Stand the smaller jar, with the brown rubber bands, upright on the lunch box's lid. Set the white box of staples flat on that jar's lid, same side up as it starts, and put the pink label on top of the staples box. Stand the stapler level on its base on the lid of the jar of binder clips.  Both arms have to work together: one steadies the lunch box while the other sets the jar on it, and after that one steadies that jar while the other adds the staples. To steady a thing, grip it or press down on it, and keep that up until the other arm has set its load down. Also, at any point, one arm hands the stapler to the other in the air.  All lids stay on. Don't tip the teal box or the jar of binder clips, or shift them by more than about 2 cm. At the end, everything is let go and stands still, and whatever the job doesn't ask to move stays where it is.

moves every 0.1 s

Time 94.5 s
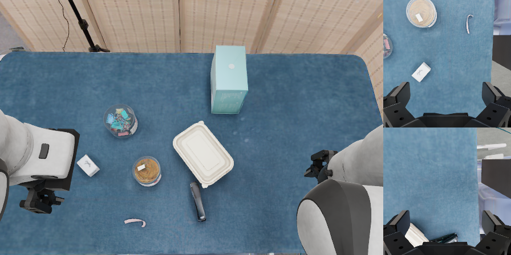C568 R564648268500600495491495401085e556558155 L438641277501600500497500400085e432559158

R493506506503501501460 L502510503500500498500
R486512511507502502460 L505521506499500496500
R474522518507507507460 L508536510499499488500
R463532521505512513460 L511549513498499481500
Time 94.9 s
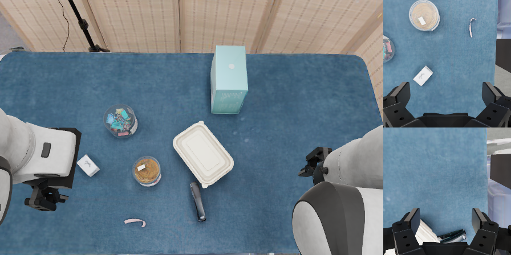C568 R561650272496600501489501401057e557558156 L439645278506600501497501400085e431558161

R454540526504518519460 L513558514498499474500
R451545531504523524460 L514561515498499470500
R450547534506525526460 L514562516498499468500
R452548534507527527471 L514561517498499468500
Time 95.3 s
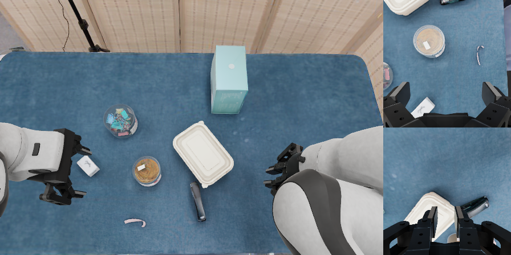C568 R546661283473596512468503405016e560554165 L443660282537593501499501400085e426554173

R453547534508527526481 L513560517498499469500
R454547533510526525491 L512560518498499470500
R458545531510522521500 L511560519499500471500
R461545530510520518500e491494580 L508559522499500472500
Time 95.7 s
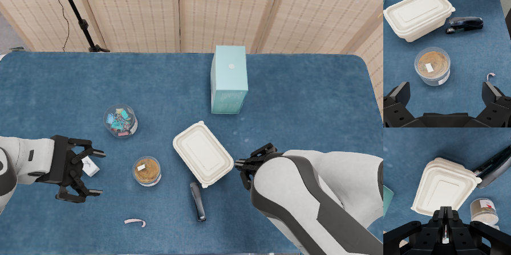C568 R532670291455585529447501415002e565551179 L447673285564577502502501400085e423551192

R468541528507515511500e480497574 L507558523499501474500
R472536529506512507498e471500569 L506559525499501476500
R481528525504508503498e474501554 L504557524499502483500
R491520519502504499498 L503554521499502489500
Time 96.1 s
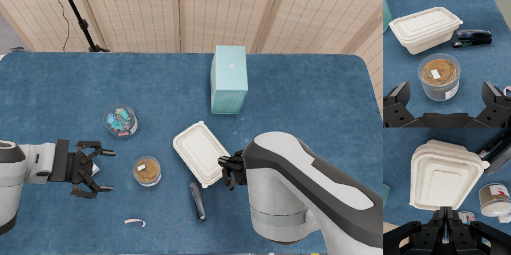C568 R522679297450576540436499423002e561551195 L451688290582557504504501400085e430556223

R499512514 L500540515499502494500
R503506510 L500524510499502497500
R503503506 L500511507
R502502504 L500503505
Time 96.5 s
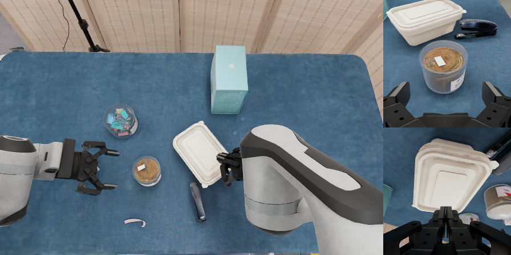C568 R522681299451577541436500423002e559551199 L451696293583555501502500400085e434561236

R501503502 L501501504
R500503501 L501502502
R500502500 L501503501
L500504500
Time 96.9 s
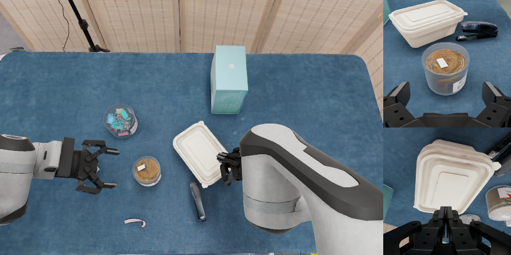C568 R523682300452577542435501424002e558551200 L451695293584554502502500400085e434562237

L500503500
L500502500
hold
hold
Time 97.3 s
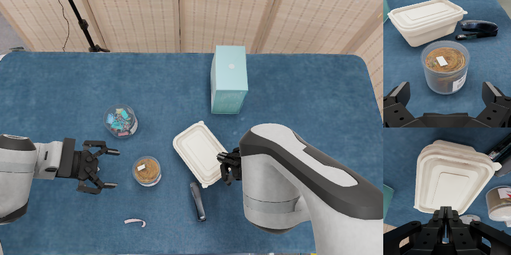C568 R523682300452577542435501424002e558551200 L451696293584554501502500400085e434562238

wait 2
R500511500 L507507500
R500523500 L513516501
R500530500 L520529500
R499532501 L523539499
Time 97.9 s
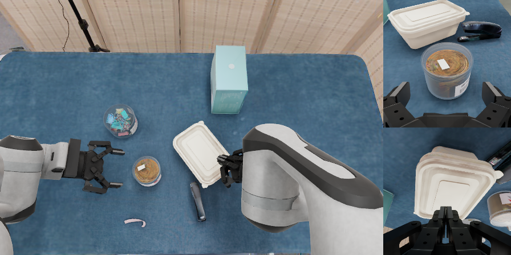C568 R523686299453577543435502424002e556552204 L455699294586552502502500400085e435564241

R498527502 L519539499
R497521504 L520532500
R497516504 L520523502
R497512504 L518515503
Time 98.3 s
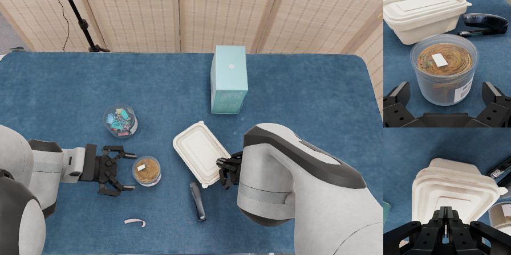C568 R523693299454578542435502424002e552553210 L462707293586551502502499400085e438569247

R497510503 L517509502501500503500
R498508503 L514506501501500503500
R498507503 L512505500500500503500
R498505502 L508505499500500504500
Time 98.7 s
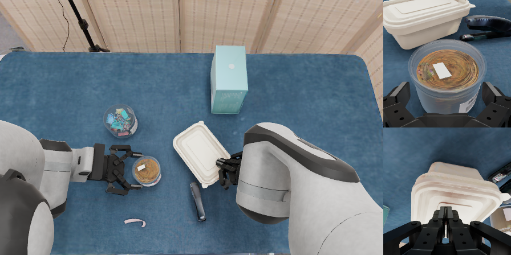C568 R523695299454578542435502424002e551554212 L467708294586550502502500400085e440570248

R497503502 L507505499500500504500
R497501502 L507505498500500504500
R497501502 L507504498500500504500
R497500502500499503498 L508504497500500504500
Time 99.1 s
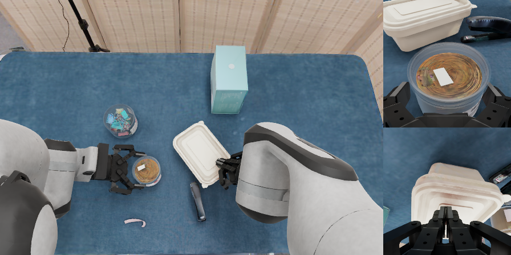C568 R523696299454578542435502424002e551554213 L469709295586551502502500400085e441570248

R497501501 L508504497500500503500
L506503497499500503500
L503503496499500503500
L500504496499500504500
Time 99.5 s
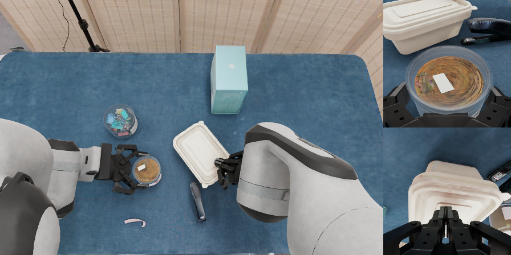C568 R522696300452577541435500424002e551554213 L471709295586550502502501400085e442570247

L500504497499500504500
L500503497499500504500
L500503497499500504500
L500502497
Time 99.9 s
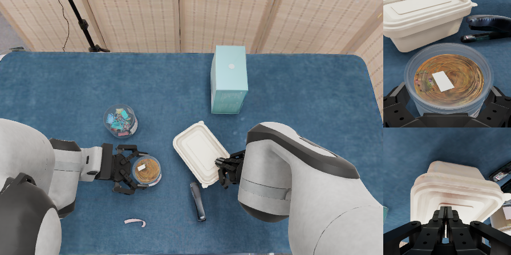C568 R523696300451577542435500424002e551554213 L471710295585552502501501400085e442570247

L500500497
L499498498
L499497498
L498496499
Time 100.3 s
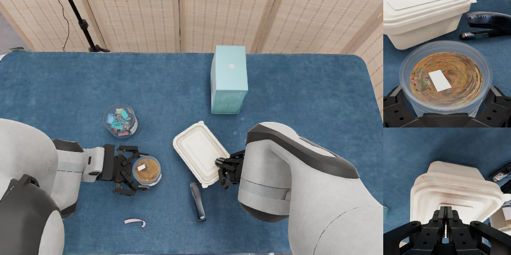C568 R523696300451577541436501423002e551554213 L471710294584554501501500400085e443570247

L499496500
L499496500
L500497500
hold
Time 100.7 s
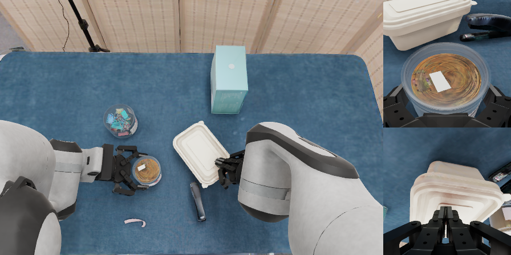C568 R523696300451577541436501423002e551554213 L471710294584554502502500400085e442569246

hold
hold
hold
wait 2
R500502500 L499501501500500500460
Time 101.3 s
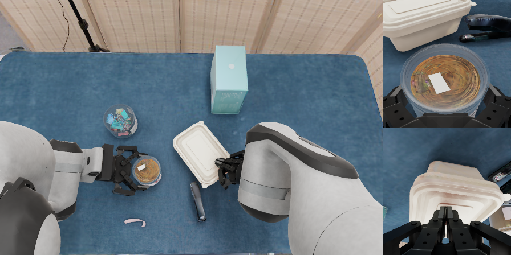C568 R523696300451577541436500423002e551554214 L471709294584554502502500400083e442569246

R500505500 L499501501500500500460
R500508500 L500501501500500500460
R500511500 L500501500500500500460
R500512500 L500501500500500500460
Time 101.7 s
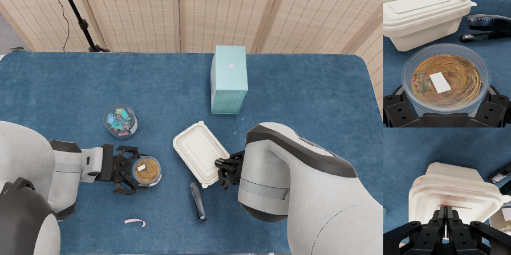C568 R523697300451577541436500423002e550554214 L471709294584554502502500400076e442569246

R500511501 L500501500500500500460
R500511501
R500510500
R500510500
R500510500
R500510500
R500510500
R500510500
R500510500 L500489500
R500510500 L501476501
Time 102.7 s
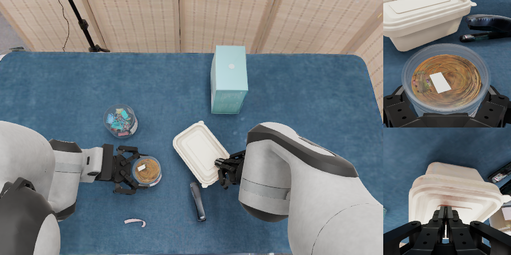C568 R522697300451577541436499423002e550554214 L471709294584554502502500400076e442569246

R500510500 L507455503500503500490
R500510500 L514435504500506499490
R500510500 L529422509501509499490
R500510500 L542418513501511499490
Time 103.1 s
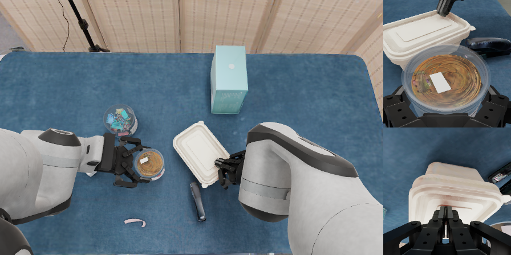C568 R522697300451577541436499423002e550554214 L474698296585553498498499400076e441563239

R500510500 L557429518501512500490
R500510500 L567443523501513501490
R500510500 L573468526500514501490
R500510500 L574489528500514502490
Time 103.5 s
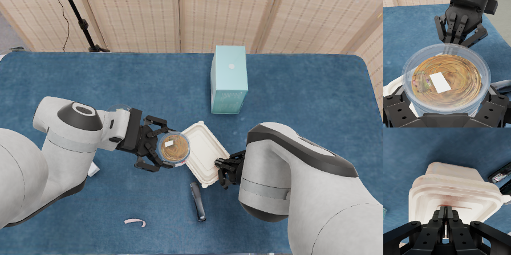C568 R522697300451577541436499423002e550554214 L496678303585552488486501401076e443559230

R500510500 L559512526499512502490
R500510500 L545529524499509502490
R500510500 L526537520499506501490
R500510500 L513537517499503501490
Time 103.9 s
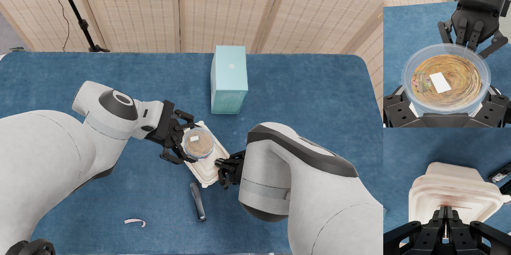C568 R522697300451577541436499423002e550554214 L509682307582553481477500403076e449563236

R500510500 L506529514
R500510500 L503521511
R500510500 L503513510
R500510500 L503508509502501498490
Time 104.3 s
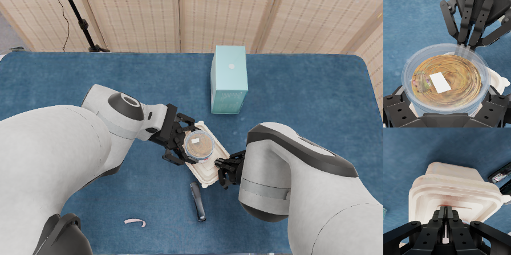C568 R522697300451577541436499423002e550554214 L509692308581554479477498403076e453568242

R500510500 L503503509502501498490
R500510500 L503500508502501498490
R500510500 L502500508
R501510500 L502500507
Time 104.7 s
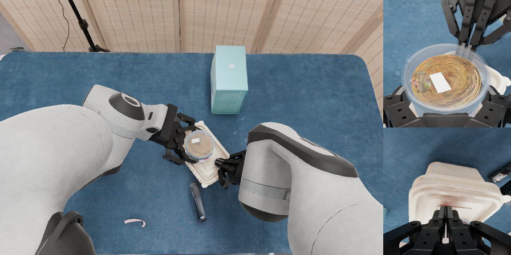C568 R522697300451576541435500424002e550555214 L510692308581554479477498403076e453569243

R501510500 L502500507
R501510500 L502500507
R501510500 L501500506
R501510500 L501500505
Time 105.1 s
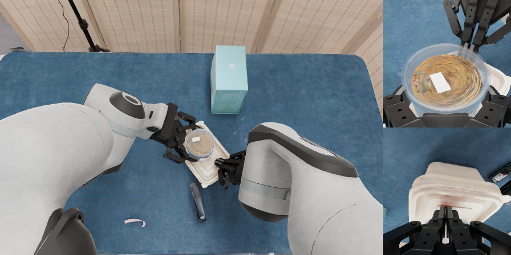C568 R522697300451576541435500424002e550555214 L510692309582554480476499403076e453569244

R501510500 L500500502
R501510500
R501510500
R501510500 L500500499500500499514
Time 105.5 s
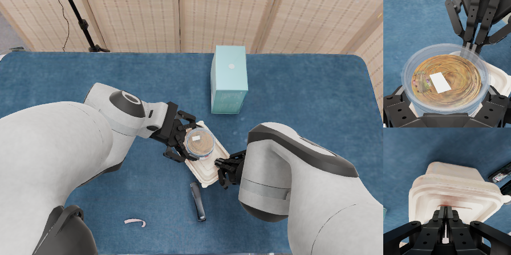C568 R522697300451576541436500424002e550555214 L510692310582554480476500403076e453569244

R501510500 L500499499500500499509
R501510500 L500499499500500500509
R501510500
R501510500
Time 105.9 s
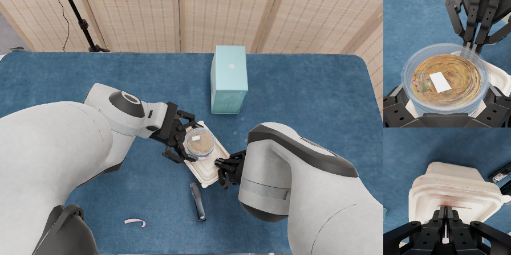C568 R522697300451576541436500424002e550555214 L510692310582553480476500403085e453570244

R501510500
R501510500
R501510500
R501510500
R501510500
R501510500
R501510500
R501510500
R501510500
R501510500
R501510500
R501510500
R501510500
R501510500
R501510500
R501510500
R501510500
R501500500500500498540 L487500502
R501489500500500498540 L475500504
R506481497504496503540 L454498507
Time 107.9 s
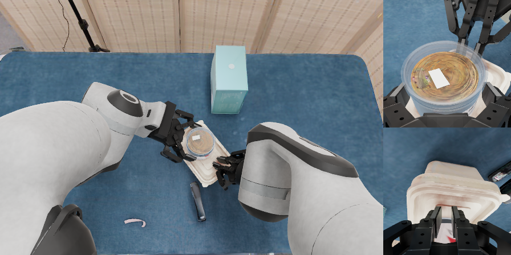C568 R522696300450576541436500423015e550554214 L509692311582554480476500403085e452569244

R513474494508492508540 L437495508500502501500
R514475499512489515540 L420494504502507505500
R515478503515486520540 L410494499504512508500
R511487506514487519540 L407495495506516512500
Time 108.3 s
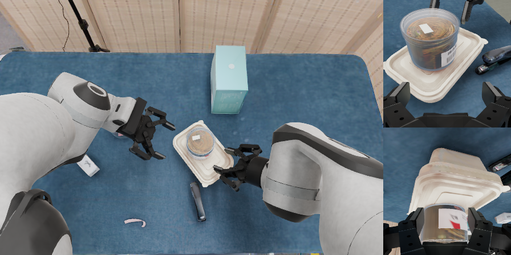C568 R524692301438567542444499417053e555554213 L487692311577559476471498404085e446568245

R506495508511489515533 L408497494507519514500
R501501505507493508523 L410499492509521514500
R498503504504495503513 L411501492510522514500
R497502504502496501500 L411503491511523514500
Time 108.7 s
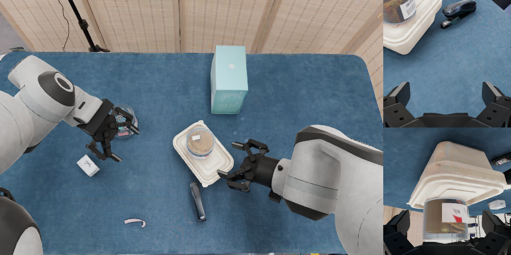C568 R526691302427554542450499414085e556555218 L458691308560573467454498411085e440566242

R498499504502497500500 L409504491512523514500
R500498503 L411505493512521512500
R500497502 L414505493512518511500
R501498501 L430506494509513507500
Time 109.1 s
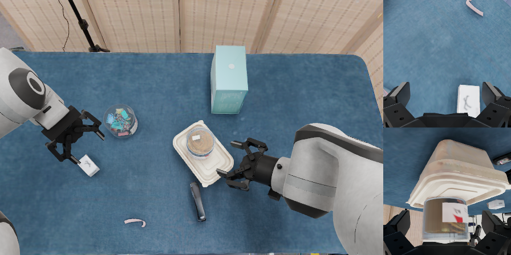C568 R525691303426554541451500413085e556556219 L431691305541583464437498423085e436564240

R501498501 L445506493506509504500
L468505495504506501500
L484505498503504500500
L495505500503503500500
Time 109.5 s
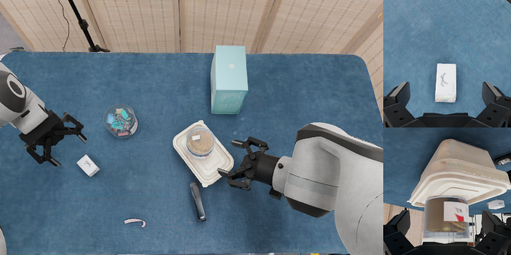C568 R526690303426554541452501412085e556556219 L417692304537586465433498426085e433564240

L498505500502503500500
L498505500502503500500
L498505500502503500500
L499505500
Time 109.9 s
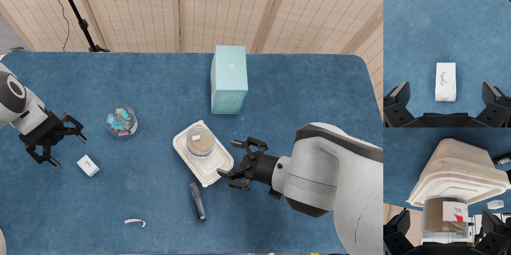C568 R525690303426554541452501412085e555556219 L417692304536586465431499427085e433564240

L500504500
L500503500
hold
hold
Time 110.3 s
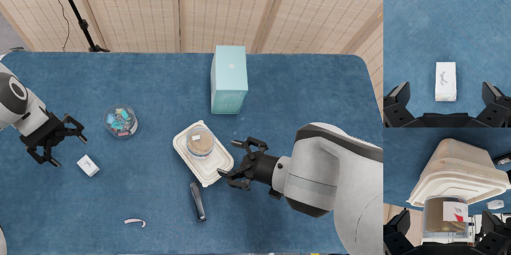C568 R525690303426554541452501412085e555556219 L417693304536587465431500428085e433564240

hold
hold
R490504505 L502511498500500500475
R481508511 L505522496500500500475
R471509516 L508531494500500500479
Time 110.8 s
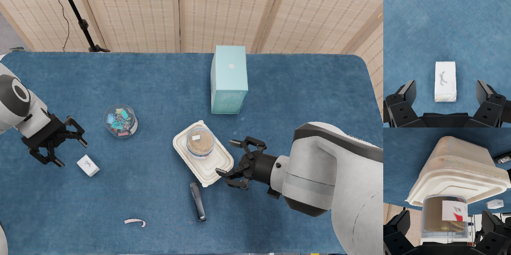C568 R523690304426553540453501412085e555556220 L418695303535587465430500429067e433564241

R467510520 L509535493500499499488
R468510520 L509533495
R479509516 L506523498
R484509514499503498500 L505518500
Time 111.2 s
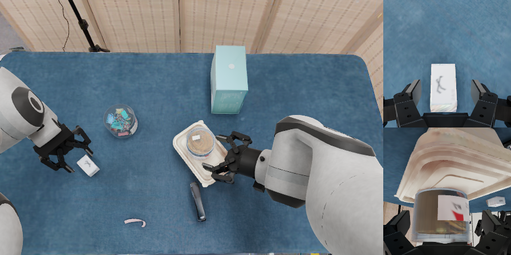C568 R514691307424552539454501411085e551558223 L420704300534587464430499429060e435566244

R488508513499503498500 L504515501
R488506512499503499500 L505514501
R489506511499503499500 L504512501
R490506510498503499500 L504512501
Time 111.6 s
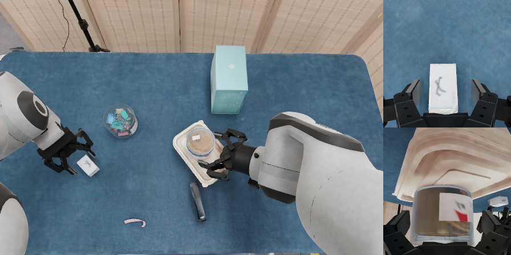C568 R511691310424552540454501411085e549559224 L420707300534587465430499429060e435568246

R490506509498503499500 L504511501
R490506509498503499500 L504511501
R490506509498504499500 L504511501
R489506509498504499500 L505511501
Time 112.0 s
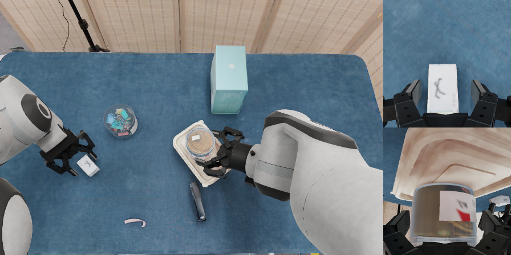C568 R509692311424552540454501411085e548559225 L421710299534587465430499429060e435569247

R491506507498503499500 L504509502
R494506506498503499500 L503507503
R496506505498503499500 L502505503
R497506505498503499500 L502503504
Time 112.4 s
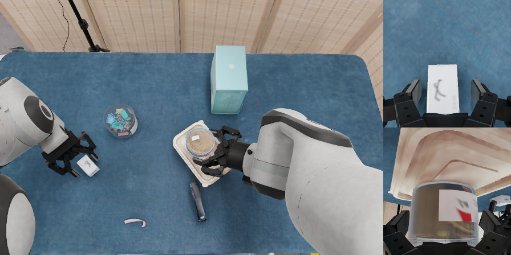C568 R508692312424552540454501411085e547559225 L421711299534587465430499429060e435569247

R498505504499503499500 L502503504
R497505504499503499500 L502502504
R498504503499503499500 L502502503
R498503502 L501502502
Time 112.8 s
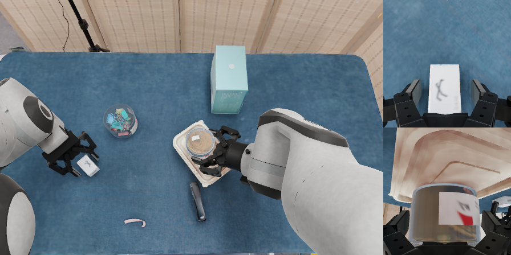C568 R507693312426553541452501412085e547560226 L422711299536587466431500428060e435569248

R500502502 L500501502
L500501502
L500500502
L500500502
L500500502
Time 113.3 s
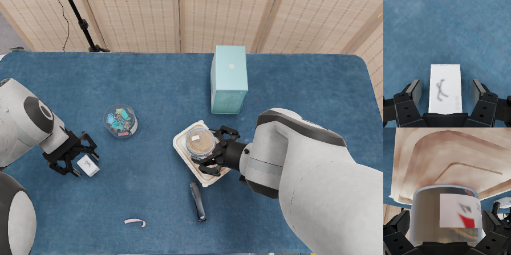C568 R507693313426554541451500413085e546560226 L422712299536587466431500428060e435570248

hold
hold
hold
hold
hold
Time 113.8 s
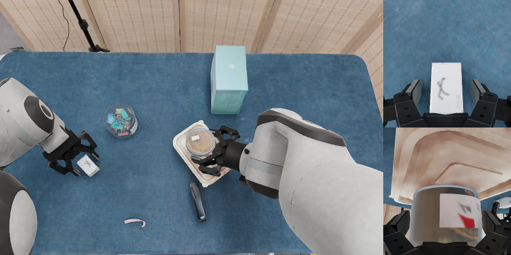C568 R507693313426554541451500413085e546560226 L422712300536587466431500428060e435570248

R501500500500500500460 L500499500499500500460
R501501500500500500460 L500499500499500500460
R501501500500500500460 L500499499499500500460
R501501500500500500460 L500499499499500500460
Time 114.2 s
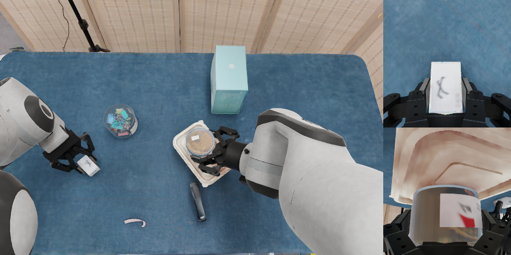C568 R507693313426554541451500413077e546560226 L422712300536587466431500428036e435570248

R501501500500500500460 L500498499499500500464
R501501500500500500460 L500499498499500500466
L500499498499500500466
L500499499499500500466
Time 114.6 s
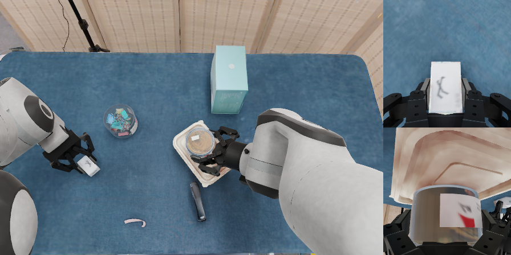C568 R507693313426554541451500413077e546560226 L422712300536587466431500428034e435570248

hold
hold
hold
hold
L500488500
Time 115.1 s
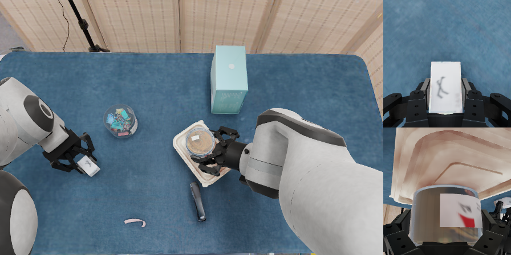C568 R507693313426554541451500413077e546560226 L422712300536586465431500428034e435570248

L501476499
L511458501
L521442502501498500490
L541433503502496500490
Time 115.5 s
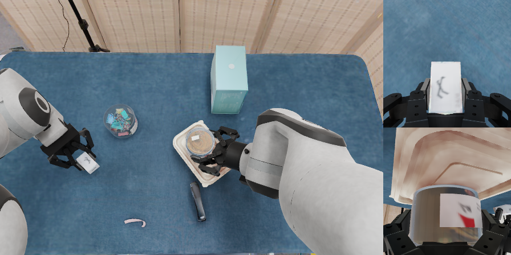C568 R507693313426554541451500413077e546560226 L424703301536586464431499427034e435566244

L557431503502494500490
L572438501502493500490
L581447498502493500490
L585457496501492500490
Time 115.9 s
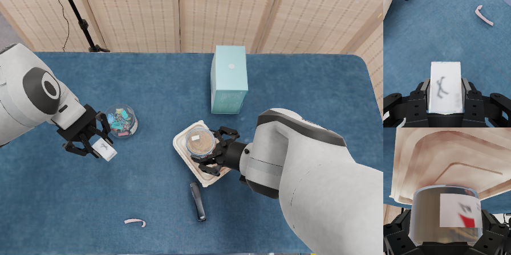C568 R507693313426554541451500413077e546560226 L441687306538587467435499424034e436560233

L586463496501491500490
L587469498501491499490
L587474501502490499490
L587479504502490499490
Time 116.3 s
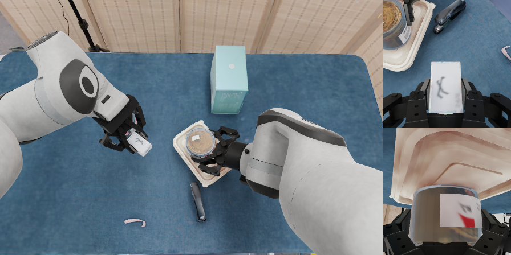C568 R507693313426554541451500413077e546560226 L470676306540586469442498419034e440557226

L587482507503490499490
L584486509502490499490
L581489511502491499490
L569496511502493499490
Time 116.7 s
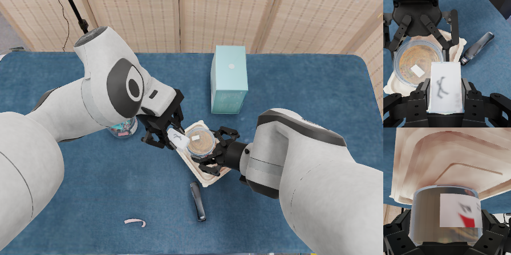C568 R507693313426553541451500413077e546560226 L495671308542586473448498415034e445557225

L558503512502495500490
L540512511502496500490
L528517510502497499490
L516518509502497499490
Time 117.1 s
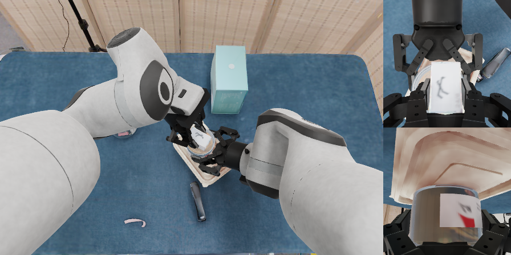C568 R507693313426553541451500413077e546560226 L507672309542587474450498414034e449558227

L509518507502497499490
L506514506
L505511505
L505506504
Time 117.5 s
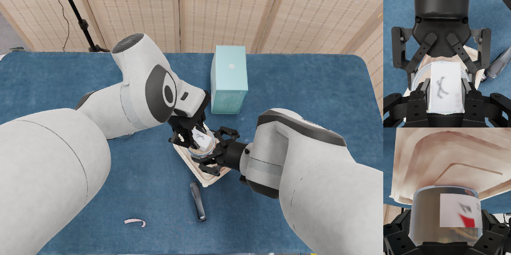C568 R507693313426553541451500413077e546560226 L508677310542587474451497413034e450560230

L505503504503500498490
L505501504503500498490
L505501504503500498490
L505501504503500498490
L505501503503500498490
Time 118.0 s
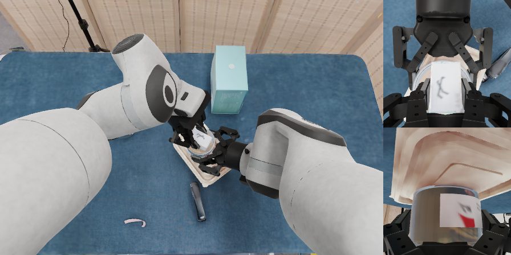C568 R507693313426553541451500413077e546560226 L508678310543587474452498413034e450560230

L504502502
L503502501
L502502500
L500501499
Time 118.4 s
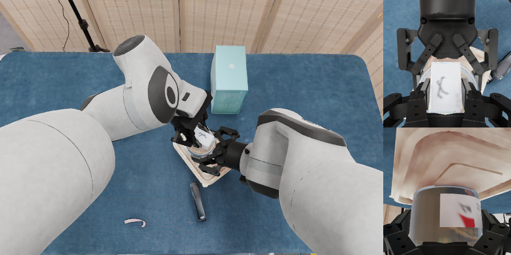C568 R507693313426553541451500413077e546560226 L510678311544587476451500413034e451560231

hold
L498500499
L498500499
L498500498
L498500498
L498500498
L498499498
L498499498
L498499498
L498499498
L498499498
L499499498
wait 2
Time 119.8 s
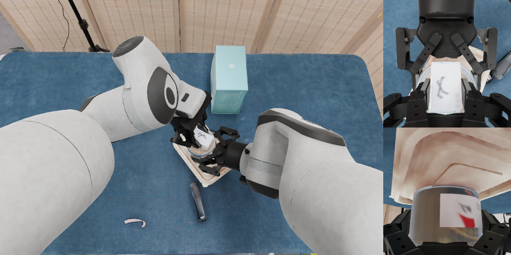C568 R507693313426553541451500413077e546560227 L509678311544587476452500412034e451560230

hold
hold
hold
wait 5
L500499502500500500527
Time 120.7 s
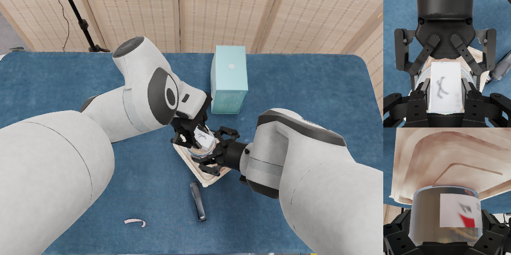C568 R507693313426553541451500413077e546560227 L509678310544587476451500413034e451560230

L500499502500500500527
L500499502500500500527
L500500501500500500518
L500500501500500500509
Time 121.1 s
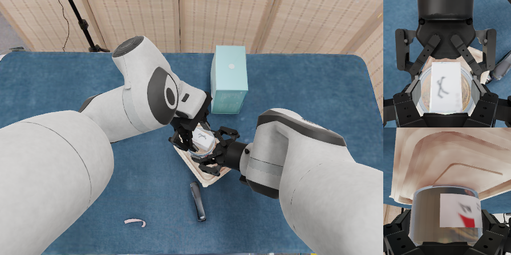C568 R507693313426553541451500413077e546560227 L509678311544587476452500413061e451560230

hold
L496489503
L493478505
L485463498501499503500
L477451490501498505500
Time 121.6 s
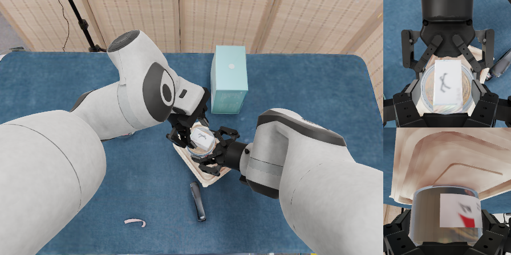C568 R507693313426553541451500413077e546560227 L507673312543588478452502412061e449558227

L468461471504493513500
L460476453507489519500
L457496438509486525500
L458510431511484528500
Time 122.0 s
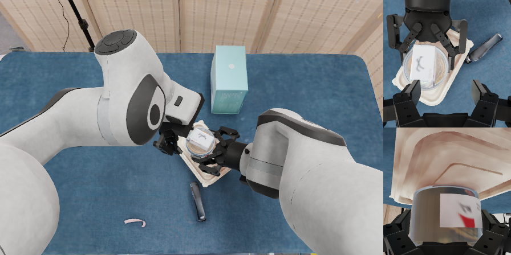C568 R507693313426553541451500413077e546560227 L497665303526596487460499408061e441553213

L460520430511483530500
L461524433512482530500
L461528437511482531500
L460530442510482531500
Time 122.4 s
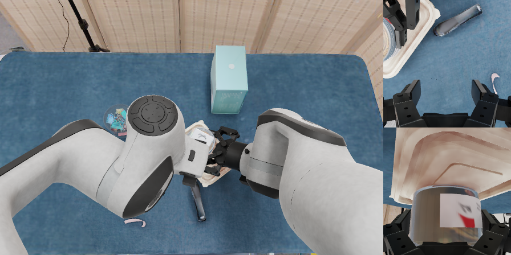C568 R507693313426553541451500413077e546560227 L487673284495600498475497403061e435550199

L459532446509482532500
L459534448508482533500
L460537451506483531500
L462539454504485529500
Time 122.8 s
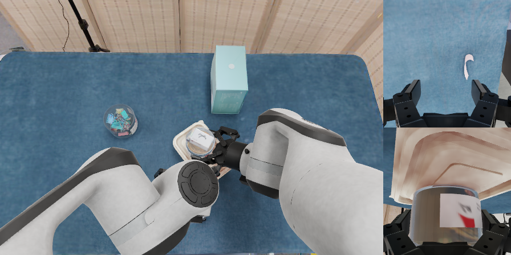C568 R507693313426553541451500413077e546560227 L478682269468595502489498401061e437550195

L470539466503488521500
L478539476501492515500
L486528488500494509500
L492517497500496505500
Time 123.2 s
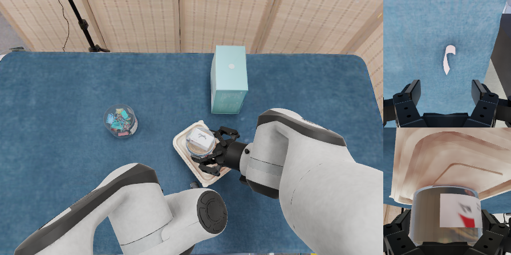C568 R507693313426553541451500413077e546560227 L470692258452588500498499400061e442551200

L497509502501497503500
L499505504
L501503505
L501503504
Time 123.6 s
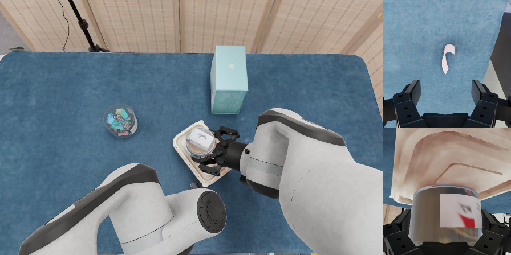C568 R507693313426553541451500413077e546560227 L469693258450587499500499400061e443551202

L501504504
L502503503
L502503502
L501502501
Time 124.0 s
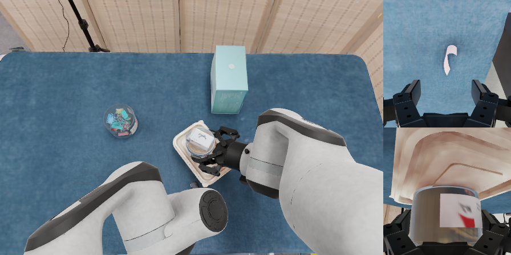C568 R507693313426553541451500413077e546560227 L469694259449586499501500400061e444551203

hold
hold
hold
hold
hold
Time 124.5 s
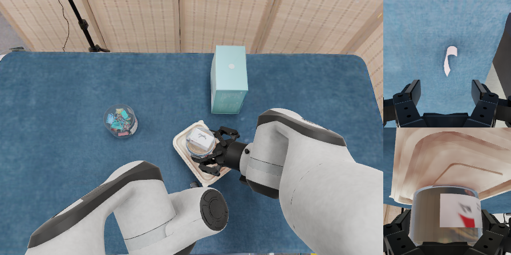C568 R507693313426553541451500413077e546560227 L470694259449586499501499400061e444552204

R500500499500499500514 L496509500500501499484
R500500499500499500508 L492518500500500499484
R500500499500499500508 L488527499500500500488
L485534497
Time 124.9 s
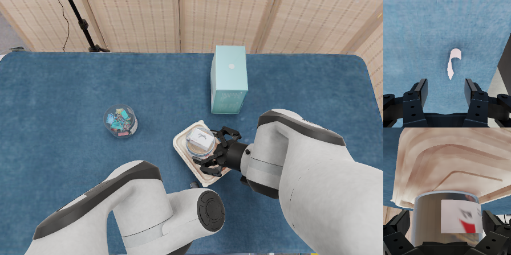C568 R509695313427554541451500413085e546560227 L469698260450586501500501400045e445552207

R496495500 L486533495
R494492501 L488531495
R505492495 L490525496
R516493488 L491521497
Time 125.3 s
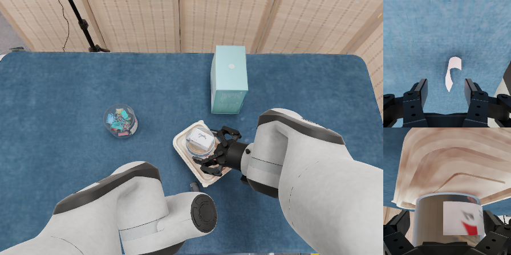C568 R509695313427554541451500413085e546561228 L466705259449586500499500400045e448554214

R536490479 L492517498
R552486472 L492514499
R569481470 L493511499
R578477471 L494509499
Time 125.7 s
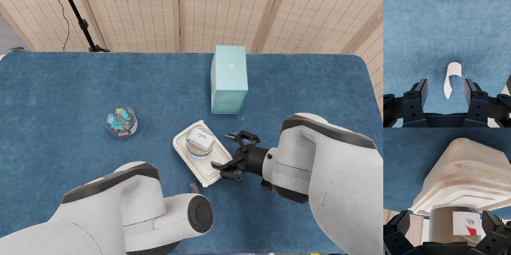C568 R525695308427556539453500412085e552559226 L465710259449586500500500400045e449555219

R579477476501501502500 L494508500
R576480480501502503500 L495508500
R559484484501501503500 L495506500
R544488487 L496504500
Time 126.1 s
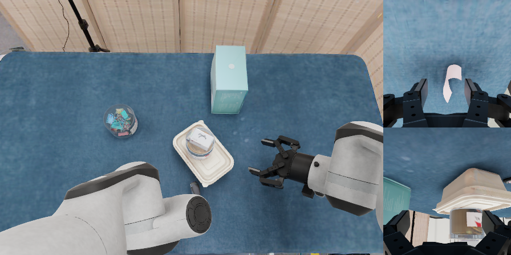C568 R550691304427555541451501413085e561557222 L464712259449586500500500400045e450556220

R521492491 L496503500
R506493496 L497502501
R497494498 L497501501
R495495499 L497501501
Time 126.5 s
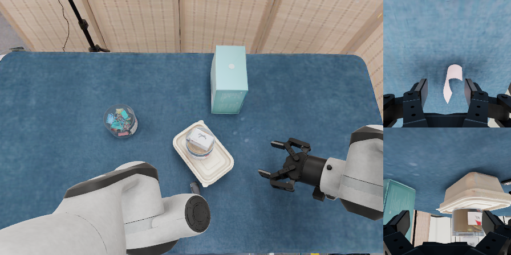C568 R554690302427554542451501413085e563557222 L464712259449586500500500400045e450556221

R495496499
R496496499
R496496499
R497496499
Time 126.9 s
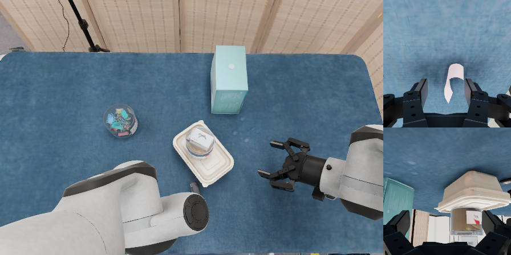C568 R554689302426554541452501412085e563557221 L463712259450586499501500400045e450556221

R498497500
R498498500
R498499499
hold
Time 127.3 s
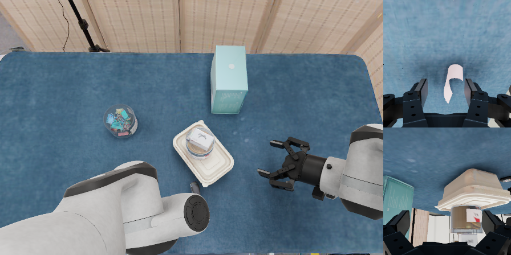C568 R553689302426553541452501412085e563557221 L463712259450586500500500400045e450556221

hold
hold
hold
hold
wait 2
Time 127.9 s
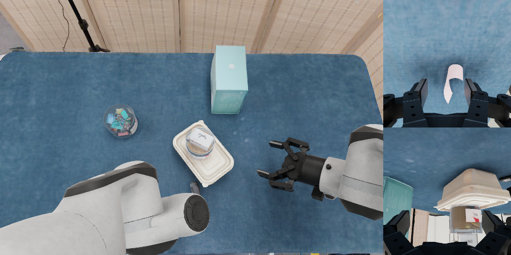C568 R553689302426553541452500412085e563557221 L463712259449586500500500400045e450556221

hold
hold
hold
L500499499500500500460
L500499499500500500460
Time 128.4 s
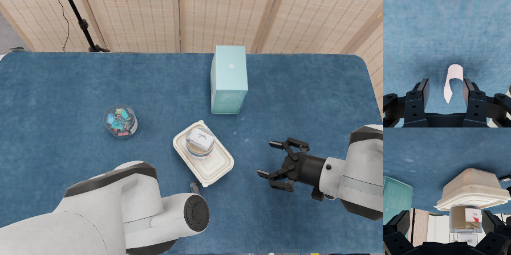C568 R553689302426553541452500412085e563557221 L463712259449586500500500400036e450556221

L500499499500500500460
L500499499500500500469
L500499499500500500478
L500499499500500500488
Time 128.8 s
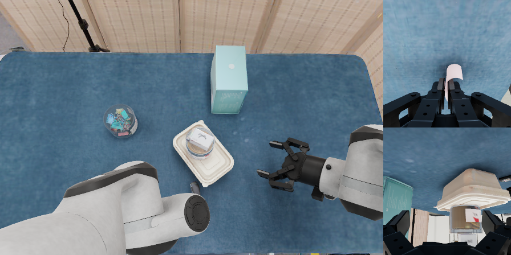C568 R553689302426553541452500412085e563557221 L463712259449586500500500400004e450556221

hold
hold
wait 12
L501490500
L502478501
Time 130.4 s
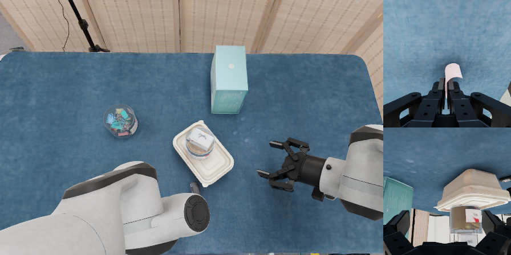C568 R553689302426553541452500412085e563557221 L463712259450586499501499400003e449556220

L510460512499502500497
L517442524501505500497
L528429540502509501497
L538422551503512502497
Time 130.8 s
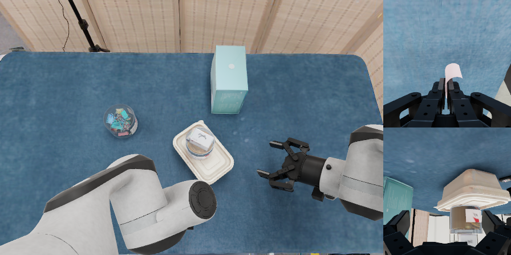C568 R553689302426553541452500412085e563557221 L469701264452588499498497400003e447554213

L545424557503514503497
L550429559502514503497
L554437560501514503497
L555442560500514503497
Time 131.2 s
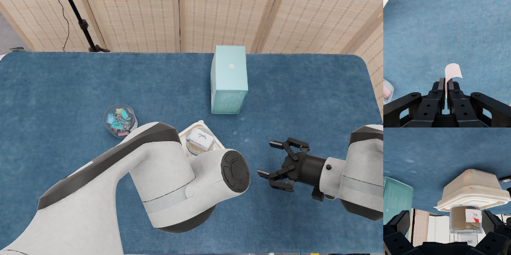C568 R553689302426553541452501412085e563557221 L482682282453588508484501401003e447553210

L555450560499513504497
L554456559499512504497
L549465555499510505497
L544470551499509505497
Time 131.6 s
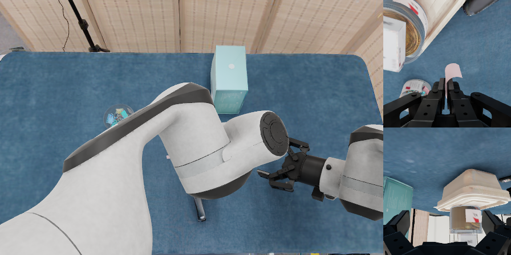C568 R553689302426553541452501412085e563557221 L495671296455588513474501403003e450555216

L537476543499507505497
L532479538500506505497
L527482531500504505497
L523484527501503505497
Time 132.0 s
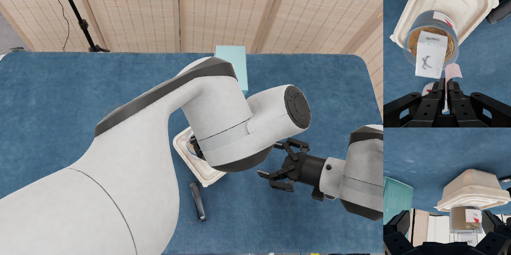C568 R553689302426553541452501412085e563557221 L505668307455588514469500405003e455559225

L518489521501502504497
L513493516501502504497
L508496511501501504497
L505496508502501505497
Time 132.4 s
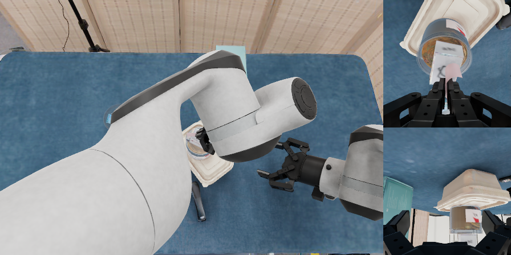C568 R553689302426553541452501412085e563557221 L509670311455588514468499405003e457562229

L503494506502501504497
L503493506502501504497
L503494505502501503497
L503496505502501503497
L503495505503501503497
L503495505503501503497
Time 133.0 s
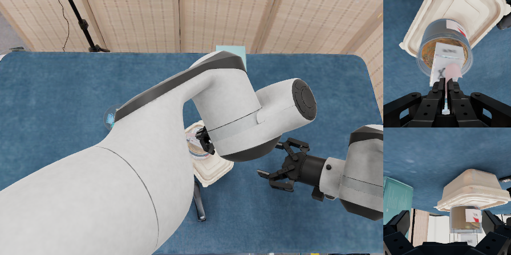C568 R553689302426553541452501412085e563557221 L509671311455588514468498405003e458562230

L503495505502501503497
L503495505502500503497
L503495505502500503497
L503495505502500503497
L503495505502500503497
L503495505502500503497
L501492502502500503497
L500490500502500503497
L501490502502500503497
L503490505502500503497
L503490505502500503497
L503490505502500503497
L503490505502500503497
L503491505502500503497
L503493504502501503497
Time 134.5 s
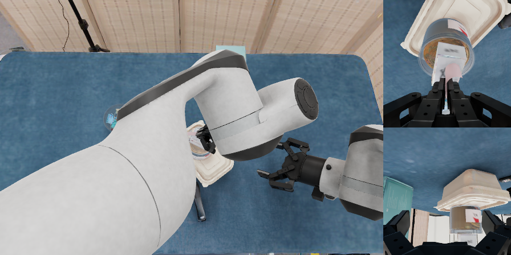C568 R553689302426553541452501412085e563557221 L509671311454588514468498405003e458562230

L502495503502500502497
L501497501
L499497501
L498496501
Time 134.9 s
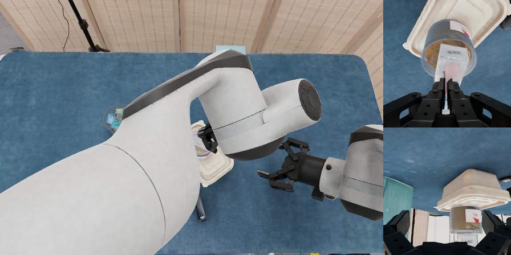C568 R553689302426553541452501412085e563557221 L510671312453587515467498406003e459563231

L498495501
L498495501
L498495500
L498496500
L499496499
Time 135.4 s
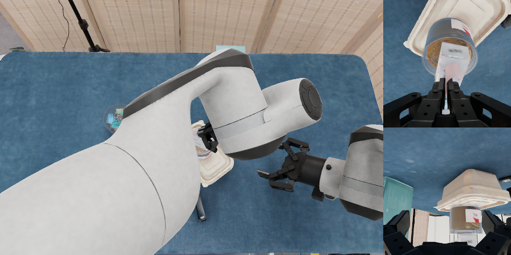C568 R553689302426553541452501412085e563557221 L510670312453587515468499405003e459563231

L499497499
L499498499
L499498499
L498498499
L498498499
L498498499
L499499499
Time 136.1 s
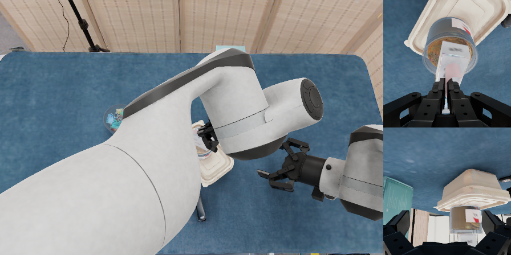C568 R553689302426553541452501412085e563557221 L510670312453587516468499405003e459563231

hold
hold
L499501499
L499501499
L498501499
L499501499
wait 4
L500499500500501500540
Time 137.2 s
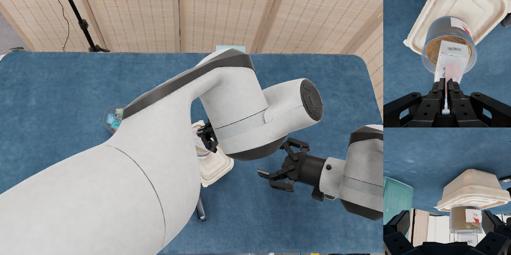C568 R553689302426553541452501412085e563557221 L509670312452587515468499405005e459563230

L500499500500501500540
L500500500500501500540
L500500500500500500540
L500500500500500500531
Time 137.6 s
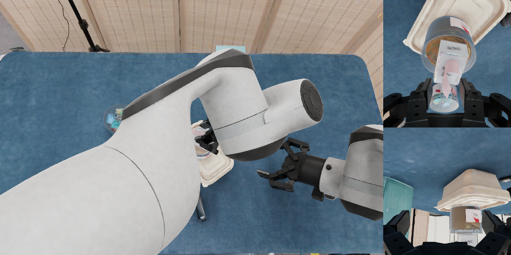C568 R553689302426553541452501412085e563557221 L509669312452586516468499405034e459563230

L501500501500500500522
L504489499500500500513
L508478498
L511472483499505498500
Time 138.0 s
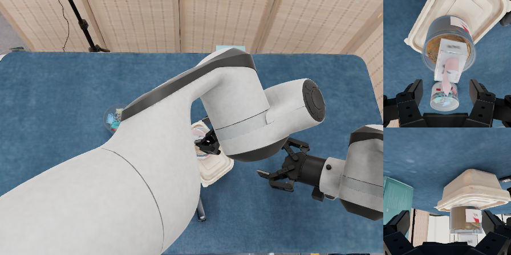C568 R553689302426553541452501412085e563557221 L510667312452586517467500406056e458562228

L513470469498509496500
L509488451494520490500
L503506438491530486500
L494524431487538483500
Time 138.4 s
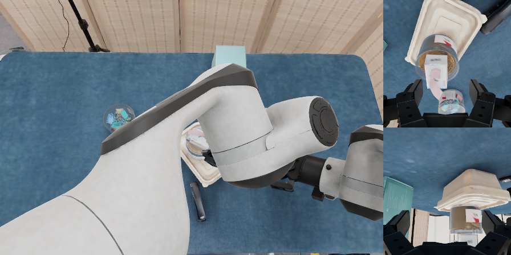C568 R553689302426553541452501412085e563557221 L515664300465591521447499415056e454557218

L486533429486541482500
L482539431484543483500
L482541434483544484500
L484543440483542487500
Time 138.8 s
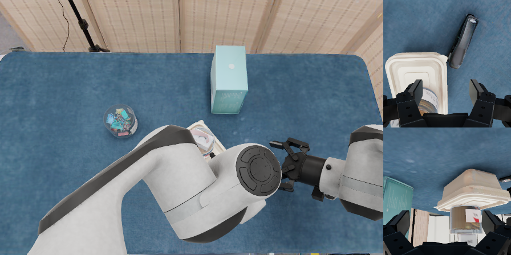C568 R553689302426553541452501412085e563557221 L512676280488599512415497447056e446552205

L487545446483540489500
L492542460488529492500
L497538472492520494500
L502525486496511496500
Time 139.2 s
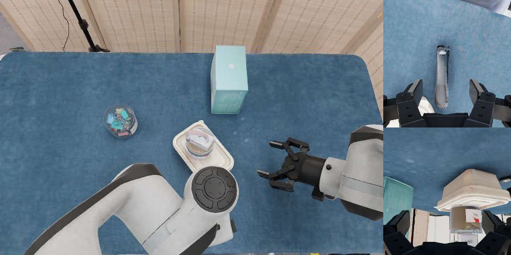C568 R553689302426553541452501412085e563557221 L507687268497600502404498473056e444551203

L506515495497505497500
L508508501498502497500
L509505503
L509504503
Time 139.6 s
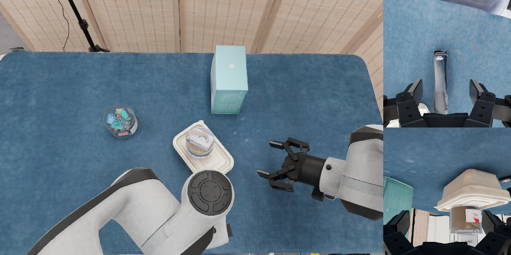C568 R553689302426553541452501412085e563557221 L507690266498600501403498478056e445552204

L508504502
L507504502
L506503502
L505502503
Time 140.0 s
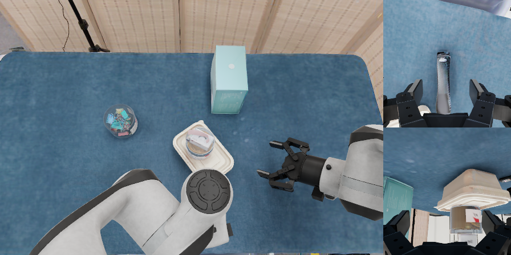C568 R553689302426553541452501412085e563557221 L508691266500600500403500478056e446552205

L504500503
L503499502
hold
hold
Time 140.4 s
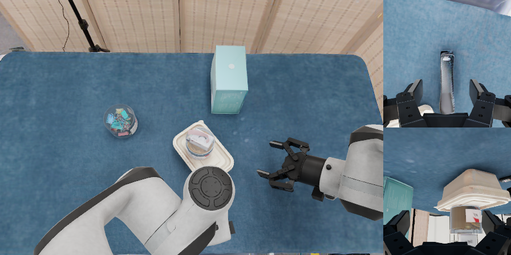C568 R553689302426553541452501412085e563557221 L509691267500600500403500478056e447552206

hold
L498500499
L498500499
L498500499
L498500499
L498500499
L498500499
L498500499
L498500499
L498500499
L498500499
hold
L499512499
L499524499500501501500
L500536500
L501542502
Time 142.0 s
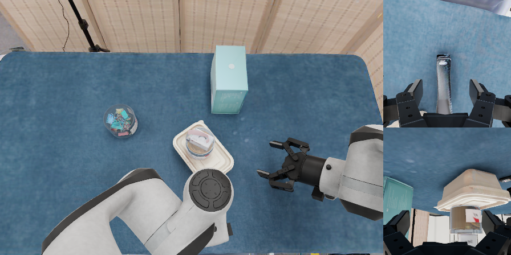C568 R553689302426553541452501412085e563557221 L508696265499600499402499479056e448553209

L502542503
L503530504
L504525504
L506520505
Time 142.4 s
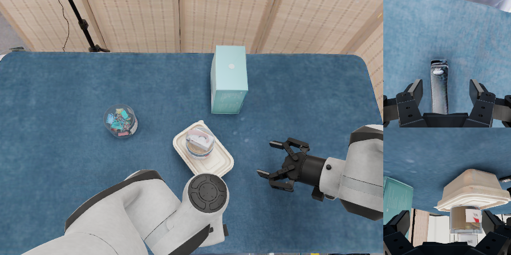C568 R553689302426553541452501412085e563557221 L507705265498600498402498480056e453556217

L507518506502499498500
L507514506
L507513505
L508512505
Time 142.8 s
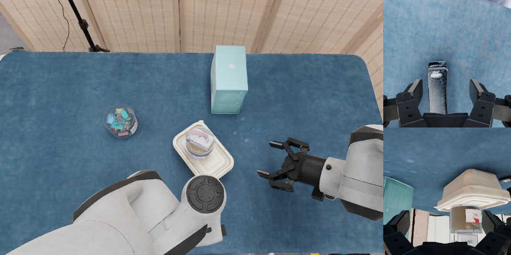C568 R553689302426553541452501412085e563557221 L507709265499600498402498480056e454557221

L508512505
L509510505
L509510505
L509511505
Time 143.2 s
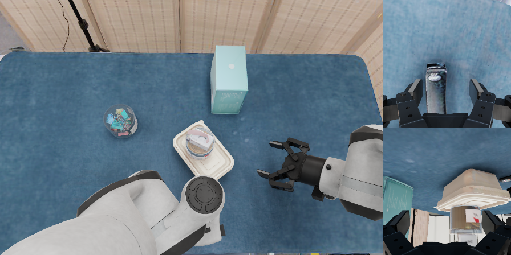C568 R553689302426553541452501412085e563557221 L506711265499600498402498480056e455558223

L509509505
L509507505
L510505505
L510503505
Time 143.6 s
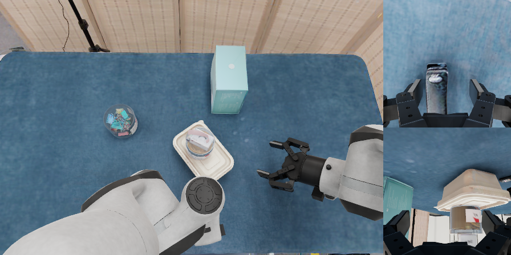C568 R553689302426553541452501412085e563557221 L507713266499600499402499479056e456559224

L508502504
L505502503
L502501501
hold
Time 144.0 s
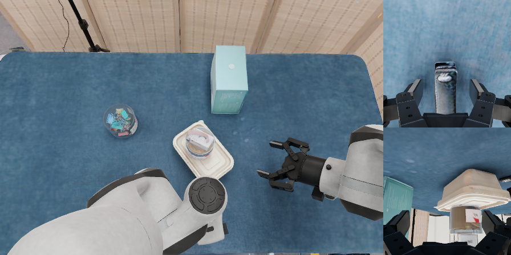C568 R553689302426553541452501412085e563557221 L509713266500600500402500479056e457560225

hold
hold
hold
L499499500500500500460
L499499500500500500460
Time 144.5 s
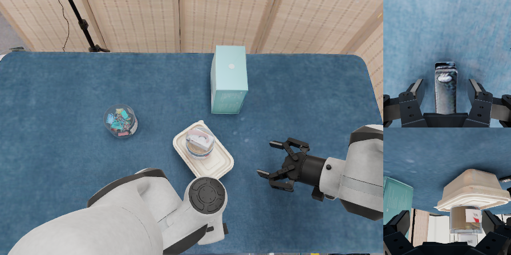C568 R553689302426553541452501412085e563557221 L509713266500600500402500479047e457560226

L499499500500500500460
L499499500500500500460
L499499500500500500467
L499499500500500500477
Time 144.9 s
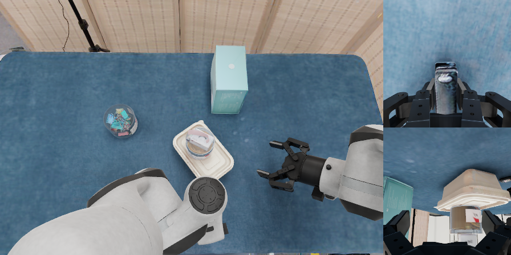C568 R553689302426553541452501412085e563557221 L509713266500600500402500479022e457560226

L499499500500500500478
L499499500500500500478
L499499500500500500478
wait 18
R495490500500499500481 L498487498
R490480501500498499481 L495476496
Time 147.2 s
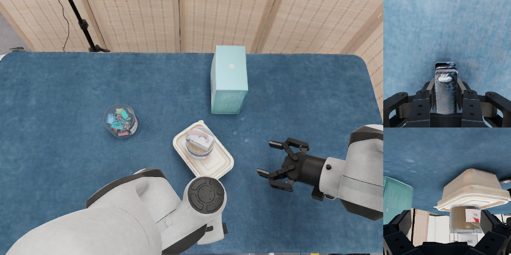C568 R553688302426553541452501412077e563556220 L509712267500600500402500478022e456559224

R477467501499490498484 L491456494
R465456499498484497494 L487440492501501501490
R454451498497474495500 L474433498501514501490
R448449500497468494500 L463432504502527501490
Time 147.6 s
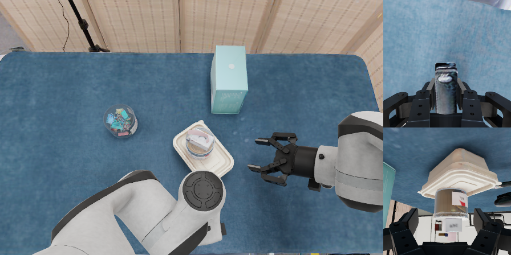C568 R542678302421555527469502405066e563554212 L505698266500600499401500485022e449554211

R446453500497465492500 L452440511501539500490
R444458500497463492500 L447449515501546500490
R444465498497463491500 L445457517500550500490
R445471497497463491500 L446462518500552500490
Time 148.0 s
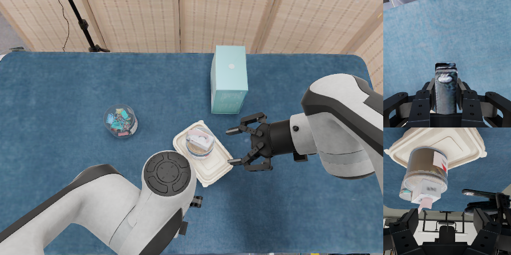C568 R525666301420560502501505400066e561553209 L492684271499600500403499524022e438550196

R446478496497463491500 L448466518500550500490
R447485497497463490500 L450469519500548500490
R447496497498463490500 L456474517500537500490
R447505497498463489500 L462478515500526501490
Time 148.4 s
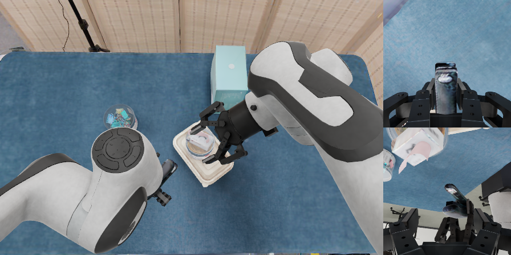C568 R503658298430566472542506409066e555554214 L476674278501600500427501568022e429551187

R452522495498468490500 L476486509501515501490
R458536493499473491500 L487492505501508502490e485501499
R471539490499482494500 L495496502500504502490e486501504
R481536488498489495500 L499499500500503502490
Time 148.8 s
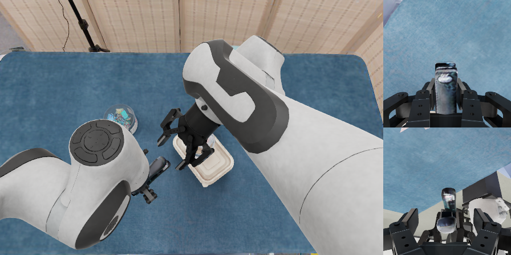C568 R488664294442570458562503421066e546558221 L471671279501600501434500575022e426551185

R490526490499494496500
R493516492500497497500
R495509493
R496506493 L500499501e489501507
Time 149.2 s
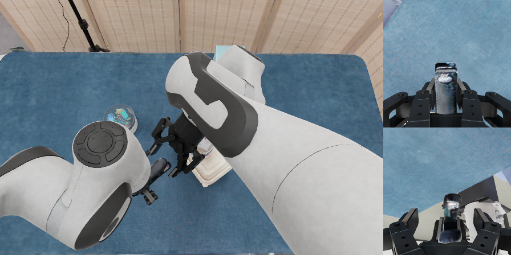C568 R483670290446571454566502425066e543559223 L471672279500600501435499576022e424551186

R499505495 L500498502e490501506
R502504497 L500498502
R503502498 L501498502
R504502499 L500498502
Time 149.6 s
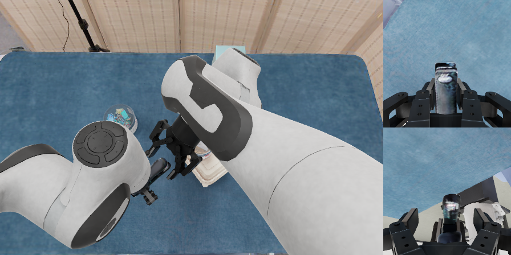C568 R482671289447571454567501425066e543559223 L471671279500600501434499576022e422552187

R504501499 L500498502
R503500500 L500499502
R503499500
R503498500
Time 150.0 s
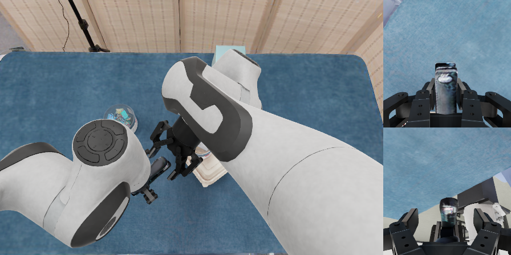C568 R483671289447571454566501425066e543559223 L471671279500600501434499576022e422552187

R502498500
R502499500
hold
hold
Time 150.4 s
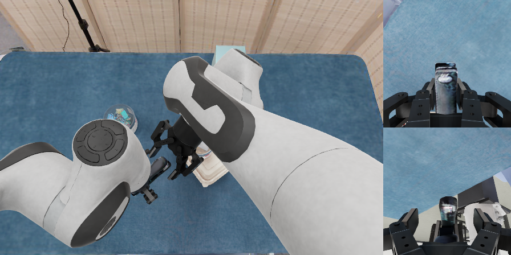C568 R483671289446571454566501425066e543559223 L471671279500600501434499576022e422552187

hold
hold
R501500500500500499460
R501500500500500499460
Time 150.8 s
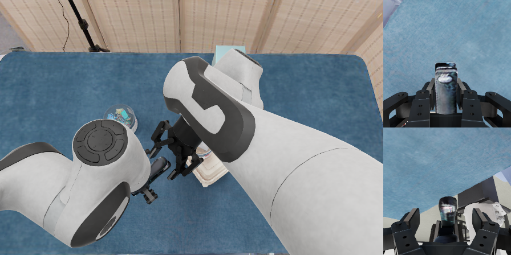C568 R483671289446571454565501424058e543559223 L471671279500600501434499576022e422552187

R501500500500500500460
R501500500500499500460
R501500500500499500460
R501500500500499500467
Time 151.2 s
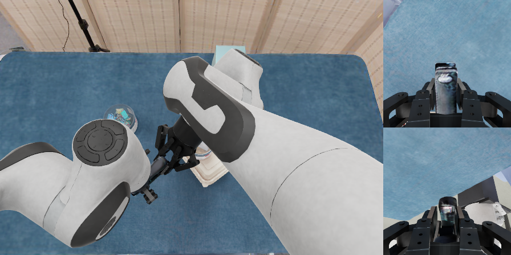C568 R483671289447571454565501424021e543559223 L471671279500600501434499575022e422552187

R501500500500499500478
R500500500500499500481
R500500500500499500481
R500500500500500500481 L500501500499500500534
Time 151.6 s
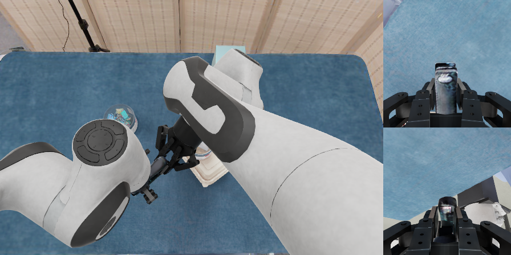C568 R483671289447571454566501424019e543559223 L471671279500600501434499575022e422552187

L500501500499500500534
L500501500499500500534
L500500500499500500531
L500500500500500500522
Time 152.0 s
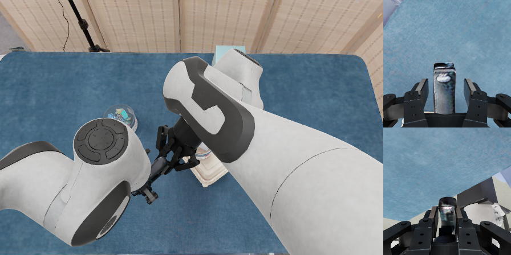C568 R483671289447571454566501425019e543559223 L471671280499600500434499575048e422552188

L500500500500500499513
L500488499
L500476499
L501455496e473508479
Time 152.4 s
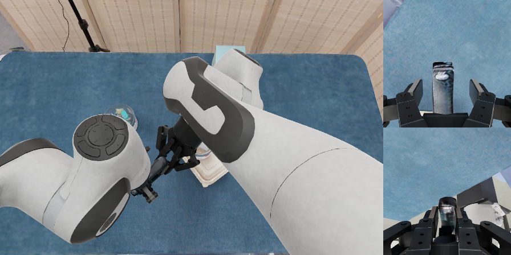C568 R483671289447571454566501425019e543559223 L471669280499600499434500575056e421552187

L502437493e464512470
R502498510 L500423479
R505496520 L496417466
R494498539500508500490 L478432456
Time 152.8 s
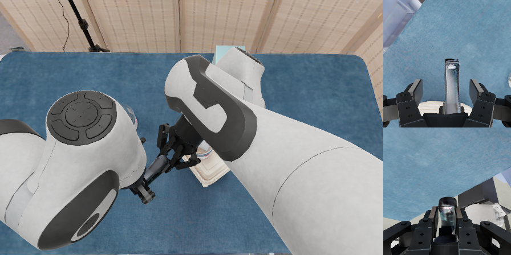C568 R484671290447572455565501424019e543559223 L472651277499600498435501576056e413554180

R482501555499514500490 L462449450503499499500
R465509568498523501490 L460481461503499499500e449541448
R452517577499529501490 L463506472504499499500e458535462
R445526579499532500490 L477517482503499499500
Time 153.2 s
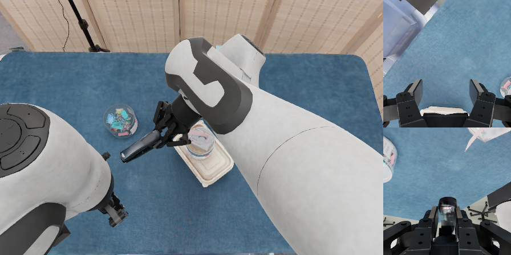C568 R477670309437571469545502411019e540563229 L461639267499600499434501575056e400563166

R440531577498534500490 L489518487
R441537570498532500490 L498512491
R444542564499531500490 L502507495e482510500
R455544551499524500490 L502504496503500499500e481511501
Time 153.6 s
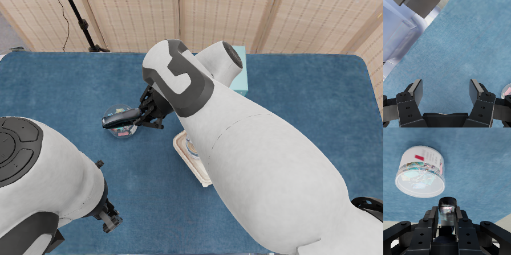C568 R462680328431571491515501401019e532571237 L459642265499600498434501575056e397566164

R465544540499517500490 L502503496503500498500
R477538528499510500490 L502503496502500498500
R485533521500507500490 L500502497
R489525516500504501490
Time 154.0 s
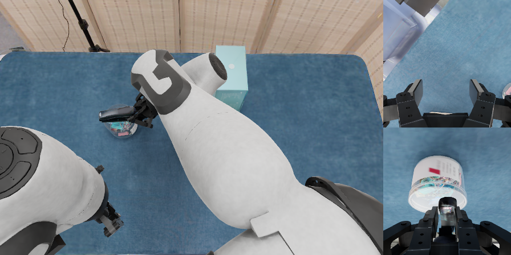C568 R457691334431572497504500400019e526578242 L459643264500600499434500575056e393568165

R490520512501503501490e496516513 Le490505504
R491515510 Le491503506
R491512509 L501500502
R493509508 L502500501
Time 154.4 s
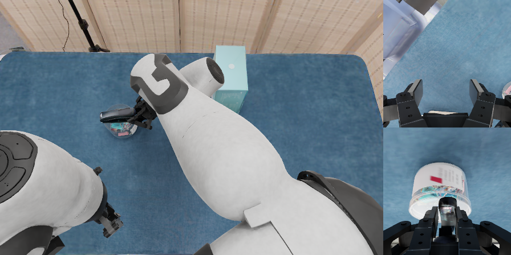C568 R456694334431572498503499400019e526580244 L459643264501600500434500575056e391569165

R494506508
R494505508
R493504508 L499499502
R493504508
R493505507
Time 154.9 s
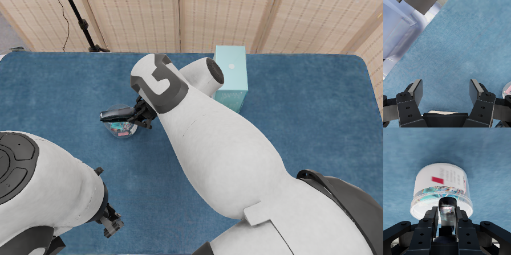C568 R456695335431572498502499400019e526581244 L459643264501600500434500575056e390569165

R494505506
R496504505
R498502503
hold
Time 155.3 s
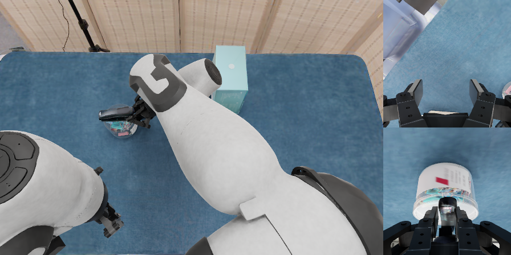C568 R455696336430571499502500400019e525582245 L459643264501600500434500575056e391569166

hold
hold
hold
hold
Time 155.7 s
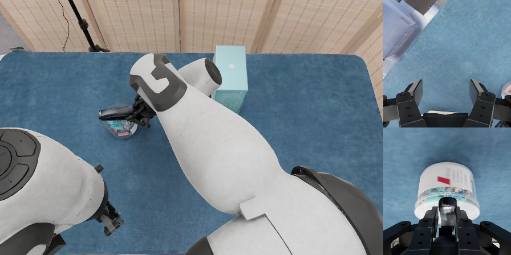C568 R455696337430571499502501400019e525583246 L459643265500600500434500575056e391569166

hold
hold
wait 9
R501499498500500500537
R501499498500500500537
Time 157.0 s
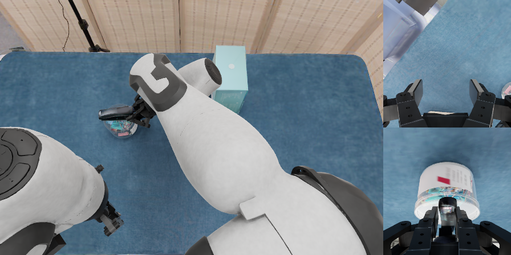C568 R455696337430571499502501400024e525582246 L459643264500600500434500575056e391568166

R501499498500500500537
R501500498499500500528
R501502498499500500518
R501503498499500500508
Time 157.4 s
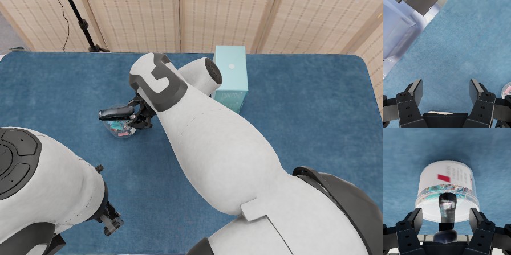C568 R455695337430571499502501400056e526582245 L459643264500600500434500575056e391568166

R504494498
R506484499
R510469500
R514457500
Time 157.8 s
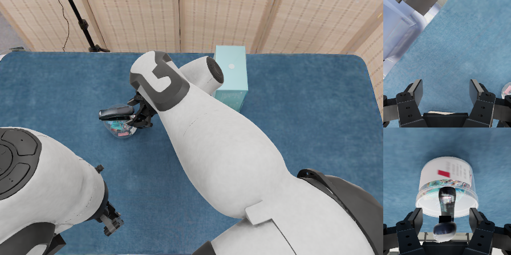C568 R455693337429571500502502400056e526581244 L459643264500600500434500575056e391568166

R519450499
R523447497
R522454496498499498500
R520463495497499498500
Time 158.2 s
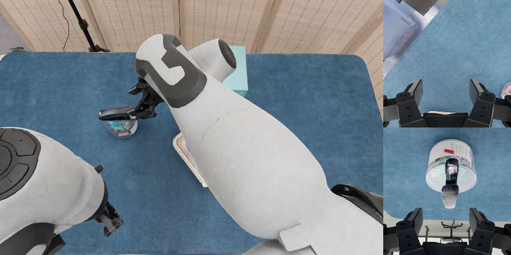C568 R460676338428570501501503400056e531573239 L459643264500600500434500575056e391569166

R514479494497499497500
R510492494497499497500
R507501495497499497500
R505504496497499497500
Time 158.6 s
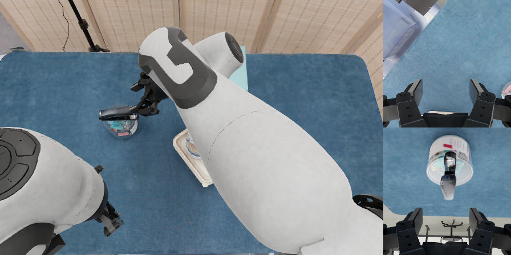C568 R461671337428570502501503400056e533570236 L459643264500600500434500575056e391569166

R505504497497499497500
R504503498497499497500
R503501499498499498500
hold
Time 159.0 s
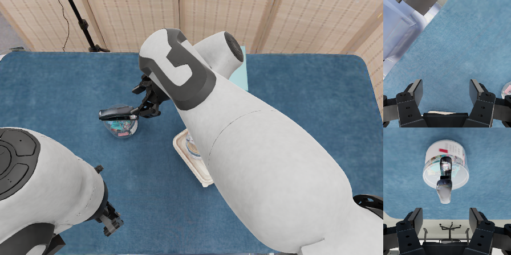C568 R463673336430571499502501400056e533570237 L459643264500600500434500575056e391569166

hold
R499499502
R498499502
R498499502
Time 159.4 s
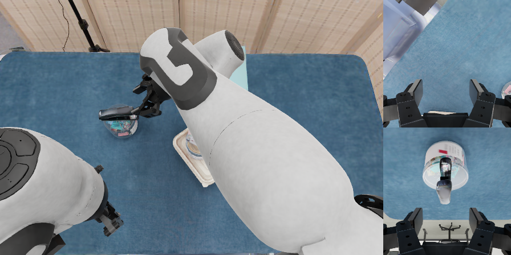C568 R463672336430571499502500400056e533570237 L459643264500600500434500575056e391569166

R498500502
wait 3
R500502501
R500502501
R500502501
R500502501
hold
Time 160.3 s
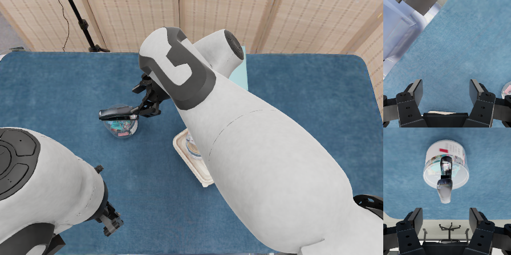C568 R463672336430571499502500400056e533570237 L459643264500600500434500575056e391569166

hold
hold
hold
hold
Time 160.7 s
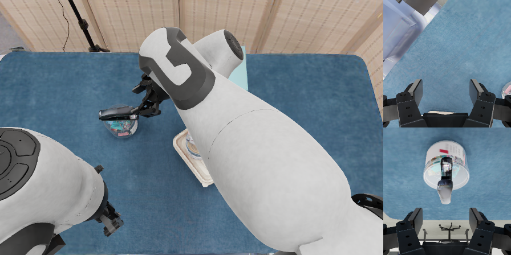C568 R463672337430571499502500400056e533570237 L459643264500600500434500575056e391569166

hold
hold
hold
hold
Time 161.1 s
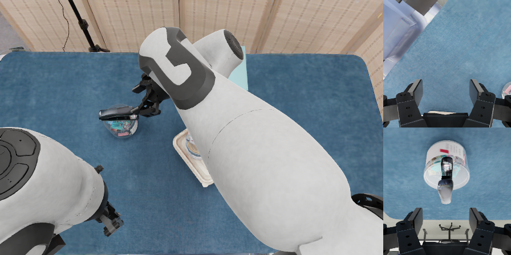C568 R463672337430571499502501400056e533570237 L459643264500600500434500575056e391569166

hold
hold
hold
hold
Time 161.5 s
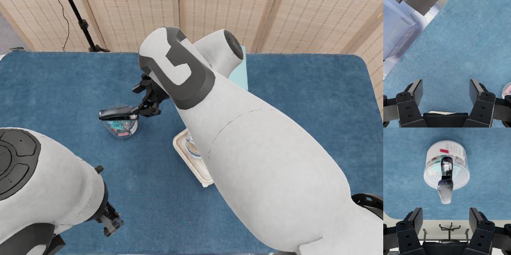C568 R463672337430571499502501400056e533570237 L459643264500600500434500575056e391569166

hold
hold
hold
hold
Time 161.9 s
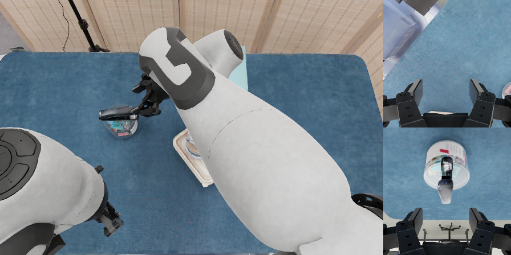C568 R463672337430571499502501400056e533570237 L459643264500600500434500575056e391569166

done
